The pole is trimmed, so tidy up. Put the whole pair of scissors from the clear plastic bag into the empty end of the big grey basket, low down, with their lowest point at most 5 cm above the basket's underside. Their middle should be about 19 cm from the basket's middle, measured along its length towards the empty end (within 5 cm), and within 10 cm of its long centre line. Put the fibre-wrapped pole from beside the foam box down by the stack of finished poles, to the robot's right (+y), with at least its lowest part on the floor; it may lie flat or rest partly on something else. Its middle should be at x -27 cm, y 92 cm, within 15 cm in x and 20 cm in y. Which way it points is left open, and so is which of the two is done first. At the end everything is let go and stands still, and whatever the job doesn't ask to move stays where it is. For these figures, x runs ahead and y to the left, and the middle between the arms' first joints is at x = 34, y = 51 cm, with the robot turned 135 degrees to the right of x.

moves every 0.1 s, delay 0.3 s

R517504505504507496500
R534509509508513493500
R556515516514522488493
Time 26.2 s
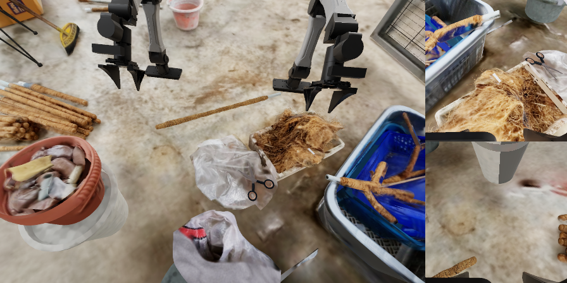C560 R420643392490570429401499512073 L595641364492568427401500511074

R564523523520529485493
R564530528524536484493
R561533532527540484500
R560532535527542485492
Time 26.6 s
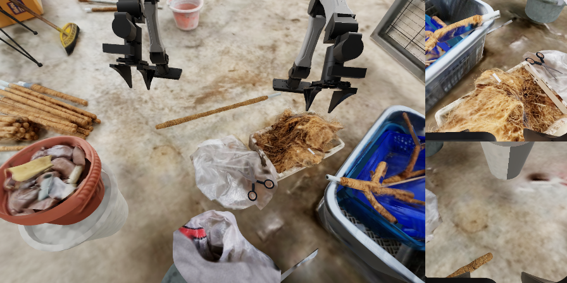C560 R434642393491573433402506519066 L595641364492568427401500511074

R561530534526543486500
R563528534526543486493
R564527534526542486500
R567526532526542485494
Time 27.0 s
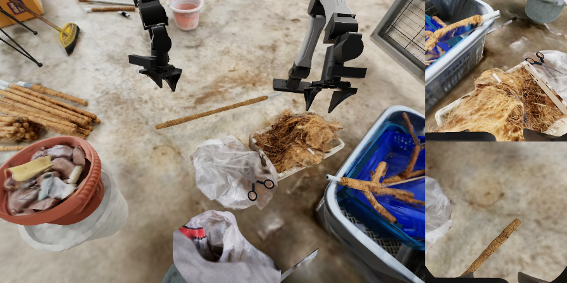C560 R459649399489588455413514548057 L595641364492568427401500511074

R570526532526541485495
R569533520523536487495
R568540509521531489500
R557548492515523493500
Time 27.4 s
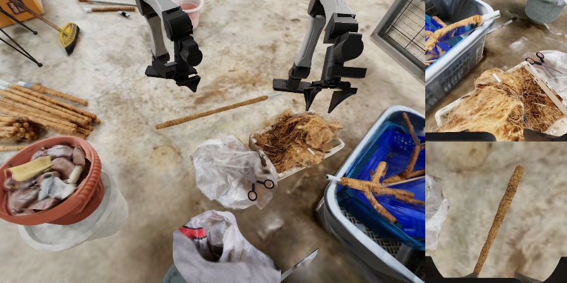C560 R481656407491597479437510577049 L595641364492568427401500511074

R548552479510516496500
R537544476505510497500
R529536477502506498500
R518521486501503498500
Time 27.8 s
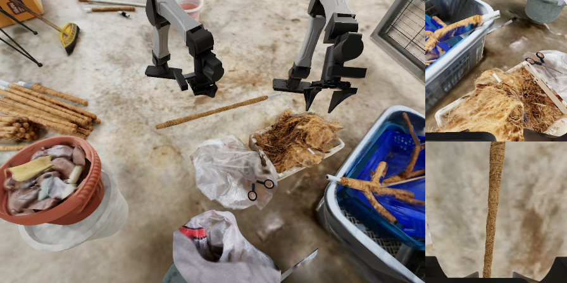C560 R501667408496600499460500592046 L595641364492568427401500511074

R510512494
R504508500
R502508502
R501508503
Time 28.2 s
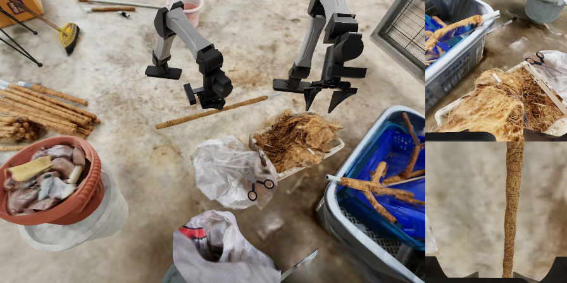C560 R509677401499600500466499594046 L595641364492568427401500511074

R501508503
R501508503
R500507503
R500505502
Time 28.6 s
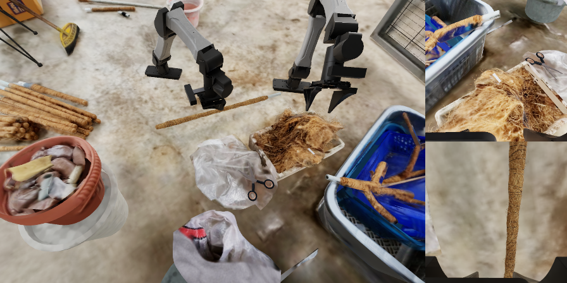C560 R510677401499600500466500594046 L595641364492568427401500511074

R500502501
hold
hold
R494513509
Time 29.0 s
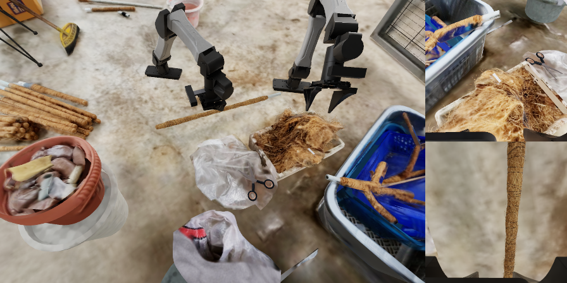C560 R510679401499600502466498594046 L595641364492568427401500511074

R489526517
R487536520
R492532513497499498500
R503520498493499495500
R508514491492500493500
R508503490492500494500
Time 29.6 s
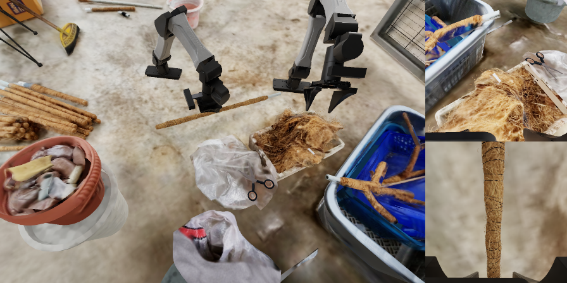C560 R505691409493599508466490594046 L595641364492568427401500511074

R507500491494500495500
R507500491494500496460
R507500491495500496460
R504499494496500498468
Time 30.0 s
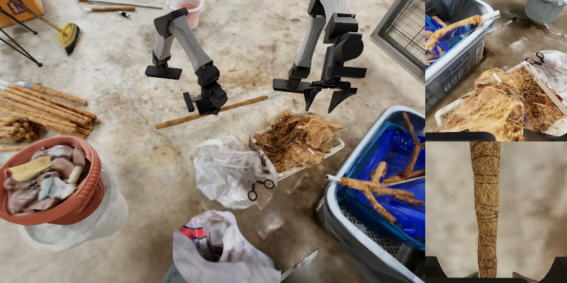C560 R504696410495600506466492594046 L595641364492568427401500511074

R501499498498500499482
R501499498498500499482
R501499499498500499482
R501498498
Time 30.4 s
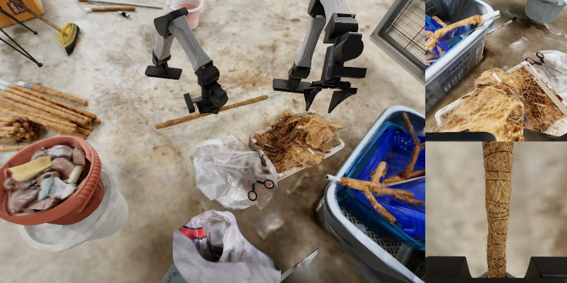C560 R506697408497600503466496594019 L595641364492568427401500511074

R501498498
R501498499
R501498499
R501499499
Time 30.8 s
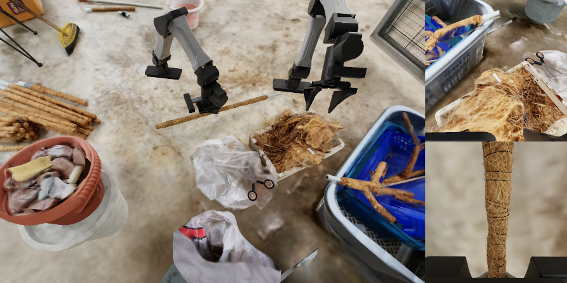C560 R506697408498600502466497594019 L595641364492568427401500511074

R501499499
R501498499
R501498499
R501499499
R501499499
R501499499
R501499499
hold
R495486500
R490474500
R475462508
R459454517
R449456523503499502490
R446463525505499504490
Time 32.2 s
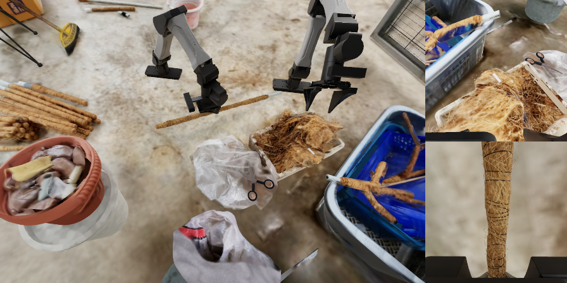C560 R506694407500600500466500594019 L595641364492568427401500511074

R456475524507499505490
R464483523507498505490
R474492520507498505490
R481497516507498505490
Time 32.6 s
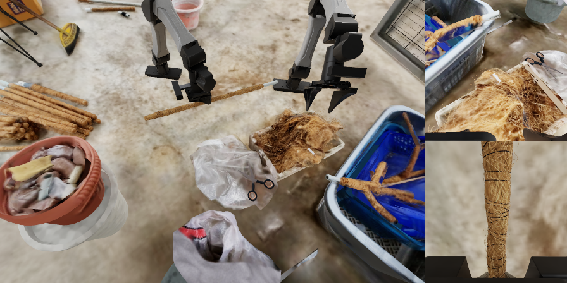C560 R495679410503600495467505594019 L595641364492568427401500511074

R486499513506499504490
R488500511506500504490
R489500510506500504490
R489500510505500504490
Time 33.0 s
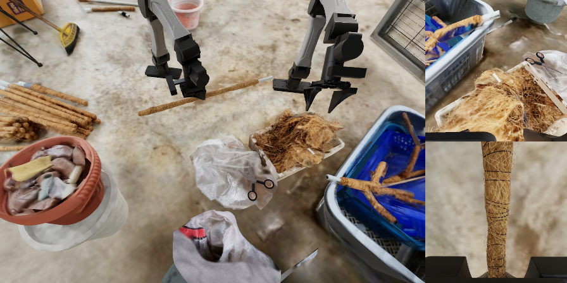C560 R490676413502600497466504594018 L595641364492568427401500511074

R490499508505500503490
R493499505503500502490
R496499503
hold
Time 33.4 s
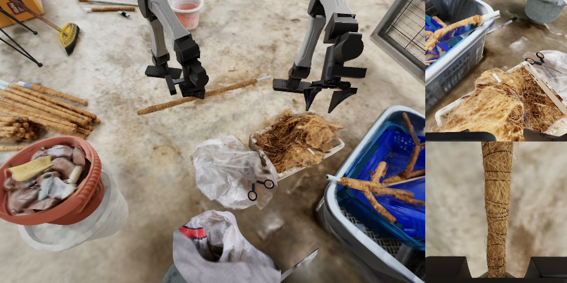C560 R489676414500600500465500594018 L595641364492568427401500511074

R501498499
R502498498
R502498498
R502499498
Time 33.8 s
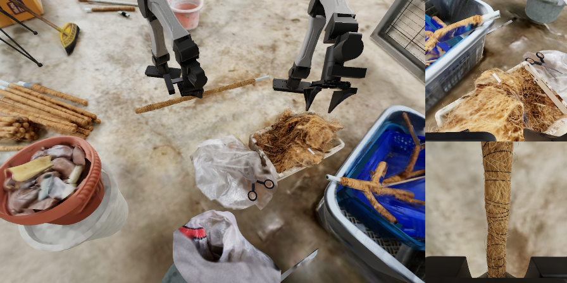C560 R487676415498600502466497594018 L595641364492568427401500511074

R502499498
R502499498
R502499498
R502499498
R502498498
R486493488499503499490
R470488477499506499490
R448481465500509500490
R435476460501510500490
R429476465502509501490
R427482472504508501490
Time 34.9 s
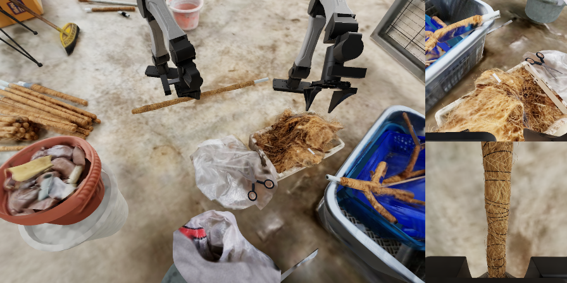C560 R482674410499600501470499595018 L595641364492568427401500511074

R424491484507507502490
R422498491509507501490
R420502501509508501490
R419503506508508500490
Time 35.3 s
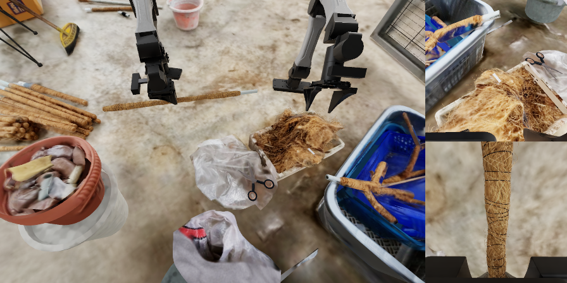C560 R459663394501600494486506599018 L595641364492568427401500511074

R420505514507507499490
R421506517507507499490
R423508523507507498490
R425509528506507498490
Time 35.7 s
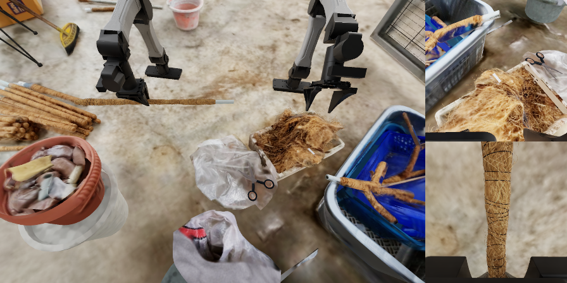C560 R431660390499600496501504600018 L595641364492568427401500511074

R427511536506507497490
R429512541506507497490
R433515546505507497490
R436517549504506496490
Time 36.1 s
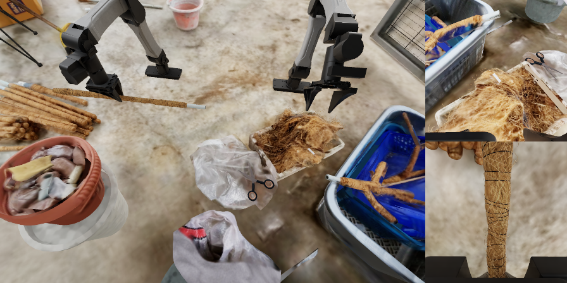C560 R403659396498600497515503599018 L595641364492568427401500511074

R440522553504505496490
R441526554503504496490
R444531556502503497490
R447535557502501497490
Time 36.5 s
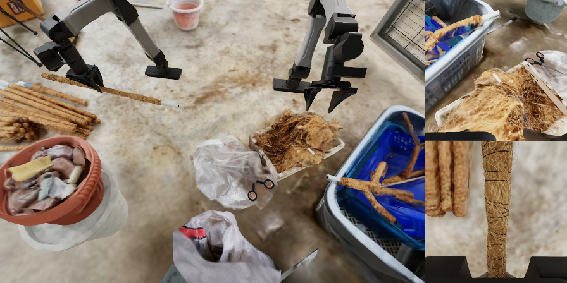C560 R379661411499600499528501596018 L595641364492568427401500511074

R451538559501500498490
R455543560501499497490
R464550550501498497490
R474556539501497496490
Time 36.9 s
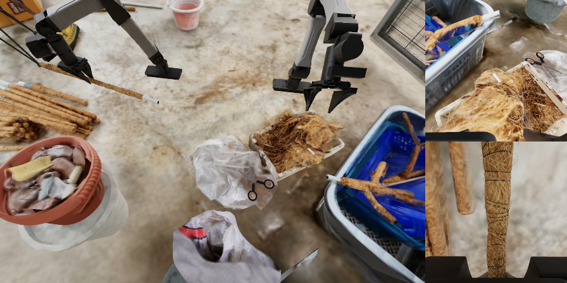C560 R360667429499600500537501593018 L595641364492568427401500511074

R488559521501496496490
R498559508501496496490
R503554501501497496490
R502549500500498497490
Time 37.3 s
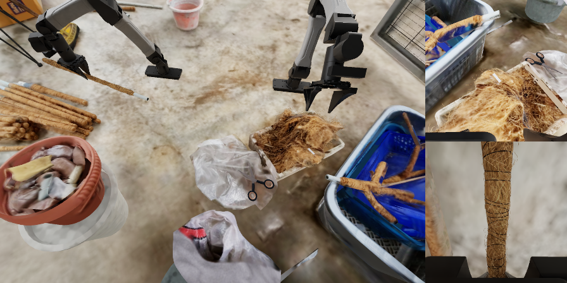C560 R346679446499600500541501591018 L595641364492568427401500511074

R502537500
R504526500
R506518500500499497490
R507515501501500496490
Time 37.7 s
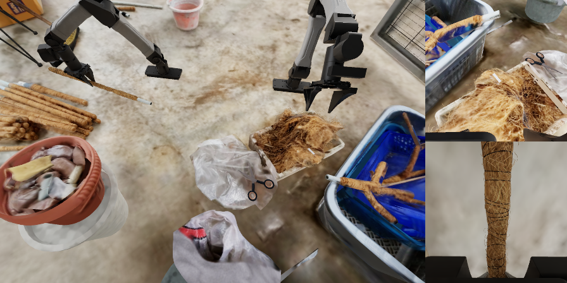C560 R345691447500600500538500592018 L595641364492568427401500511074

R510515502501500495490
R511513502501500494490
R509509501501500495490
R505504500
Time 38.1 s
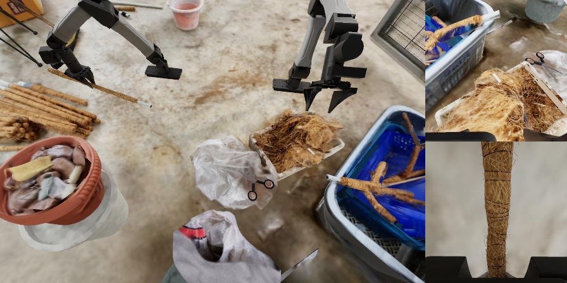C560 R344694447498600500538501593018 L595641364492568427401500511074

R503500500
R503500500
R503500500
R503500500
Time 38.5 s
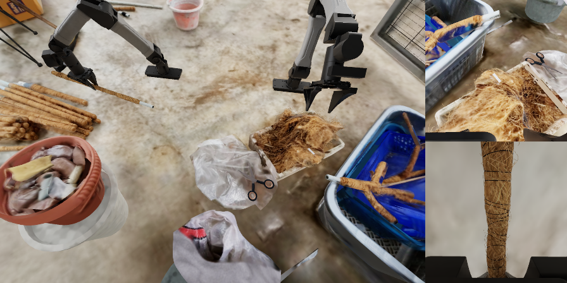C560 R346697448501600500538499593018 L595641364492568427401500511074

R502500500
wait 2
R500500499500500500522
R500500499500500500522
R500500499500500500521
R497500499
R495500499
R495500500
R495500500
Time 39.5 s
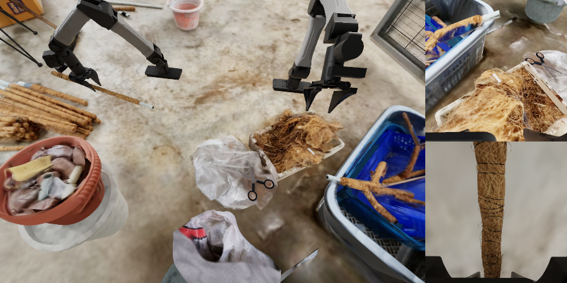C560 R348697448504600501538498593041 L595641364492568427401500511074

R495500500
R496499500
R497499500
R498482500
R499466500
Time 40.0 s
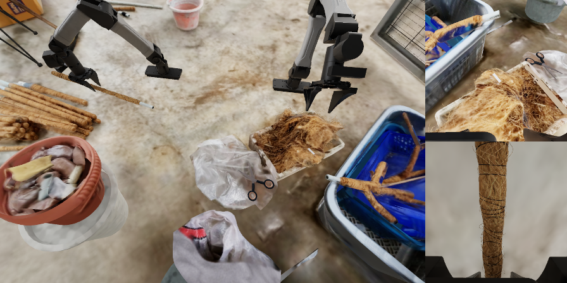C560 R347697448504600501538498593040 L595641364492568427401500511074

R505444502
R513429504
R526424508
R534425511
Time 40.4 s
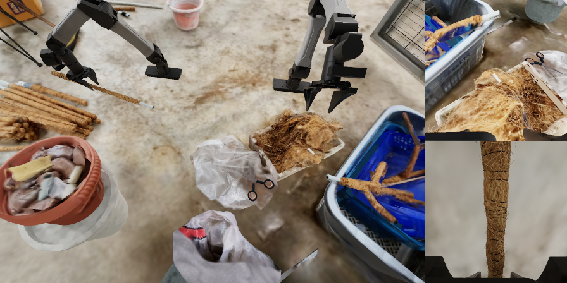C560 R346693447503600500538499593040 L595641364492568427401500511074

R535440511
R532454510501500497500
R523472508501500497500
R516483506
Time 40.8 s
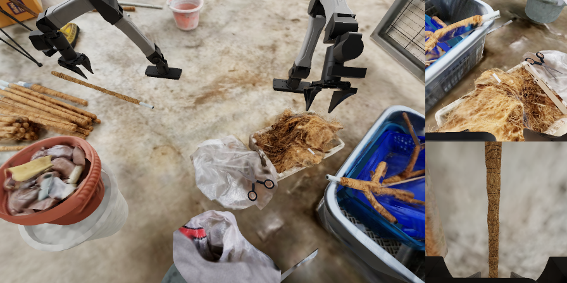C560 R349674448500600500538501593040 L595641364492568427401500511074

R510488504
R507490503
R505490503
R504490502
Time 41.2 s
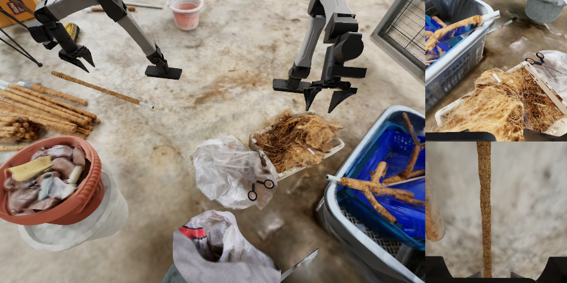C560 R354667449503600500538499593040 L595641364492568427401500511074

R503493502
R501496501
hold
hold
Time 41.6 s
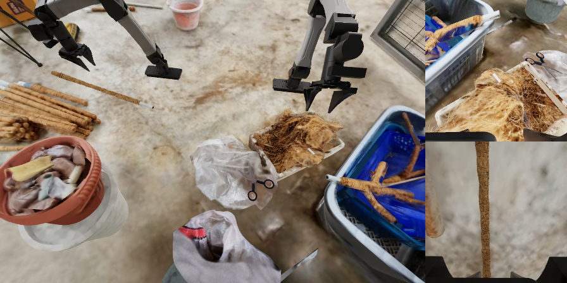C560 R356665450503600500538499593040 L595641364492568427401500511074

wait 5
R500502500
R500502500
R500502500
R500502500 L486502488500500499500
L473503476500499497500
L455505458500499496493
L447507447499497495493
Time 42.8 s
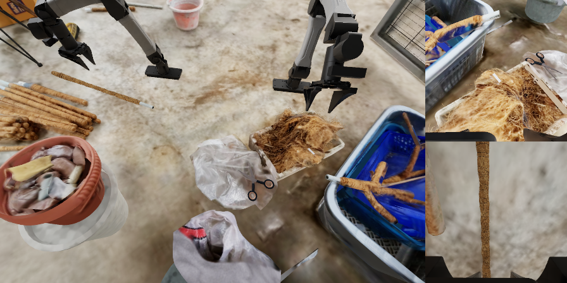C560 R356664450502600500537499593040 L595641364492568427401500511074

L445508442498494494494
L446506441497493494500
L447505442497492494492
L449506443498492494500
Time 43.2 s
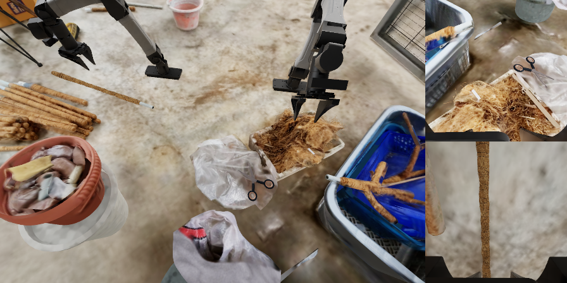C560 R356664450502600500537499593040 L579643352492570429401505516065

L451513447500493493493
L454523452502493492500
L465542461504494492500
L474558469506495492500
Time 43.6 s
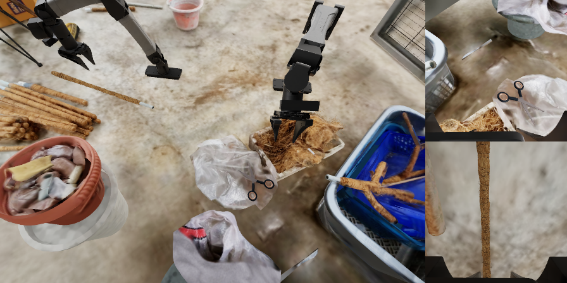C560 R356664450502600500537499593040 L558643331497566425401510513055

L488571479507496493500
L493573482506497494500
L497562486504497496500
L496549485501498498500
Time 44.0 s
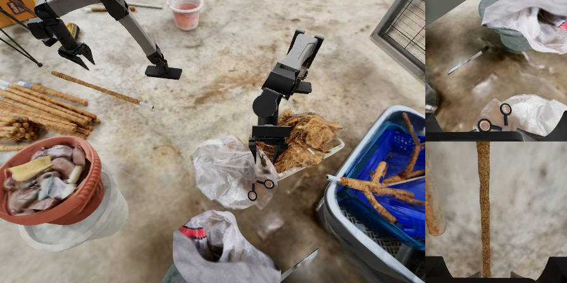C560 R356664450502600500537499593040 L543652316501564424402514511053

L497533489
L499523493
L501517496
L502517497
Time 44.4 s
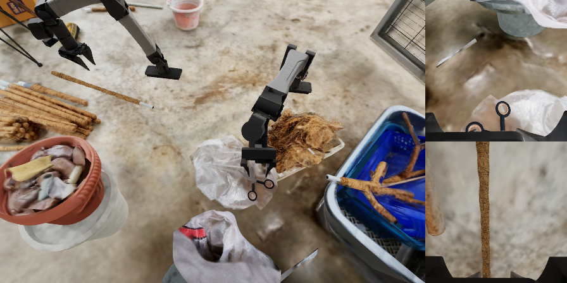C560 R356664450502600500537499593040 L541667312504567426402518510053

L503518499502498498500
L503519499503498498500
L503518500503498498500
L503514501
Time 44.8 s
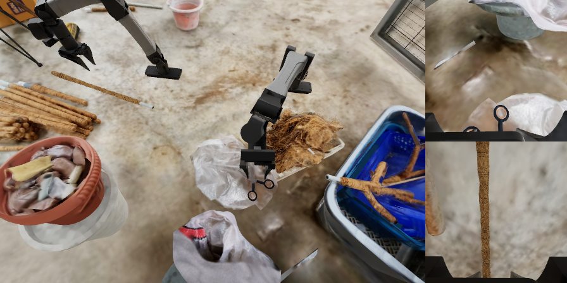C560 R356664450502600500537499593040 L540668311504566425402517510053

L502505501
L502497500
L502496501
L502496500
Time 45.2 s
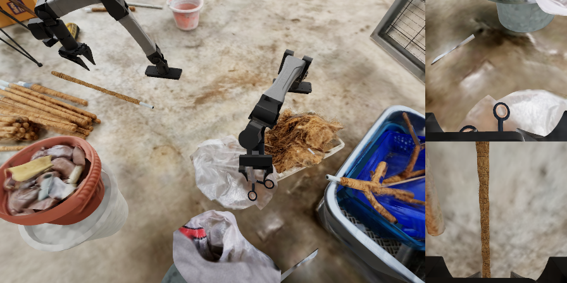C560 R356664450502600500537499593040 L540673311506568427402518509053

L501496500
L501496500
L501496501
L501496500
L500495500
L500495500
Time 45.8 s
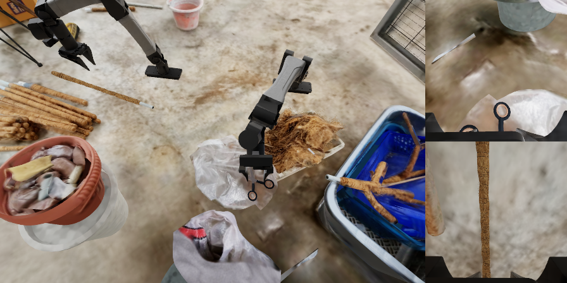C560 R356664450502600500537499593040 L541673311506568427402519509053

L499495500
L499495499
L499496499
L499497499
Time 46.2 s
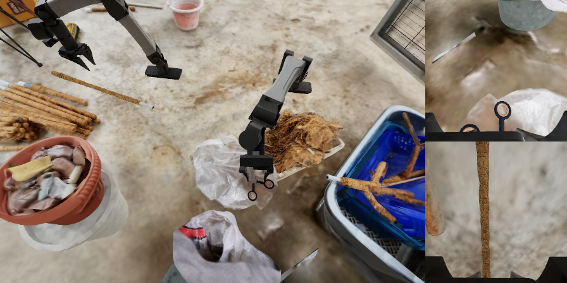C560 R356664450502600500537499593040 L541674311507568427402519509053

hold
hold
L498514492
L497530485
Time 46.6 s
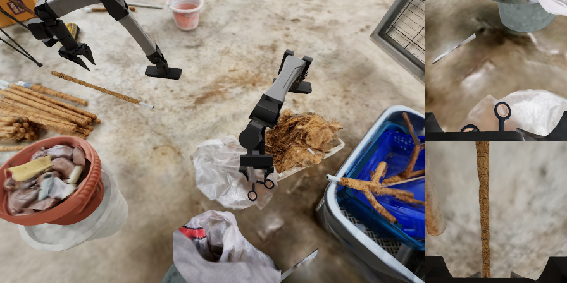C560 R356664450502600500537499593040 L541673311506568427402519509053

L496545477
L496562473
L498563477
L499555482502502499500
L497532489
L494514491499503501500
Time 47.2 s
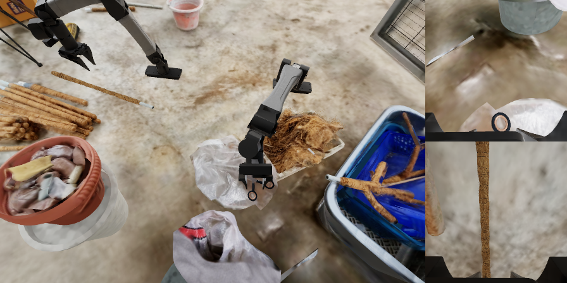C560 R356664450502600500537499593040 L540681304507567426402518506053

L494510494499503501495
L495514497500503500495
L497519500502503499489
L497520501503503499489
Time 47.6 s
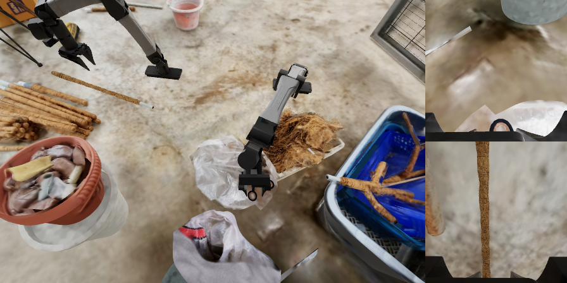C560 R356664450502600500537499593040 L541688301508567426402518506052

L498520502503503499489
L499518502503502499489
L500510501502501499489
L501510504503500499489
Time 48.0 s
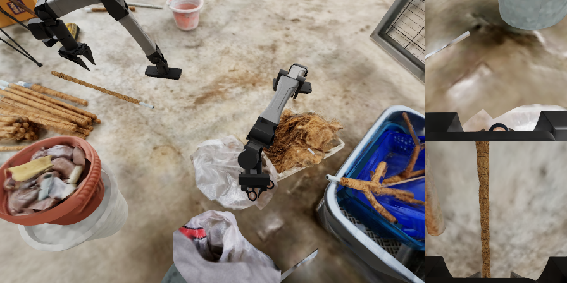C560 R356664450502600500537499593040 L540689300506566425402517507032

L501509504503500499490
L502507505503500498491
L502507505503500498496
L502506506503500498495
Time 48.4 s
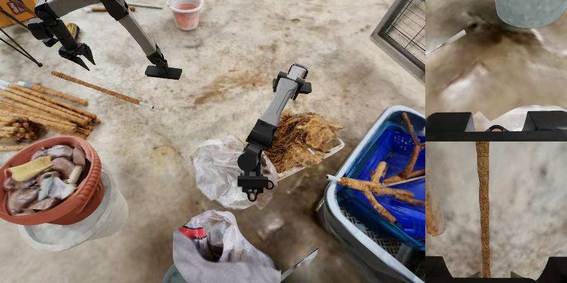C560 R356664450502600500537499593040 L539690299505566425402517509009

L503506506503499498500
L502505506503500499500
L503505505
L503505505
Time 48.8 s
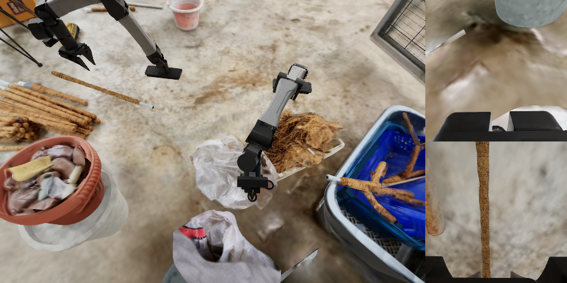C560 R356664450502600500537499593040 L539691299505566425402517509000

L502505505
L502505505
L502505505
L502505505
L502504504
L502504504
L501503503
L502503503
L502503503
L502503503
L502503503
L502502503
L502502503
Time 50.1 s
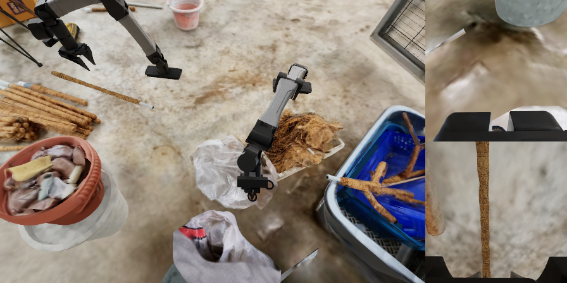C560 R356664450502600500537499593040 L539691299505566425402517509000

L502503503
L502503503
L502503503
L502493504501499499509
L502484505501499499509
L501478513501500499533
L500473519501500499525
L498470521500500500533
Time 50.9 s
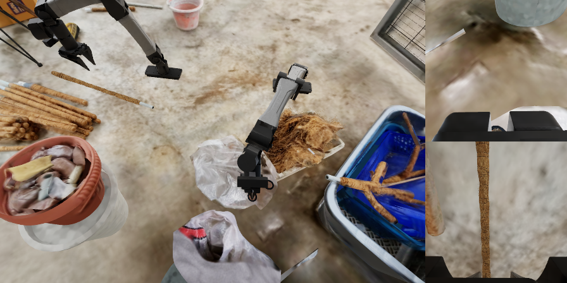C560 R356664450502600500537499593040 L539691300505566425402517509004

L492469519497501502516
L489471510495501503510
L485473502494502504500
L485474494493502504500
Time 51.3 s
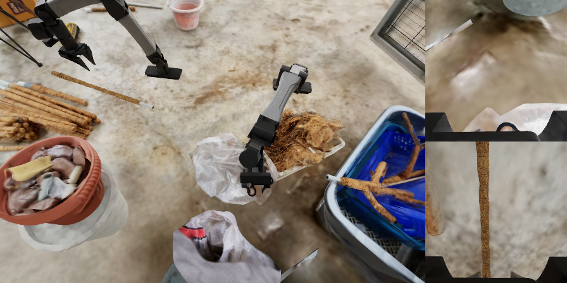C560 R356664450502600500537499593040 L544689306509570429402520507048

L488475492493502504500
L488474491492502504500
L487474491492502504500
L488475491492502504500
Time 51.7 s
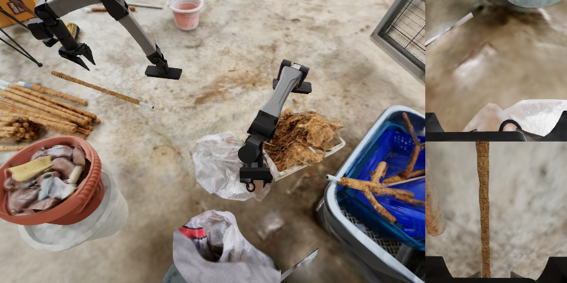C560 R356664450502600500537499593040 L544689310510572431403521508052

L488475491492501504500
L490476490493501505500
L493476488492500505500
L497476486492499505500
L498478486492499504500
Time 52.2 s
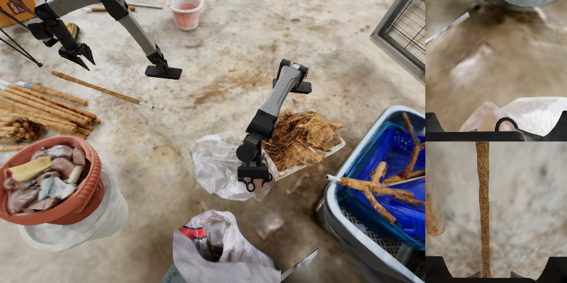C560 R356664450502600500537499593040 L542689311509572431403521510052

L498483487493499503500
L499491490496499502500
L501498494
L503502496
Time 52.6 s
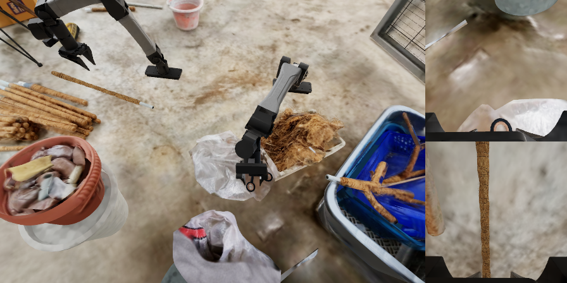C560 R356664450502600500537499593040 L539684310506570429402519510052

L504507499
L504509500
L503509501
L502509501
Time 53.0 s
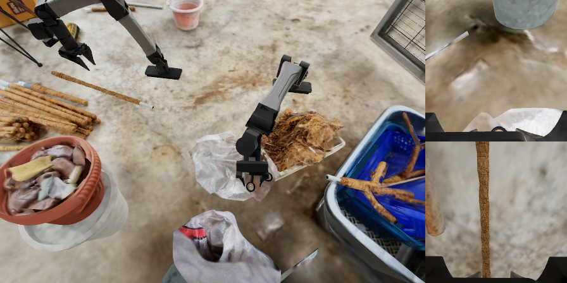C560 R356664450502600500537499593040 L538681308504567426402517509052

L502510502
L502510502
L502510503
L502510503
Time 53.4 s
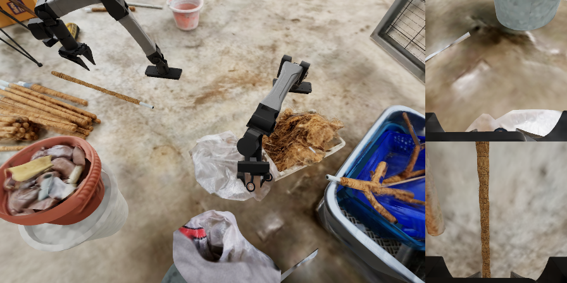C560 R356664450502600500537499593040 L539680308505567425402517509052

L501509503
L501506502
L501502501
L500500501
hold
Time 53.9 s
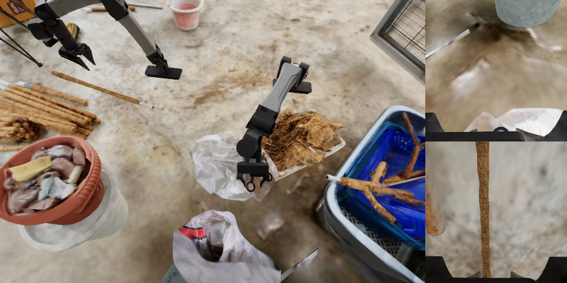C560 R356664450502600500537499593040 L539682308506568427402518509052

hold
L499502502503501500500
L499505505506502500500
L499508508511503501500
L499514512515505501500
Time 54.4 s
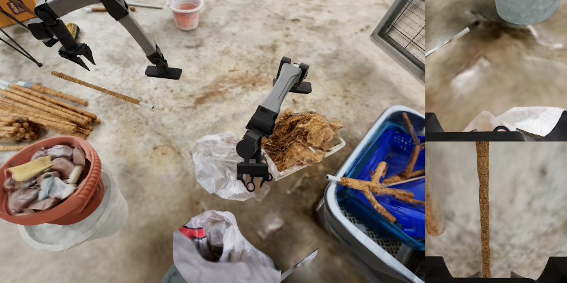C560 R356664450502600500537499593040 L540683308506568427402518509052

L500520512515505501500
L501527514514504500500
L501530513511503499500
L499529510507503500500
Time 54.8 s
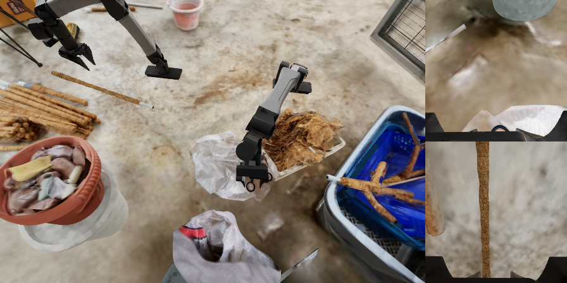C560 R356664450502600500537499593040 L539683308504572431402517512052

L497519506504502501500
L496510503502502502500
L496503502501502502500
L496503502501502502500
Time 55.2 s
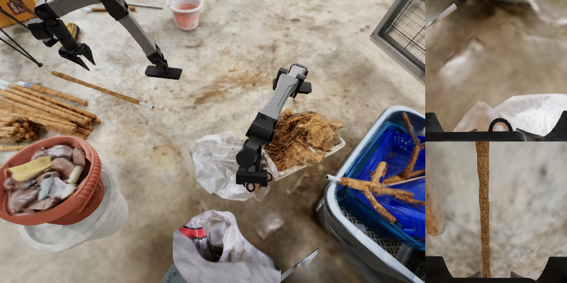C560 R356664450502600500537499593040 L540691310505578438403518515052

L496503502501502502500
L496503503502501502500
L497503503
L497502502
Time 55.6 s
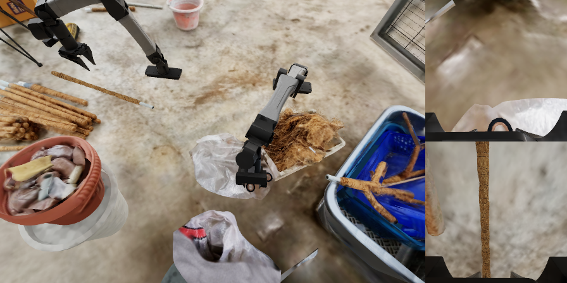C560 R356664450502600500537499593040 L540692311505578438403518515052

L497502502
L497502503
L498502503
L498503502
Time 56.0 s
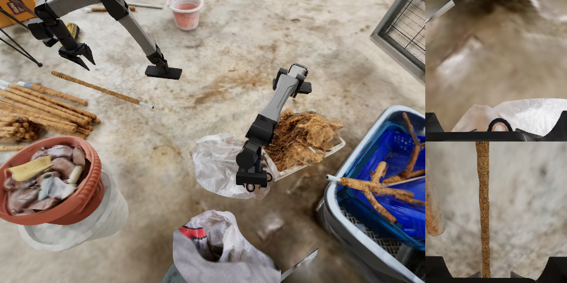C560 R356664450502600500537499593040 L540692310504578438403517515052

L499503502
L500503502
L501503501
L501503501
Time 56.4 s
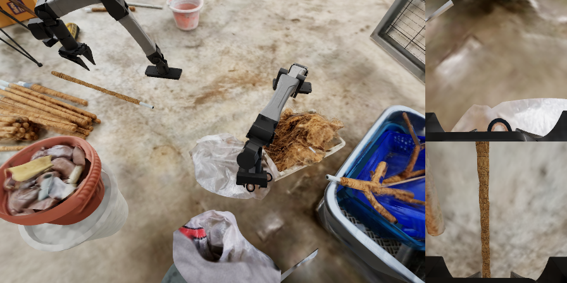C560 R356664450502600500537499593040 L540692310503579439403516516052

L501503501
L501502501
L501504502
L501506502
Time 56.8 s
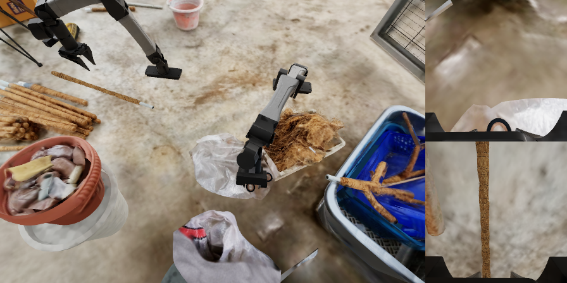C560 R356664450502600500537499593040 L540692310503579439403516516052

L501508503
L501509503
L501508503
L501508503
L501508503
L501507503
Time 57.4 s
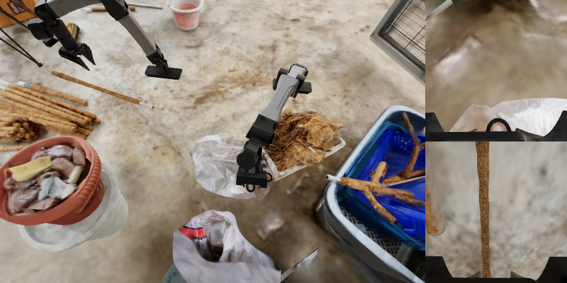C560 R356664450502600500537499593040 L540692311503579439402515515052

L501508503
L501507503
L501507503
L501508503
L502507503
L501507503
L501508503
L502507503
L502507503
L502508503500500499495
L501508503500500499495
L502507503501500498492
L504507504502500498492
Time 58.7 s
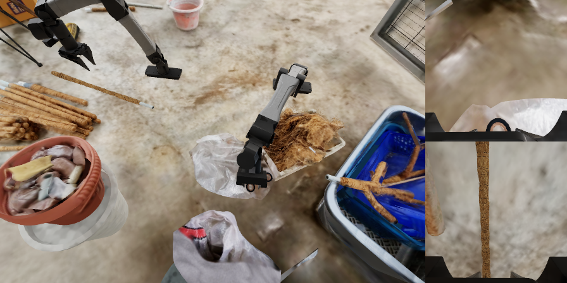C560 R356664450502600500537499593040 L540692311502579438402515515050

L504507504502500498495
L505507504502500497492
L504506504502500497492
L504506504502500497492
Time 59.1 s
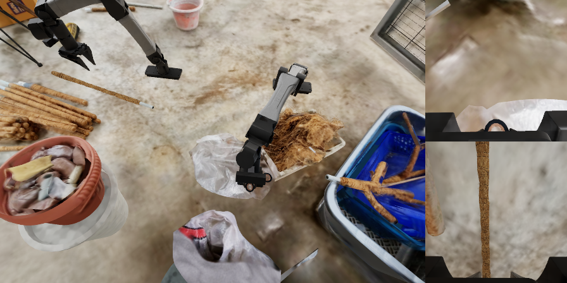C560 R356664450502600500537499593040 L538692310501578438402513515035

L504506504502500498492
L504506504502500498495
L504506504502500498495
L503506504502501498506
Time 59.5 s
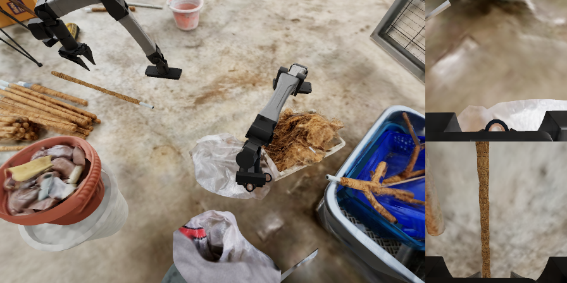C560 R356664450502600500537499593040 L538693310501578437402514515032

L503506504502501498500
L503506504502501498500
L503506504503501498500
L503506505503501498500
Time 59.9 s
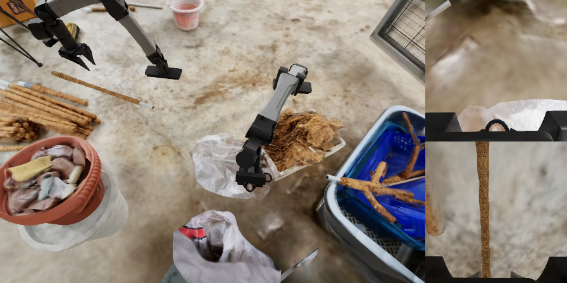C560 R356664450502600500537499593040 L538693310501578437402514515032

L503506505503501498500
L502506505503501498500
L502506505503501498500
L502506505503501498500
L502506505503501498500
L503506505503501498500
L503506505503501498500
L503506505503501498500
L502493503500501499500
L501480502498501500500
L500464501496501501500
L499449500494501502500
L496433507492501503500
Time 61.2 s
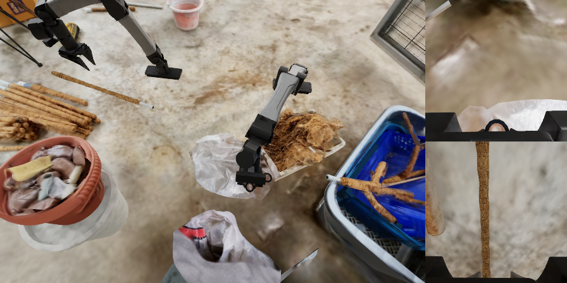C560 R356664450502600500537499593040 L538693310501578437402514515032

L493418513491500504500
L492421507489500505500
L488425496486500507500
L485421502485499507500
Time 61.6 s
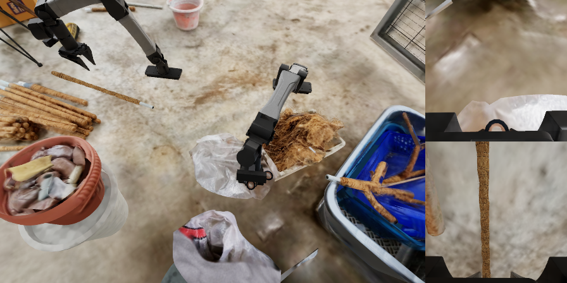C560 R356664450502600500537499593040 L540691314503579439402515516032

L483417513486498507500
L486422511487498506500
L486427502486498508500
L486425502485498509500
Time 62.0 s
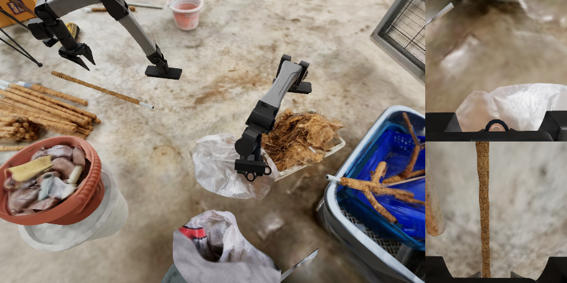C560 R356664450502600500537499593040 L538683319503580440403516518032

L486423508486497508500
L490426504486497508500
L490424503486497509500
L489430497485498510500
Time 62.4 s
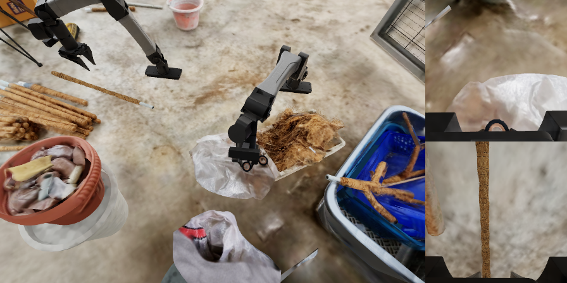C560 R356664450502600500537499593040 L535676326502580440403517519032

L489430498485497510500
L491433494485497510500
L491435491485497510500
L491436488484498510500
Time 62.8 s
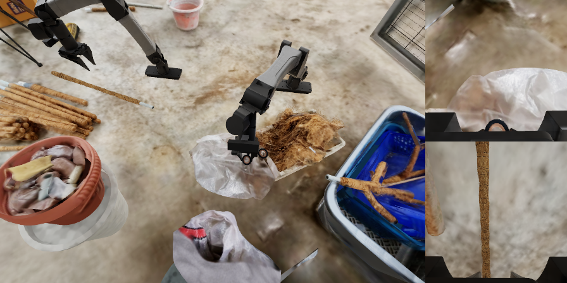C560 R356664450502600500537499593040 L534672330504581441404519519032

L491438487484498511500
L492442487485498510500
L492442487485498510500
L492445488485498510500
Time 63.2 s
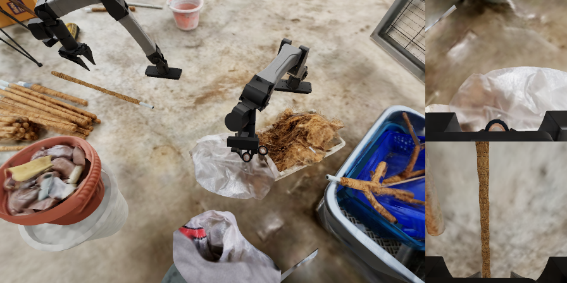C560 R356664450502600500537499593040 L534670332505581441403519518032

L494455491488499508500
L495472494492500506500
L496492495497500502500
L498509498
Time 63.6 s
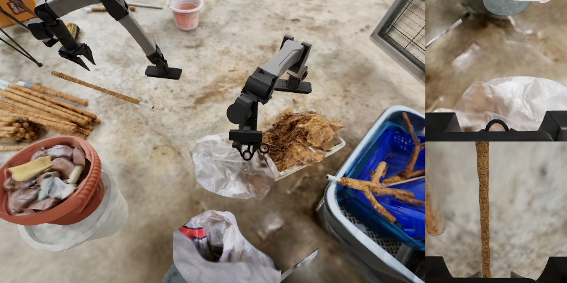C560 R356664450502600500537499593040 L533660330502576434402515515032

L499515500503500498500
L500520501504500497500
L500520501504500497500
L500518501504500497500
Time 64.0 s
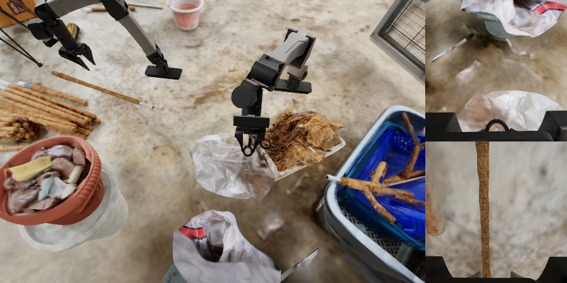C560 R356664450502600500537499593040 L532650328497570428402511514032

L501513501503500498500
L501505502
L501499502
L502497502
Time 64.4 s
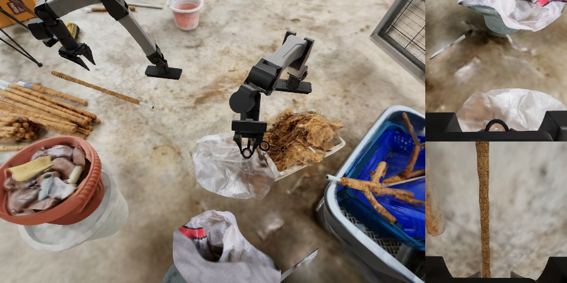C560 R356664450502600500537499593040 L531655328499571430402512514032

L501497502
L501497502
L501497502
L501497501
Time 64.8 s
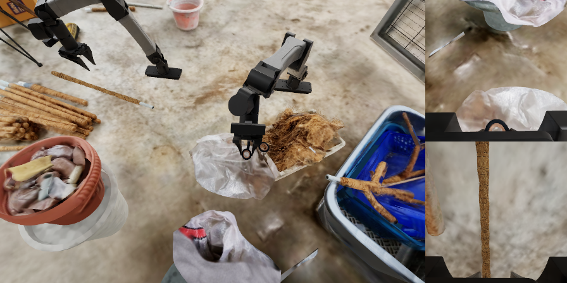C560 R356664450502600500537499593040 L531656328499572431402513514032

L501496501
L500496500
L500495500
L500495500
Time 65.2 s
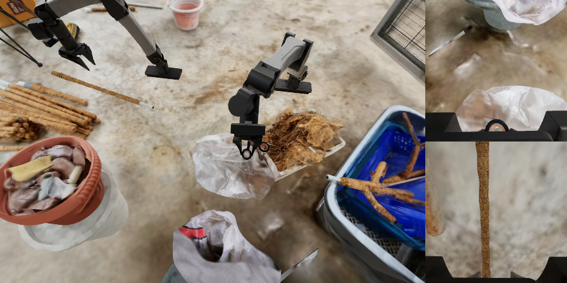C560 R356664450502600500537499593040 L532657328500573431402513514032

L501495515498494502500
L502495530496488503500
L502493548493480504500
L497485553488474507500
L497484555484470510500
L502490556484466510500
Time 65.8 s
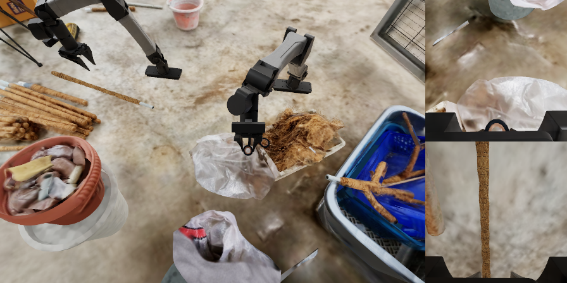C560 R356664450502600500537499593040 L534660336506575434402515509032

L511506558486466508500
L516519558488466507500
L520533556490470505500
L521537553491473504500
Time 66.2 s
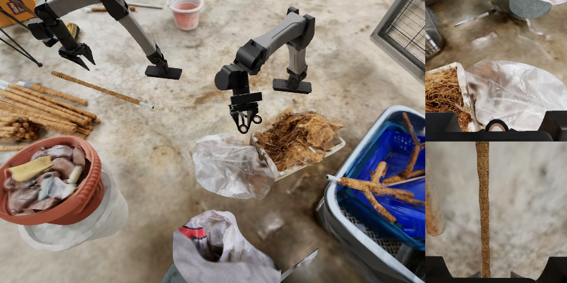C560 R356664450502600500537499593040 L531657357518568429402509484032

L519539548491477505500
L517538545491479506500
L513539536491482506500
L509540529492485506500
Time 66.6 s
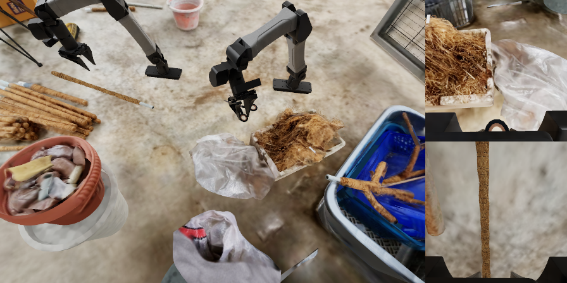C560 R356664450502600500537499593040 L535669378534564431408506460032

L505541515493488505500
L504546506495492502500
L500547499497495501500
L497544496497497501500
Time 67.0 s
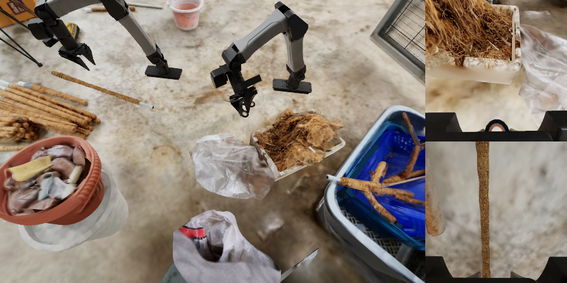C560 R356664450502600500537499593040 L538681392541562433415500447032

L495530495497498502500
L495519495498499502500
L497511495
L499509496
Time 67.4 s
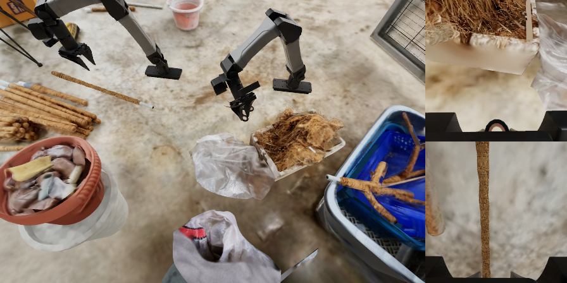C560 R356664450502600500537499593040 L539692394544560434418498443032

L500509497
L501508498
L502508498
L502506499
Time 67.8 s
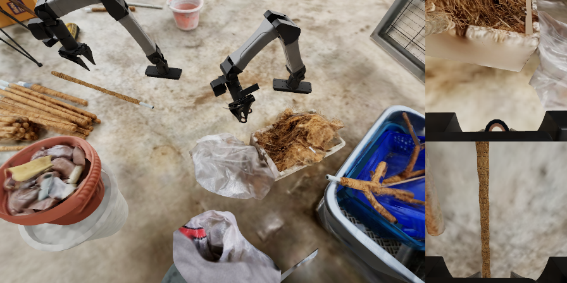C560 R356664450502600500537499593040 L538694393543561433418495443032

L502503499
hold
hold
hold
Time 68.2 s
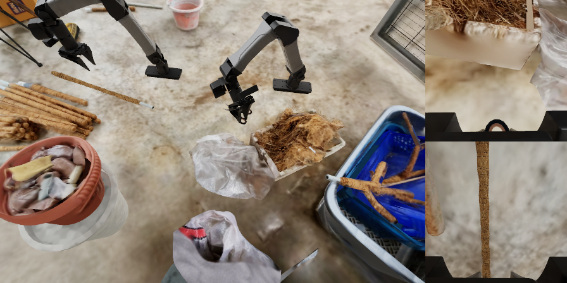C560 R356664450502600500537499593040 L538696393544560433418496443032

L501500499500500500515
L501500499500500500515
L500500500500500500511
hold
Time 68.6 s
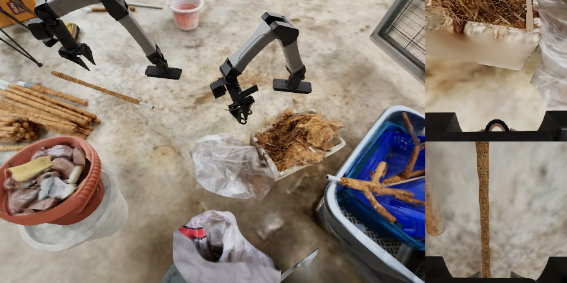C560 R356664450502600500537499593040 L538696393544560433418496443034

hold
hold
hold
hold
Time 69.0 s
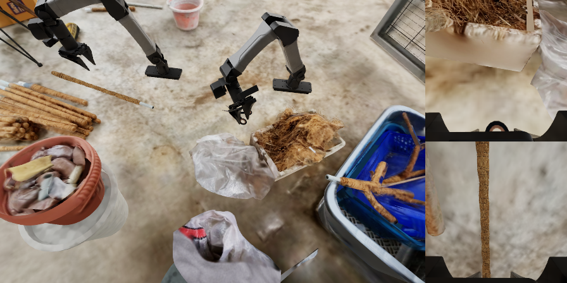C560 R356664450502600500537499593040 L539696392544559433418496443047

hold
L497483503503502501500
L494466506507505502500
L478462500514510505500
L462460493521514509500
L450473485525517511500
L448487483529520510500
L447500486530523508500
L446510489532525506500
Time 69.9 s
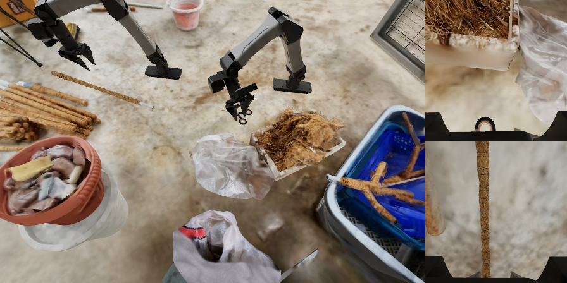C560 R356664450502600500537499593040 L532687390536569437414498449047

L453521492530524505500
L462526495527522504500
L482532500520516502500
L495536503514510500500
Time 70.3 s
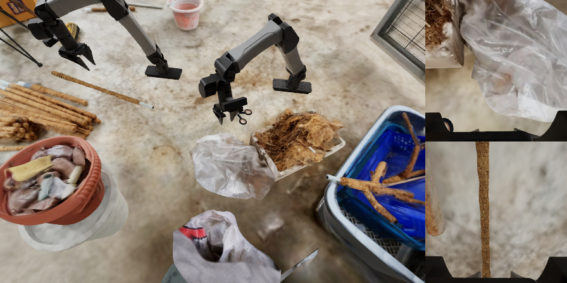C560 R356664450502600500537499593040 L514684381518585451407499464047

L503527500509506499500
L502519492505504500500
L502511485503503501500
L502506481502502501500
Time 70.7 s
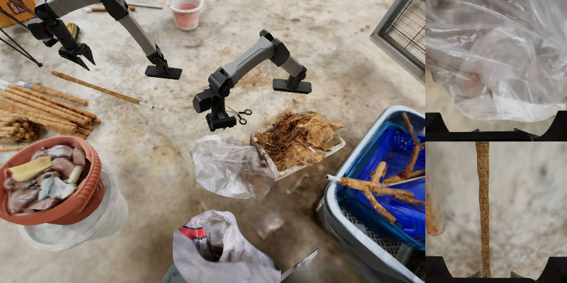C560 R356664450502600500537499593040 L508693377510593465403502477047

L502504478
L502505478
L503505487
L503506495
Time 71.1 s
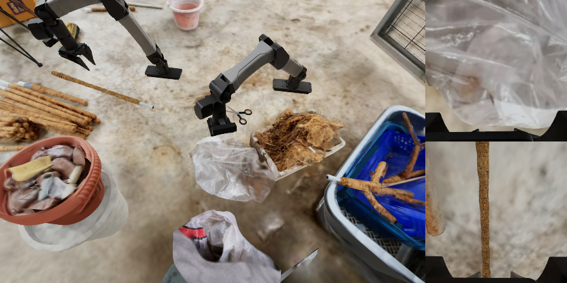C560 R356664450502600500537499593040 L509696374509594467402502479047

L503506500
L502506502
L501506502
L502506501
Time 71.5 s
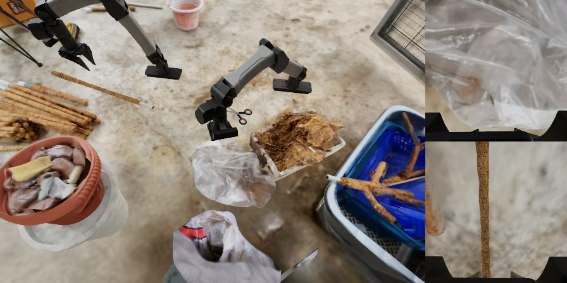C560 R356664450502600500537499593040 L509696369508594466402501479047

L501505501
L501505501
L501505501
L501505501
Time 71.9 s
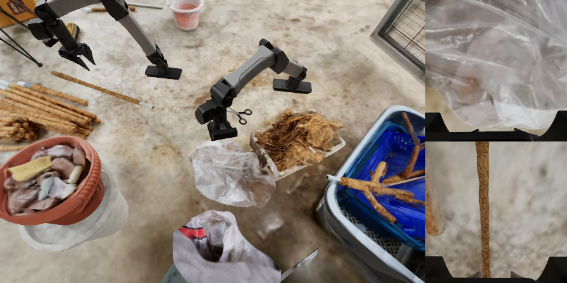C560 R356664450502600500537499593040 L510696369508594466402501480047

L501505501
L502505501
L502504501
L502504501
L502504501
L502504501
L502504501
L502504501
L502504501
L501486506
L500468510
L501459521503513496500
L500450529505526494500
L501454533506539493500
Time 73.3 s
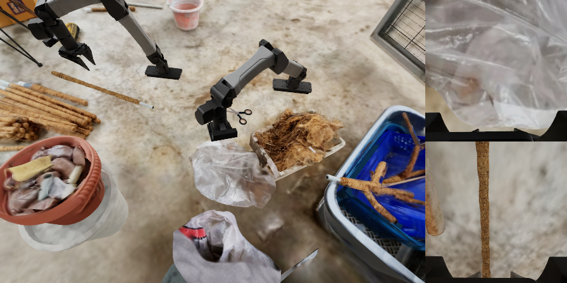C560 R356664450502600500537499593040 L510696369509594468402502480047

L501461537507548492500
L502467538508553491505
L504466536509555491505
L504464533508555492506
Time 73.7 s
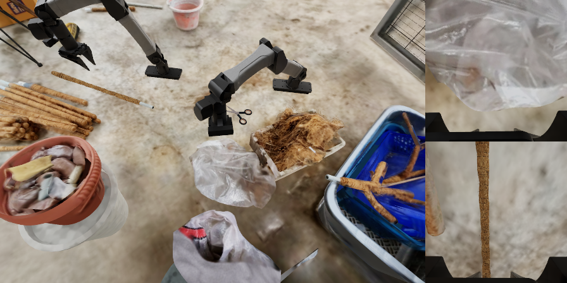C560 R356664450502600500537499593040 L512691375510596474401511501047

L504464532508556493500
L504465532508556493500
L504464532509556493500
L503461531509556494500
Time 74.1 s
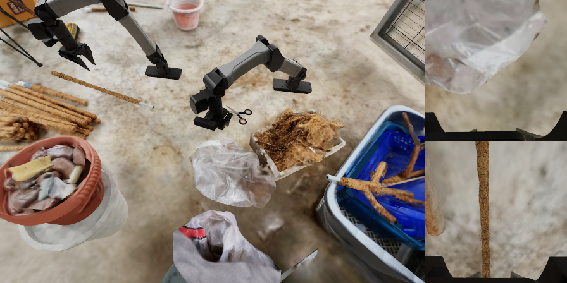C560 R356664450502600500537499593040 L513691385511598482416519551053

L503460530509556495500
L504461530509556495506
L504461529509556495506
L502461526508553496505
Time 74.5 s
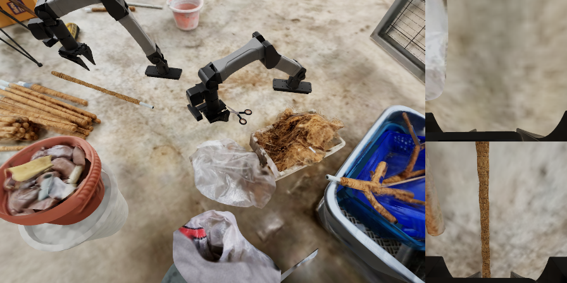C560 R356664450502600500537499593040 L515691395516598489456517588054

L500462524508550497500
L499464518506541499500
L498465514505533501500
L496466507502521504500
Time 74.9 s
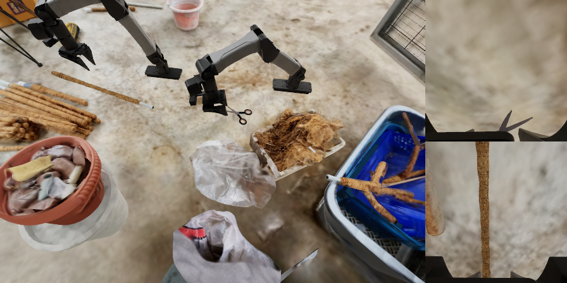C560 R356664450502600500537499593040 L518690405523597493507505600060

L495467503500513506500
L494467501498508507500
L494467501497505507500
L493467501497504508500
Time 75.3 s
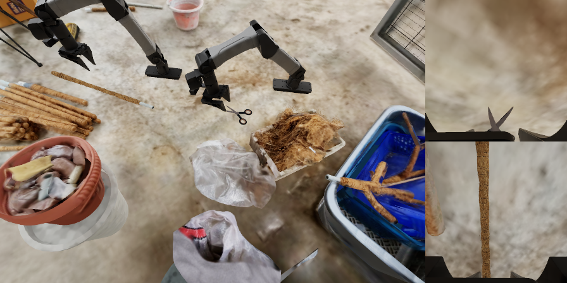C560 R356664450502600500537499593040 L519689410527596494536496593060

L493467501497503508500
L494469500497502508500
L495476500498501506500
L496486500498501504500
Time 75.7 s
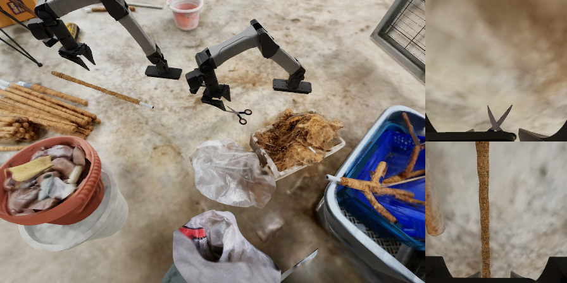C560 R356664450502600500537499593040 L519688409526596494539495592060

L497495500
L498501500
L498501499
L499501499
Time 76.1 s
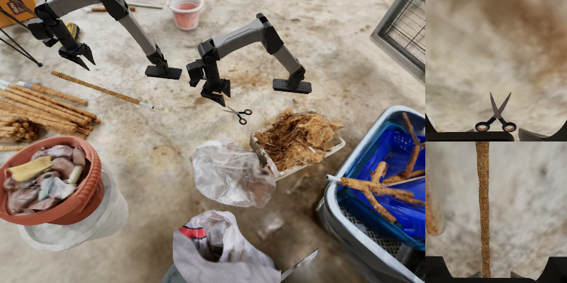C560 R356664450502600500537499593040 L518681409521598492540499591060

L499501498
L499501498
hold
hold
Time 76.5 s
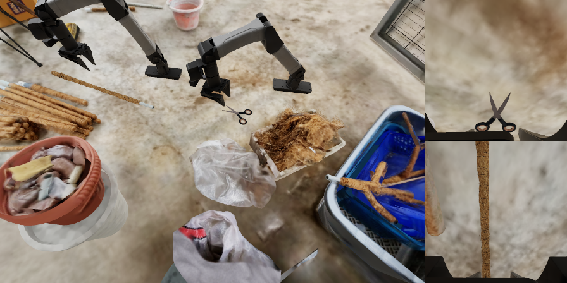C560 R356664450502600500537499593040 L518681410520598492541499591060

hold
hold
hold
hold
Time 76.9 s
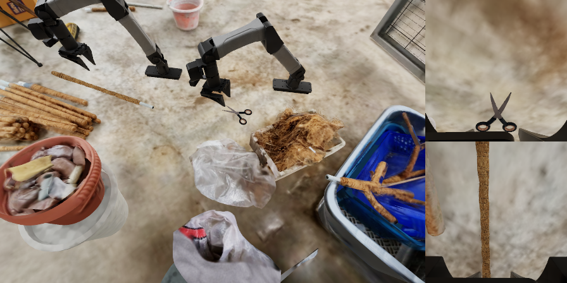C560 R356664450502600500537499593040 L518681409520597491541500591060

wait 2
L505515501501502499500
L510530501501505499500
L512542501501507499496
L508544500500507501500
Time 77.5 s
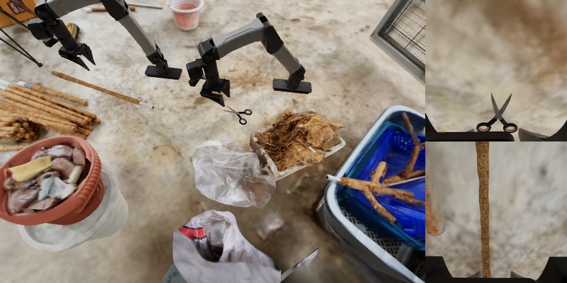C560 R356664450502600500537499593040 L517681409520598491541500591060

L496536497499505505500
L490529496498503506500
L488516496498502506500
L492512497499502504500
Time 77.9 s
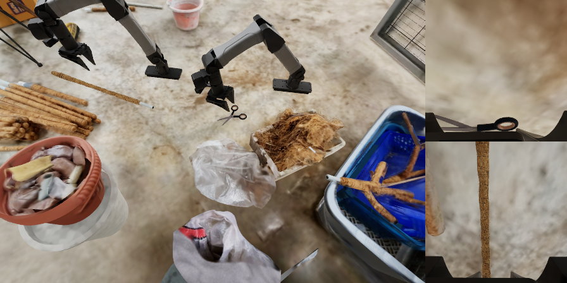C560 R356664450502600500537499593040 L524694411525596492545495589055

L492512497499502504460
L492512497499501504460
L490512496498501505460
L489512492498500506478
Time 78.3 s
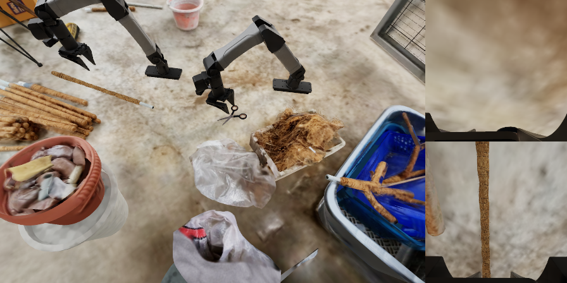C560 R356664450502600500537499593040 L524696411524597492546496589050

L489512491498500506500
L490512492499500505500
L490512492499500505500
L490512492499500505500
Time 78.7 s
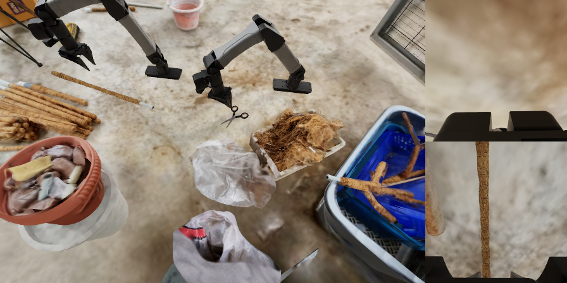C560 R356664450502600500537499593040 L524696413525597491548496588000

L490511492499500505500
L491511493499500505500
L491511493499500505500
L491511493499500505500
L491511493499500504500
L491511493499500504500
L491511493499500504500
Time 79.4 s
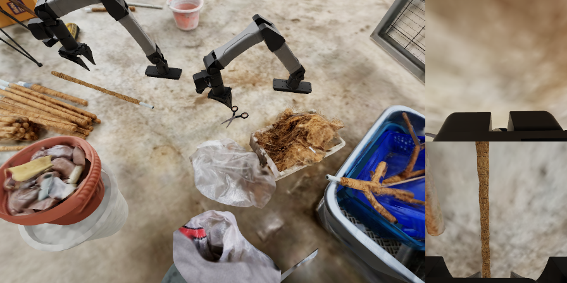C560 R356664450502600500537499593040 L524696412524597491548496588000

L491511493499500504500
L491511493499500504500
L491511493499500504500
L491511493499500504500
L491511493499500504500
L491495492499500504500
L491480492499500504500
L489471485499487506514
L490463480499475507509
L496468479500462506519
L505481482504455503506
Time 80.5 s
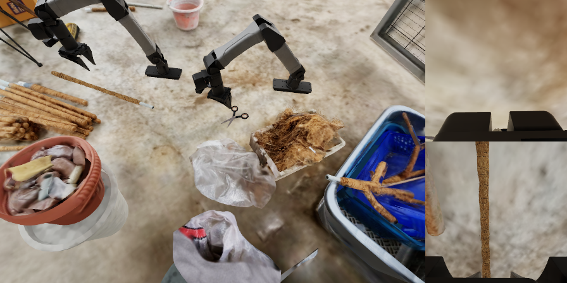C560 R356664450502600500537499593040 L522695411521597491547498588000

L510494487507451500518
L511501492510449499508
L508500494510448501516
L505496494510447502509
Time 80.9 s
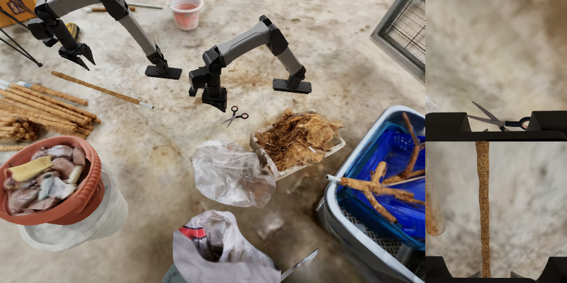C560 R356664450502600500537499593040 L515684398507599490514509599023

L503494495509451503514
L501495497509454503507
L502499503509462501509
L501501507509469500500
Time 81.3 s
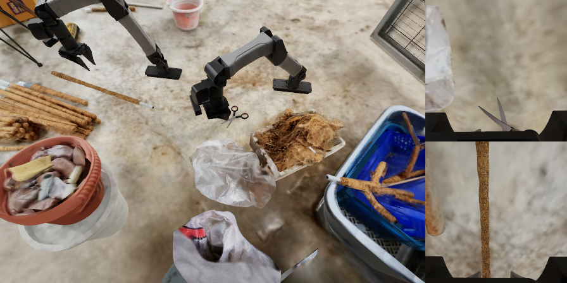C560 R356664450502600500537499593040 L516683389502600496464504593042

L501503511509480498500
L501504514508488497500
L502504514507494496500
L504504515507496496500
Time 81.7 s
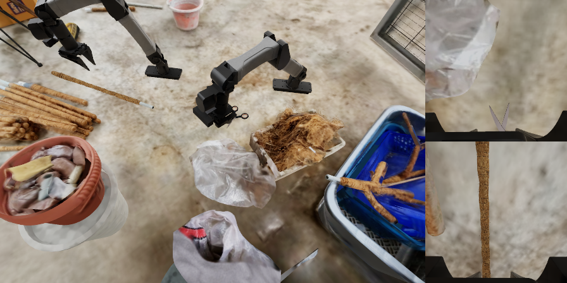C560 R356664450502600500537499593040 L516681384496600498434499575051

L505504514507497496500
L505504514507498496500
L505503512506499496500
L504502509504499497500
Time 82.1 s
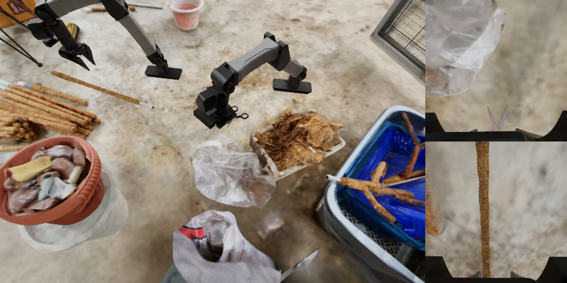C560 R356664450502600500537499593040 L515681384496600499429498570051

L502500506502500498500
L501498502
hold
hold
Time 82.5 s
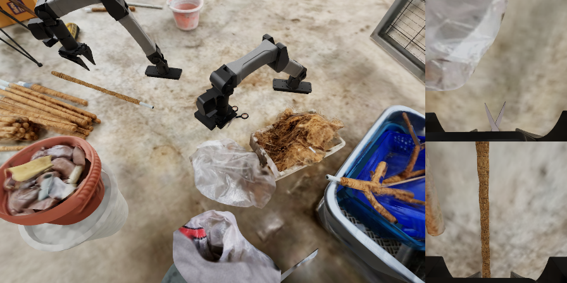C560 R356664450502600500537499593040 L516683387498600503427496569051

hold
hold
L503513503502501496500
L507526508504501492500
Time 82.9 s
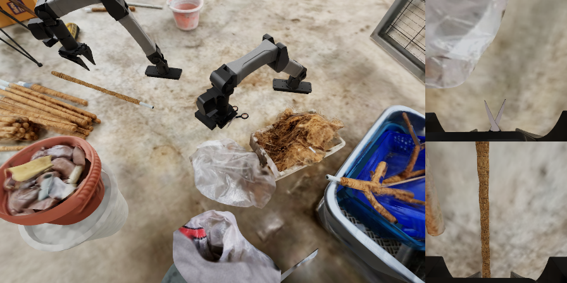C560 R356664450502600500537499593040 L517682387499600504427497568051

L509537509505501490500
L509542510505501489500
L507537507503501492500
L504531503501501494500
L502519500
L500511498
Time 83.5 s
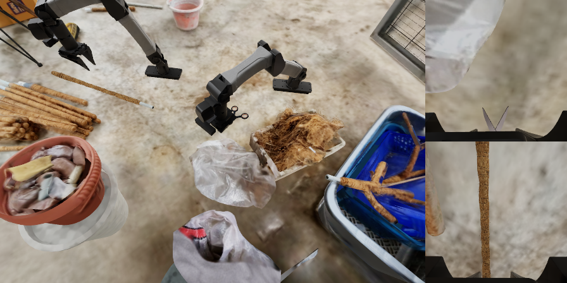C560 R356664450502600500537499593040 L519692390507599510428498569051

L500506498
L500505498
L500505498
L500505498
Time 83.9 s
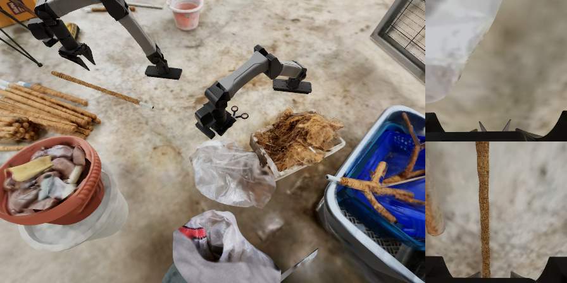C560 R356664450502600500537499593040 L519697391510599512428499569051

L501504499
L501504500
L501503500
hold
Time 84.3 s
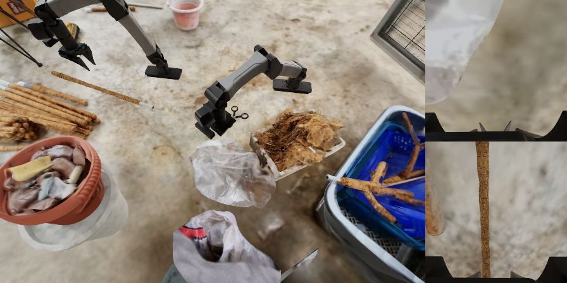C560 R356664450502600500537499593040 L519697390510599511428500569051

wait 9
L501502500
L501504500
L501505499
L502506499
L502506500500500500491
L502505500501500500491
L504505499500500499495
L500500500
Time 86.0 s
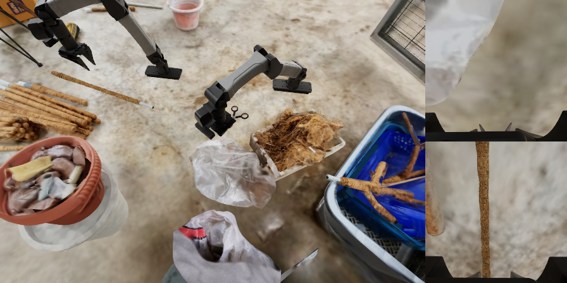C560 R356664450502600500537499593040 L519697390511599511428500569049

L500500500500500500500
hold
hold
hold
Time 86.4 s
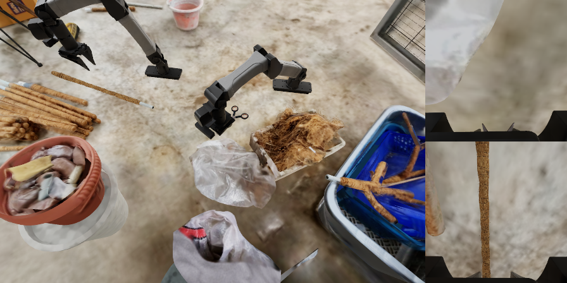C560 R356664450502600500537499593040 L519697390511599510428501569042

L499501500500500500494
L499502500500500500494
L500502500500500500490
L501502499500500500495
L500502499501500500495
L502502498
hold
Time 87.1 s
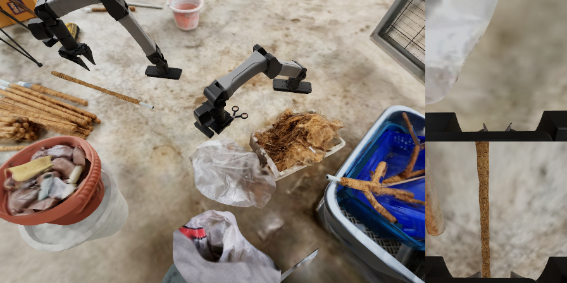C560 R356664450502600500537499593040 L518697391511599509428502570028

hold
hold
L501502500501500501494
L501501500501500501494
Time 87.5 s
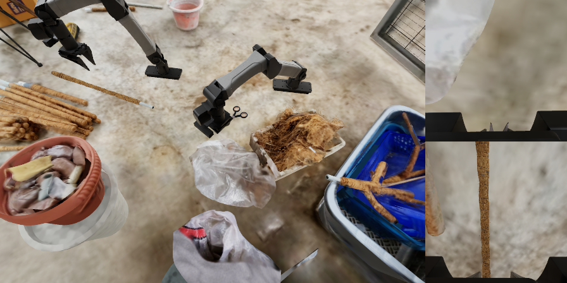C560 R356664450502600500537499593040 L518697391512599509428502570027

L502501500
L504501498
L504501499
L504501499
L504501499
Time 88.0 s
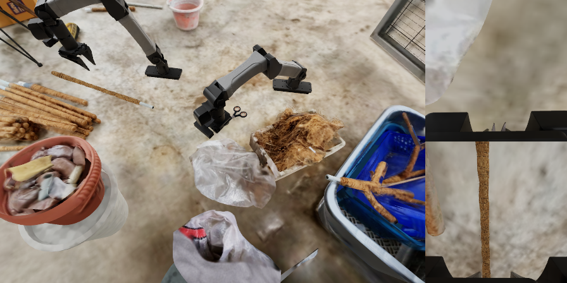C560 R356664450502600500537499593040 L518698391510599511428500569021

L504501499499501498494
L504501499499500498494
L504501499
L504501498
L503501499
L503501499
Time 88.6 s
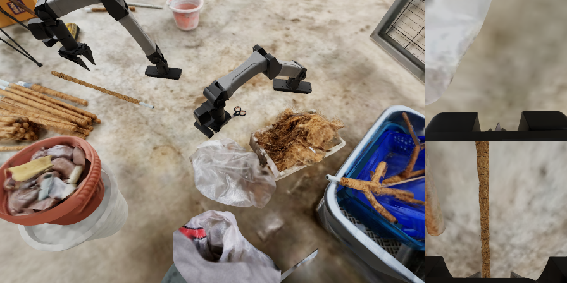C560 R356664450502600500537499593040 L518698391510599511428500569013

L503501499
L503501499
L503501499
L503501499
L503501499
L503501499
L503501499
L503501499
L503501499
L503501499
L503501499
L503501499
L503501499
L503501499
L503501499499501499495
L503501499499501499495
L504501499
L504501499
L504501499
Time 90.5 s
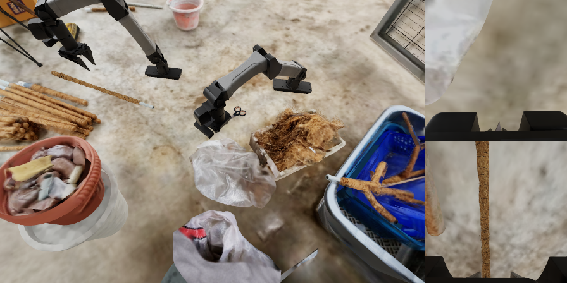C560 R356664450502600500537499593040 L518698391510599511428500569010

L504501498
L504501499
L504501499
L504501499
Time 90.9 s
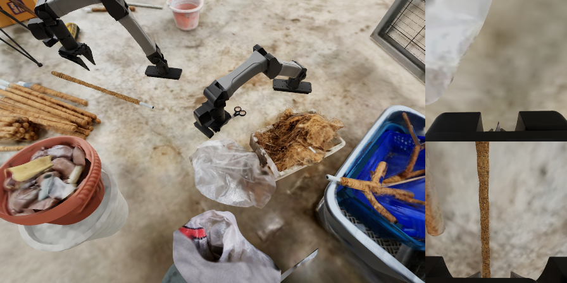C560 R356664450502600500537499593040 L518698391510599511428499569009

L504501499
L504501499
L504501499499501498491
L504501499499501498491
L504501499499501498493
L504501499499501498493
L503501499499501498493
L504501499
L503501499
L503501498
L503501498
L503501498
L503501498
L502501498
L503501498
L503501498
L502501498
L503501498
L503501498
L502501498
L503490499492501505493
L504478500486501511493
L505463502477501519493
L500500500500500500493
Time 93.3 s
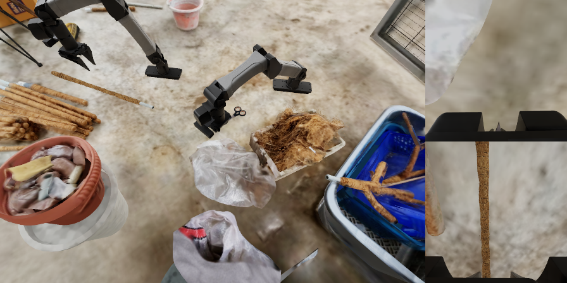C560 R356664450502600500537499593040 L518698391510599511428499569007

L500500500500500500493
L486505493
L494499501
L493500501
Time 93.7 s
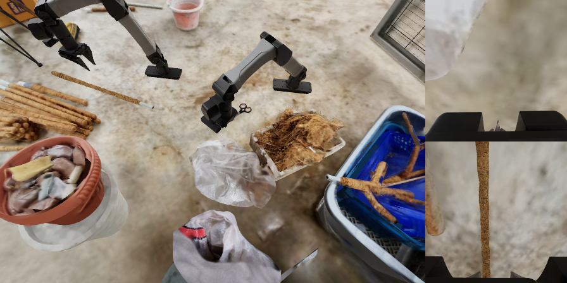C560 R356664450502600500537499593040 L524697394510599507428502570007

L493499501
L493495500499500503493
L492490499499500504493
L492486499498500505493
L491482498497500506493
L490479498495500507493
L490475497494500509493
L489472496491500511493
L488468496489500513493
L487464495487500515493
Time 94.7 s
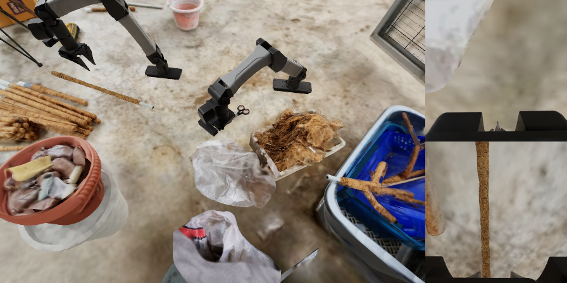C560 R356664450502600500537499593040 L522697393511599508429503570007

L486459494486500517493
L485455494484500519493
L484452494483500520493
L484450496481500522493
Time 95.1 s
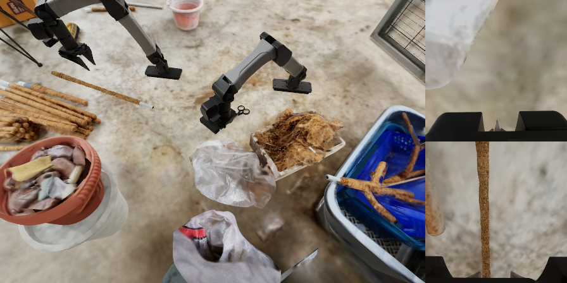C560 R356664450502600500537499593040 L523697392506600502428503570007

L482450497480500523493
L483450498479500525493
L483449498479500526493
L484449498478500527493
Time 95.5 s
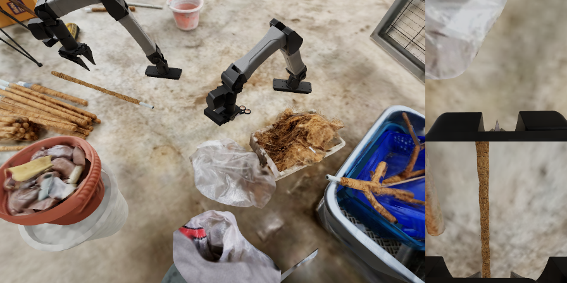C560 R356664450502600500537499593040 L525691392495599489428504570007

L484448498477500528493
L486447500476500529493
L487447501475501530493
L487434492478499528493
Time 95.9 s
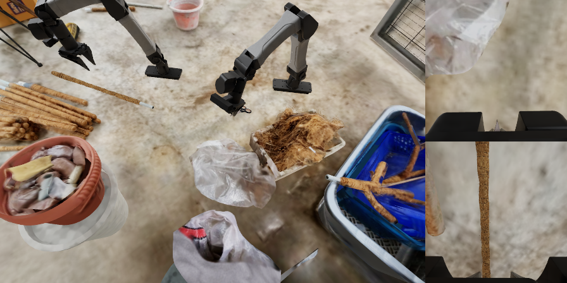C560 R356664450502600500537499593040 L526685394480594472428505570007

L487422483481498526493
L489404471481496525493
L497392465481495525493
L509388456482495522493
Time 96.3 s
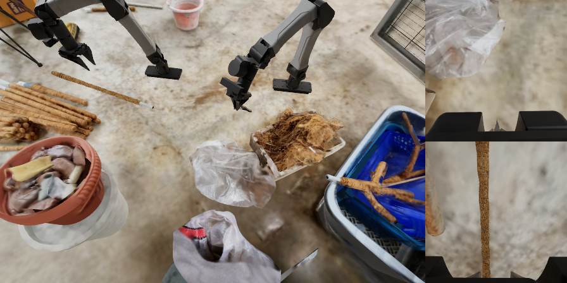C560 R356664450502600500537499593040 L528678396464582456428505569007

L519390452484497519493
L532403451487499514493
L539417454491501510493
L543427458493502508493
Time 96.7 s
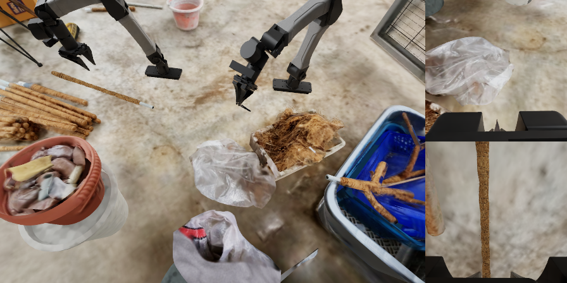C560 R356664450502600500537499593040 L528655383454566441422501563007

L544431461493502507493
L547440464494499506493
L550448466496496504493
L557457470497491503493
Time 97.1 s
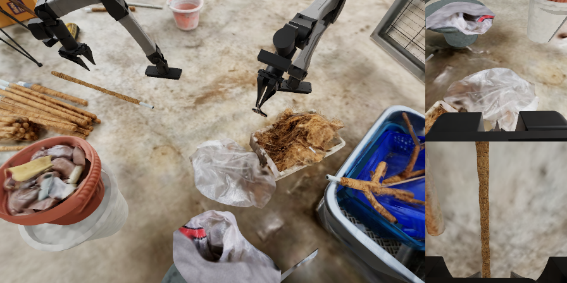C560 R356664450502600500537499593040 L543634361455555430416500554007

L561460471497487503493
L566464475497482503493
L568465475497480503493
L565466477497479502493
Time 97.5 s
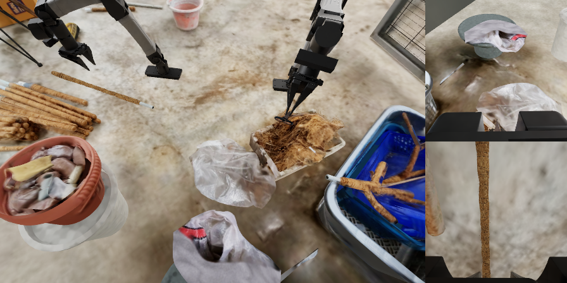C560 R356664450502600500537499593040 L563623344464552422409500542007

L562466478496479502493
L548469486496482502493
L537471492496486503493
L518473502496492503493
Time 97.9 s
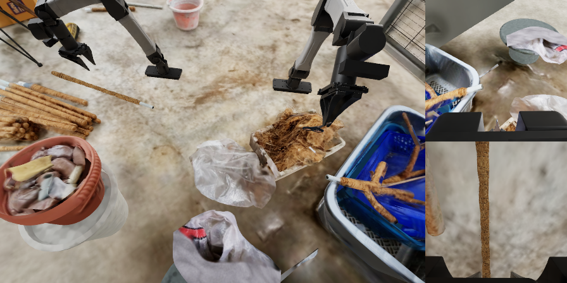C560 R356664450502600500537499593040 L586620332484552416402500519007

L505473507496497503493
L497473510496500503493
L495472510495501503493
L495472510495501503493
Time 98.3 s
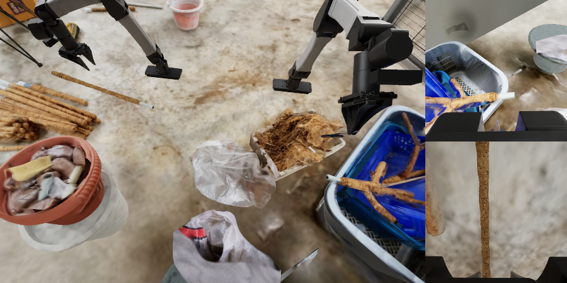C560 R356664450502600500537499593040 L599619326497553415400501504007

L495473510495501503493
L495474509495501502493
L496478508495501502493
L498483508496501501493
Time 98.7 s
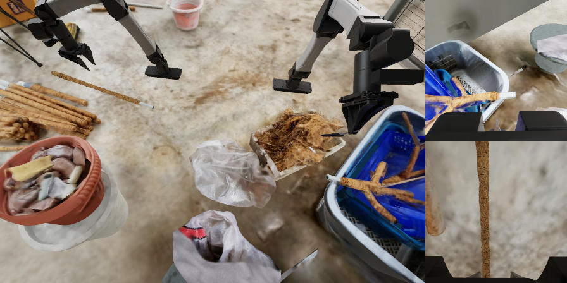C560 R356664450502600500537499593040 L599618326498553415400500503007

L499487507497500501493
L498493504
hold
L500504498
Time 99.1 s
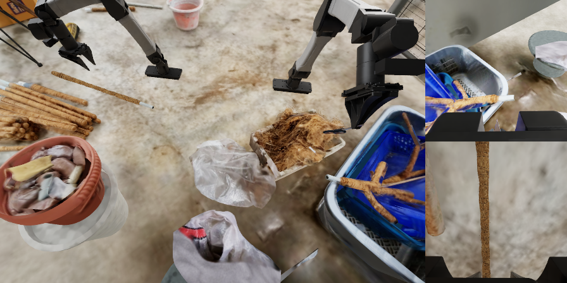C560 R356664450502600500537499593040 L599613328498550413400499502007

L500504498
L500504498
L499504498
L499504498
L500504498
L500504498
L500504498
L499504498
L506500480496499500493
L513497462490498500493
L521490440483497499493
L529482425476496499493
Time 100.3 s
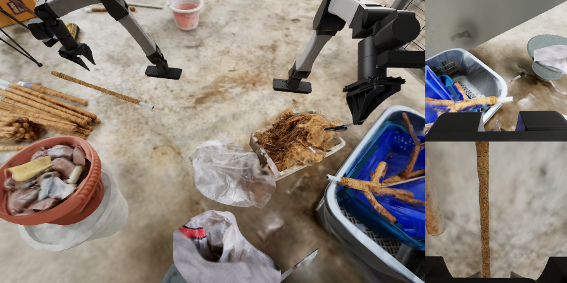C560 R356664450502600500537499593040 L599611328497549413400498502007

L533472418471495499493
L532464417468496498493
L529463418468496498493
L528464420468497497493
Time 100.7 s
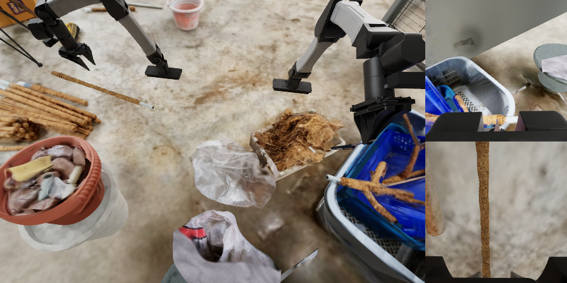C560 R356664450502600500537499593040 L604615313500541409400498499007

L522489432477497498493
L517514445487498498493
L510537462497499498493
L505548471503500499493
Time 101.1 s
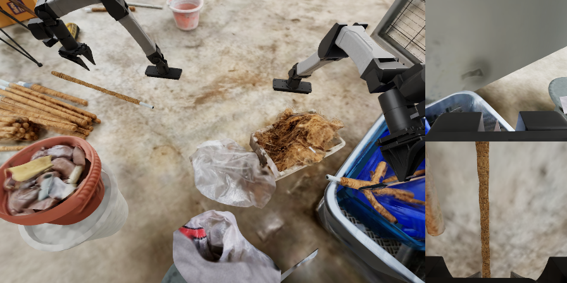C560 R356664450502600500537499593040 L613612287505517402400497495007

L504549479505500499493
L503546482505500499493
L503544485505500499493
L502544486505500499493
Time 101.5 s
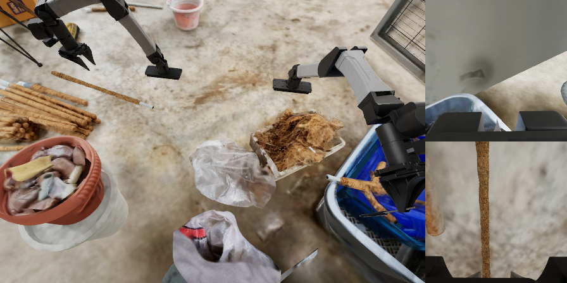C560 R356664450502600500537499593040 L616627274505518402400497494007

L502541488504500499493
L502540490505500499493
L502534492504500499493
L501529493503500499493
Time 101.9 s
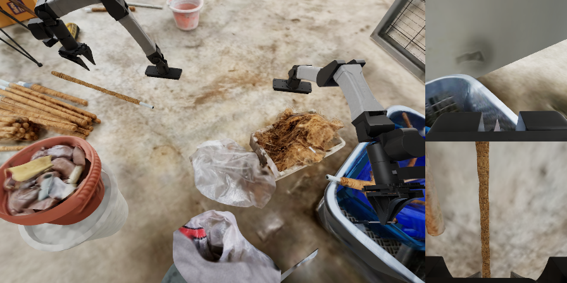C560 R356664450502600500537499593040 L616644270505526404400497494007

L501525495503500499493
L501523495502500499493
L501515496
L501508496
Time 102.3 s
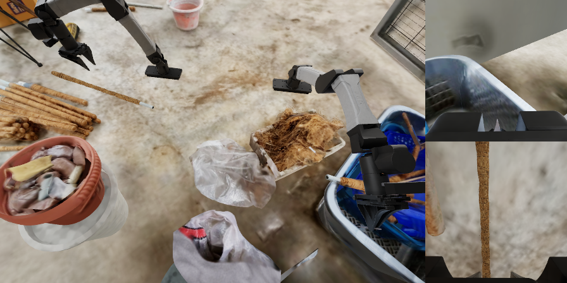C560 R356664450502600500537499593040 L616656269505533406400497493007

L502502497
L502501497
L502501497
L501501497
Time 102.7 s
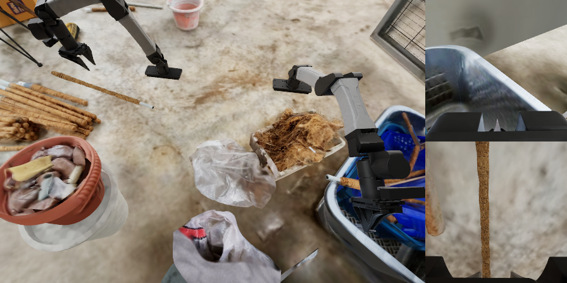C560 R356664450502600500537499593040 L616661268505535406400497493007

L501501497
L501501497
L501500498
L501499499
L501497499
L501496499
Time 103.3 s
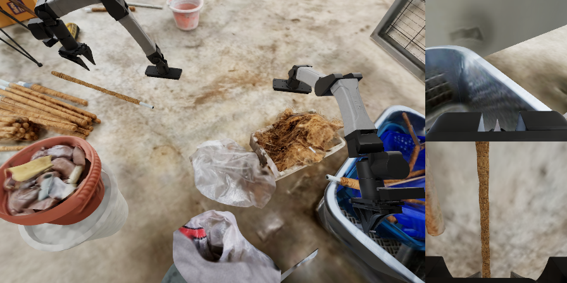C560 R356664450502600500537499593040 L616661268505534406400497494007

L501497500
L501497500
L500498500
hold
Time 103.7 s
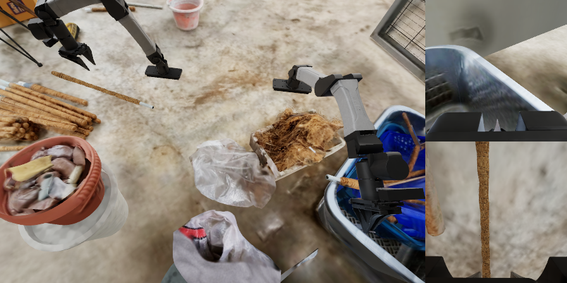C560 R356664450502600500537499593040 L616662268505534406400498494007

hold
L500498500500500500514
L500498500500500500509
L500498500500500500509
L500503501501500500495
L500507502
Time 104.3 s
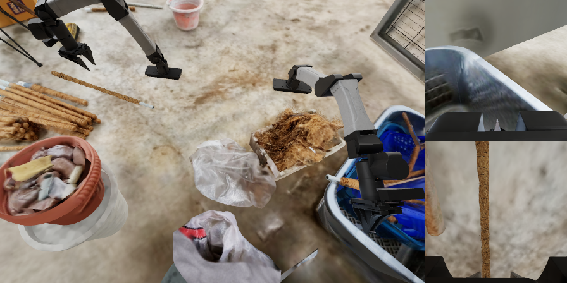C560 R356664450502600500537499593040 L616661267505533406400498494014

L500508502
L500507502
L500507502
L500507502
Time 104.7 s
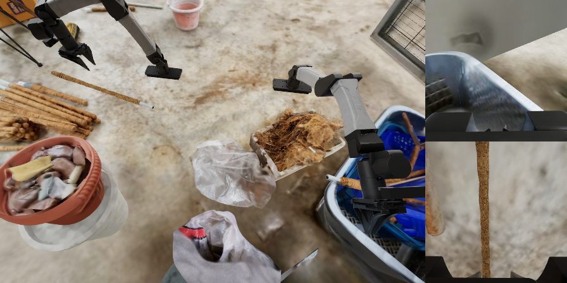C560 R356664450502600500537499593040 L616659267505532405400498494016

L500507502
L500492503500500500500
L500478505498500500500
L501458507495500499500
L501439510491500499500
L501414514487500499500
L501394516483500499500
L501383519481500499500
L502385523481499499500
L499408539490500499500
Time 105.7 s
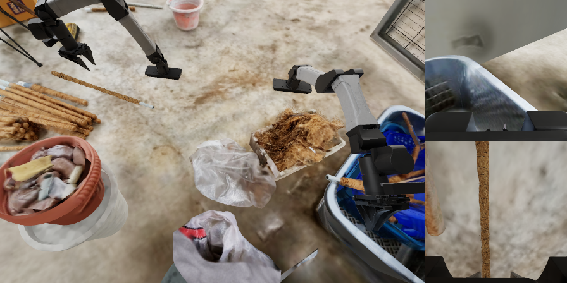C560 R356664450502600500537499593040 L616652269505530405400498494016

L496430554499500500500
L492458569510501500500
L489476576517502501500
L487490577521503501500
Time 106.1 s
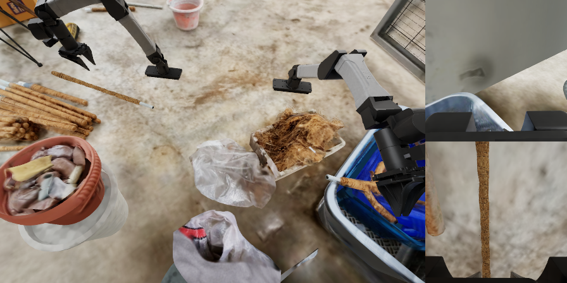C560 R356664450502600500537499593040 L616625275505517402400498494016

L487500577523503501500
L487505566521503501500
L487507557519503501500
L490505538513502501500
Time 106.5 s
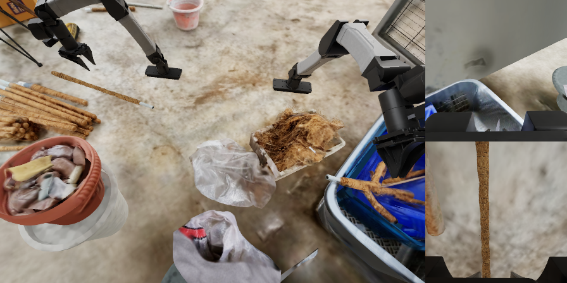C560 R356664450502600500537499593040 L614616296505530405400499494016

L493502525508502501500
L495498516504502501500
L496493512
L496490510
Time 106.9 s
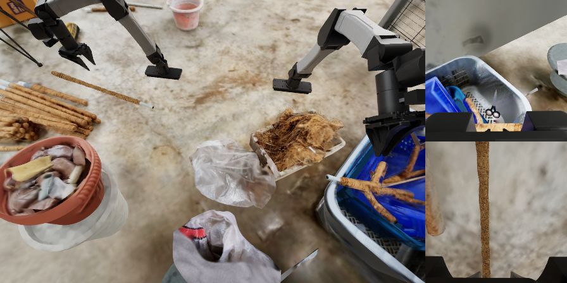C560 R356664450502600500537499593040 L612619309504546411400499495016

L496488509
L497488508
L497488506
L498492503
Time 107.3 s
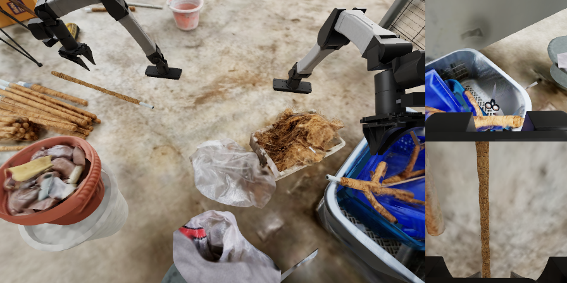C560 R356664450502600500537499593040 L611621311503550413400499496016

hold
L499503498
L499504498
L500504498
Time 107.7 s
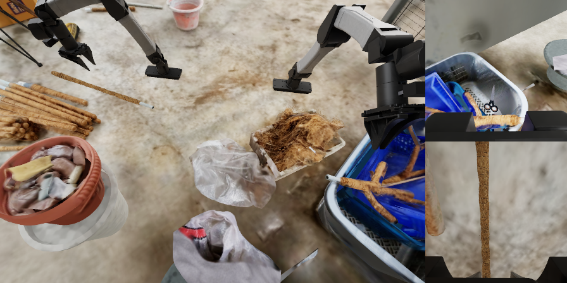C560 R356664450502600500537499593040 L611617313502547412400498497016

L500504498
L501504498
L501504498
L501504498
L501504498
L501504498
L501504498
L501503498
L501503498
L501503498
L500502499
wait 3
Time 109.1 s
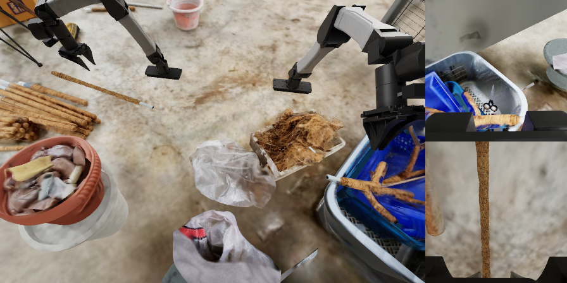C560 R356664450502600500537499593040 L611618313502548412400498497016

hold
hold
hold
hold
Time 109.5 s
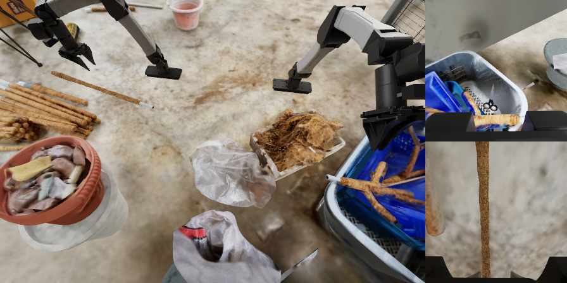C560 R356664450502600500537499593040 L611618313502548412400498497016

done
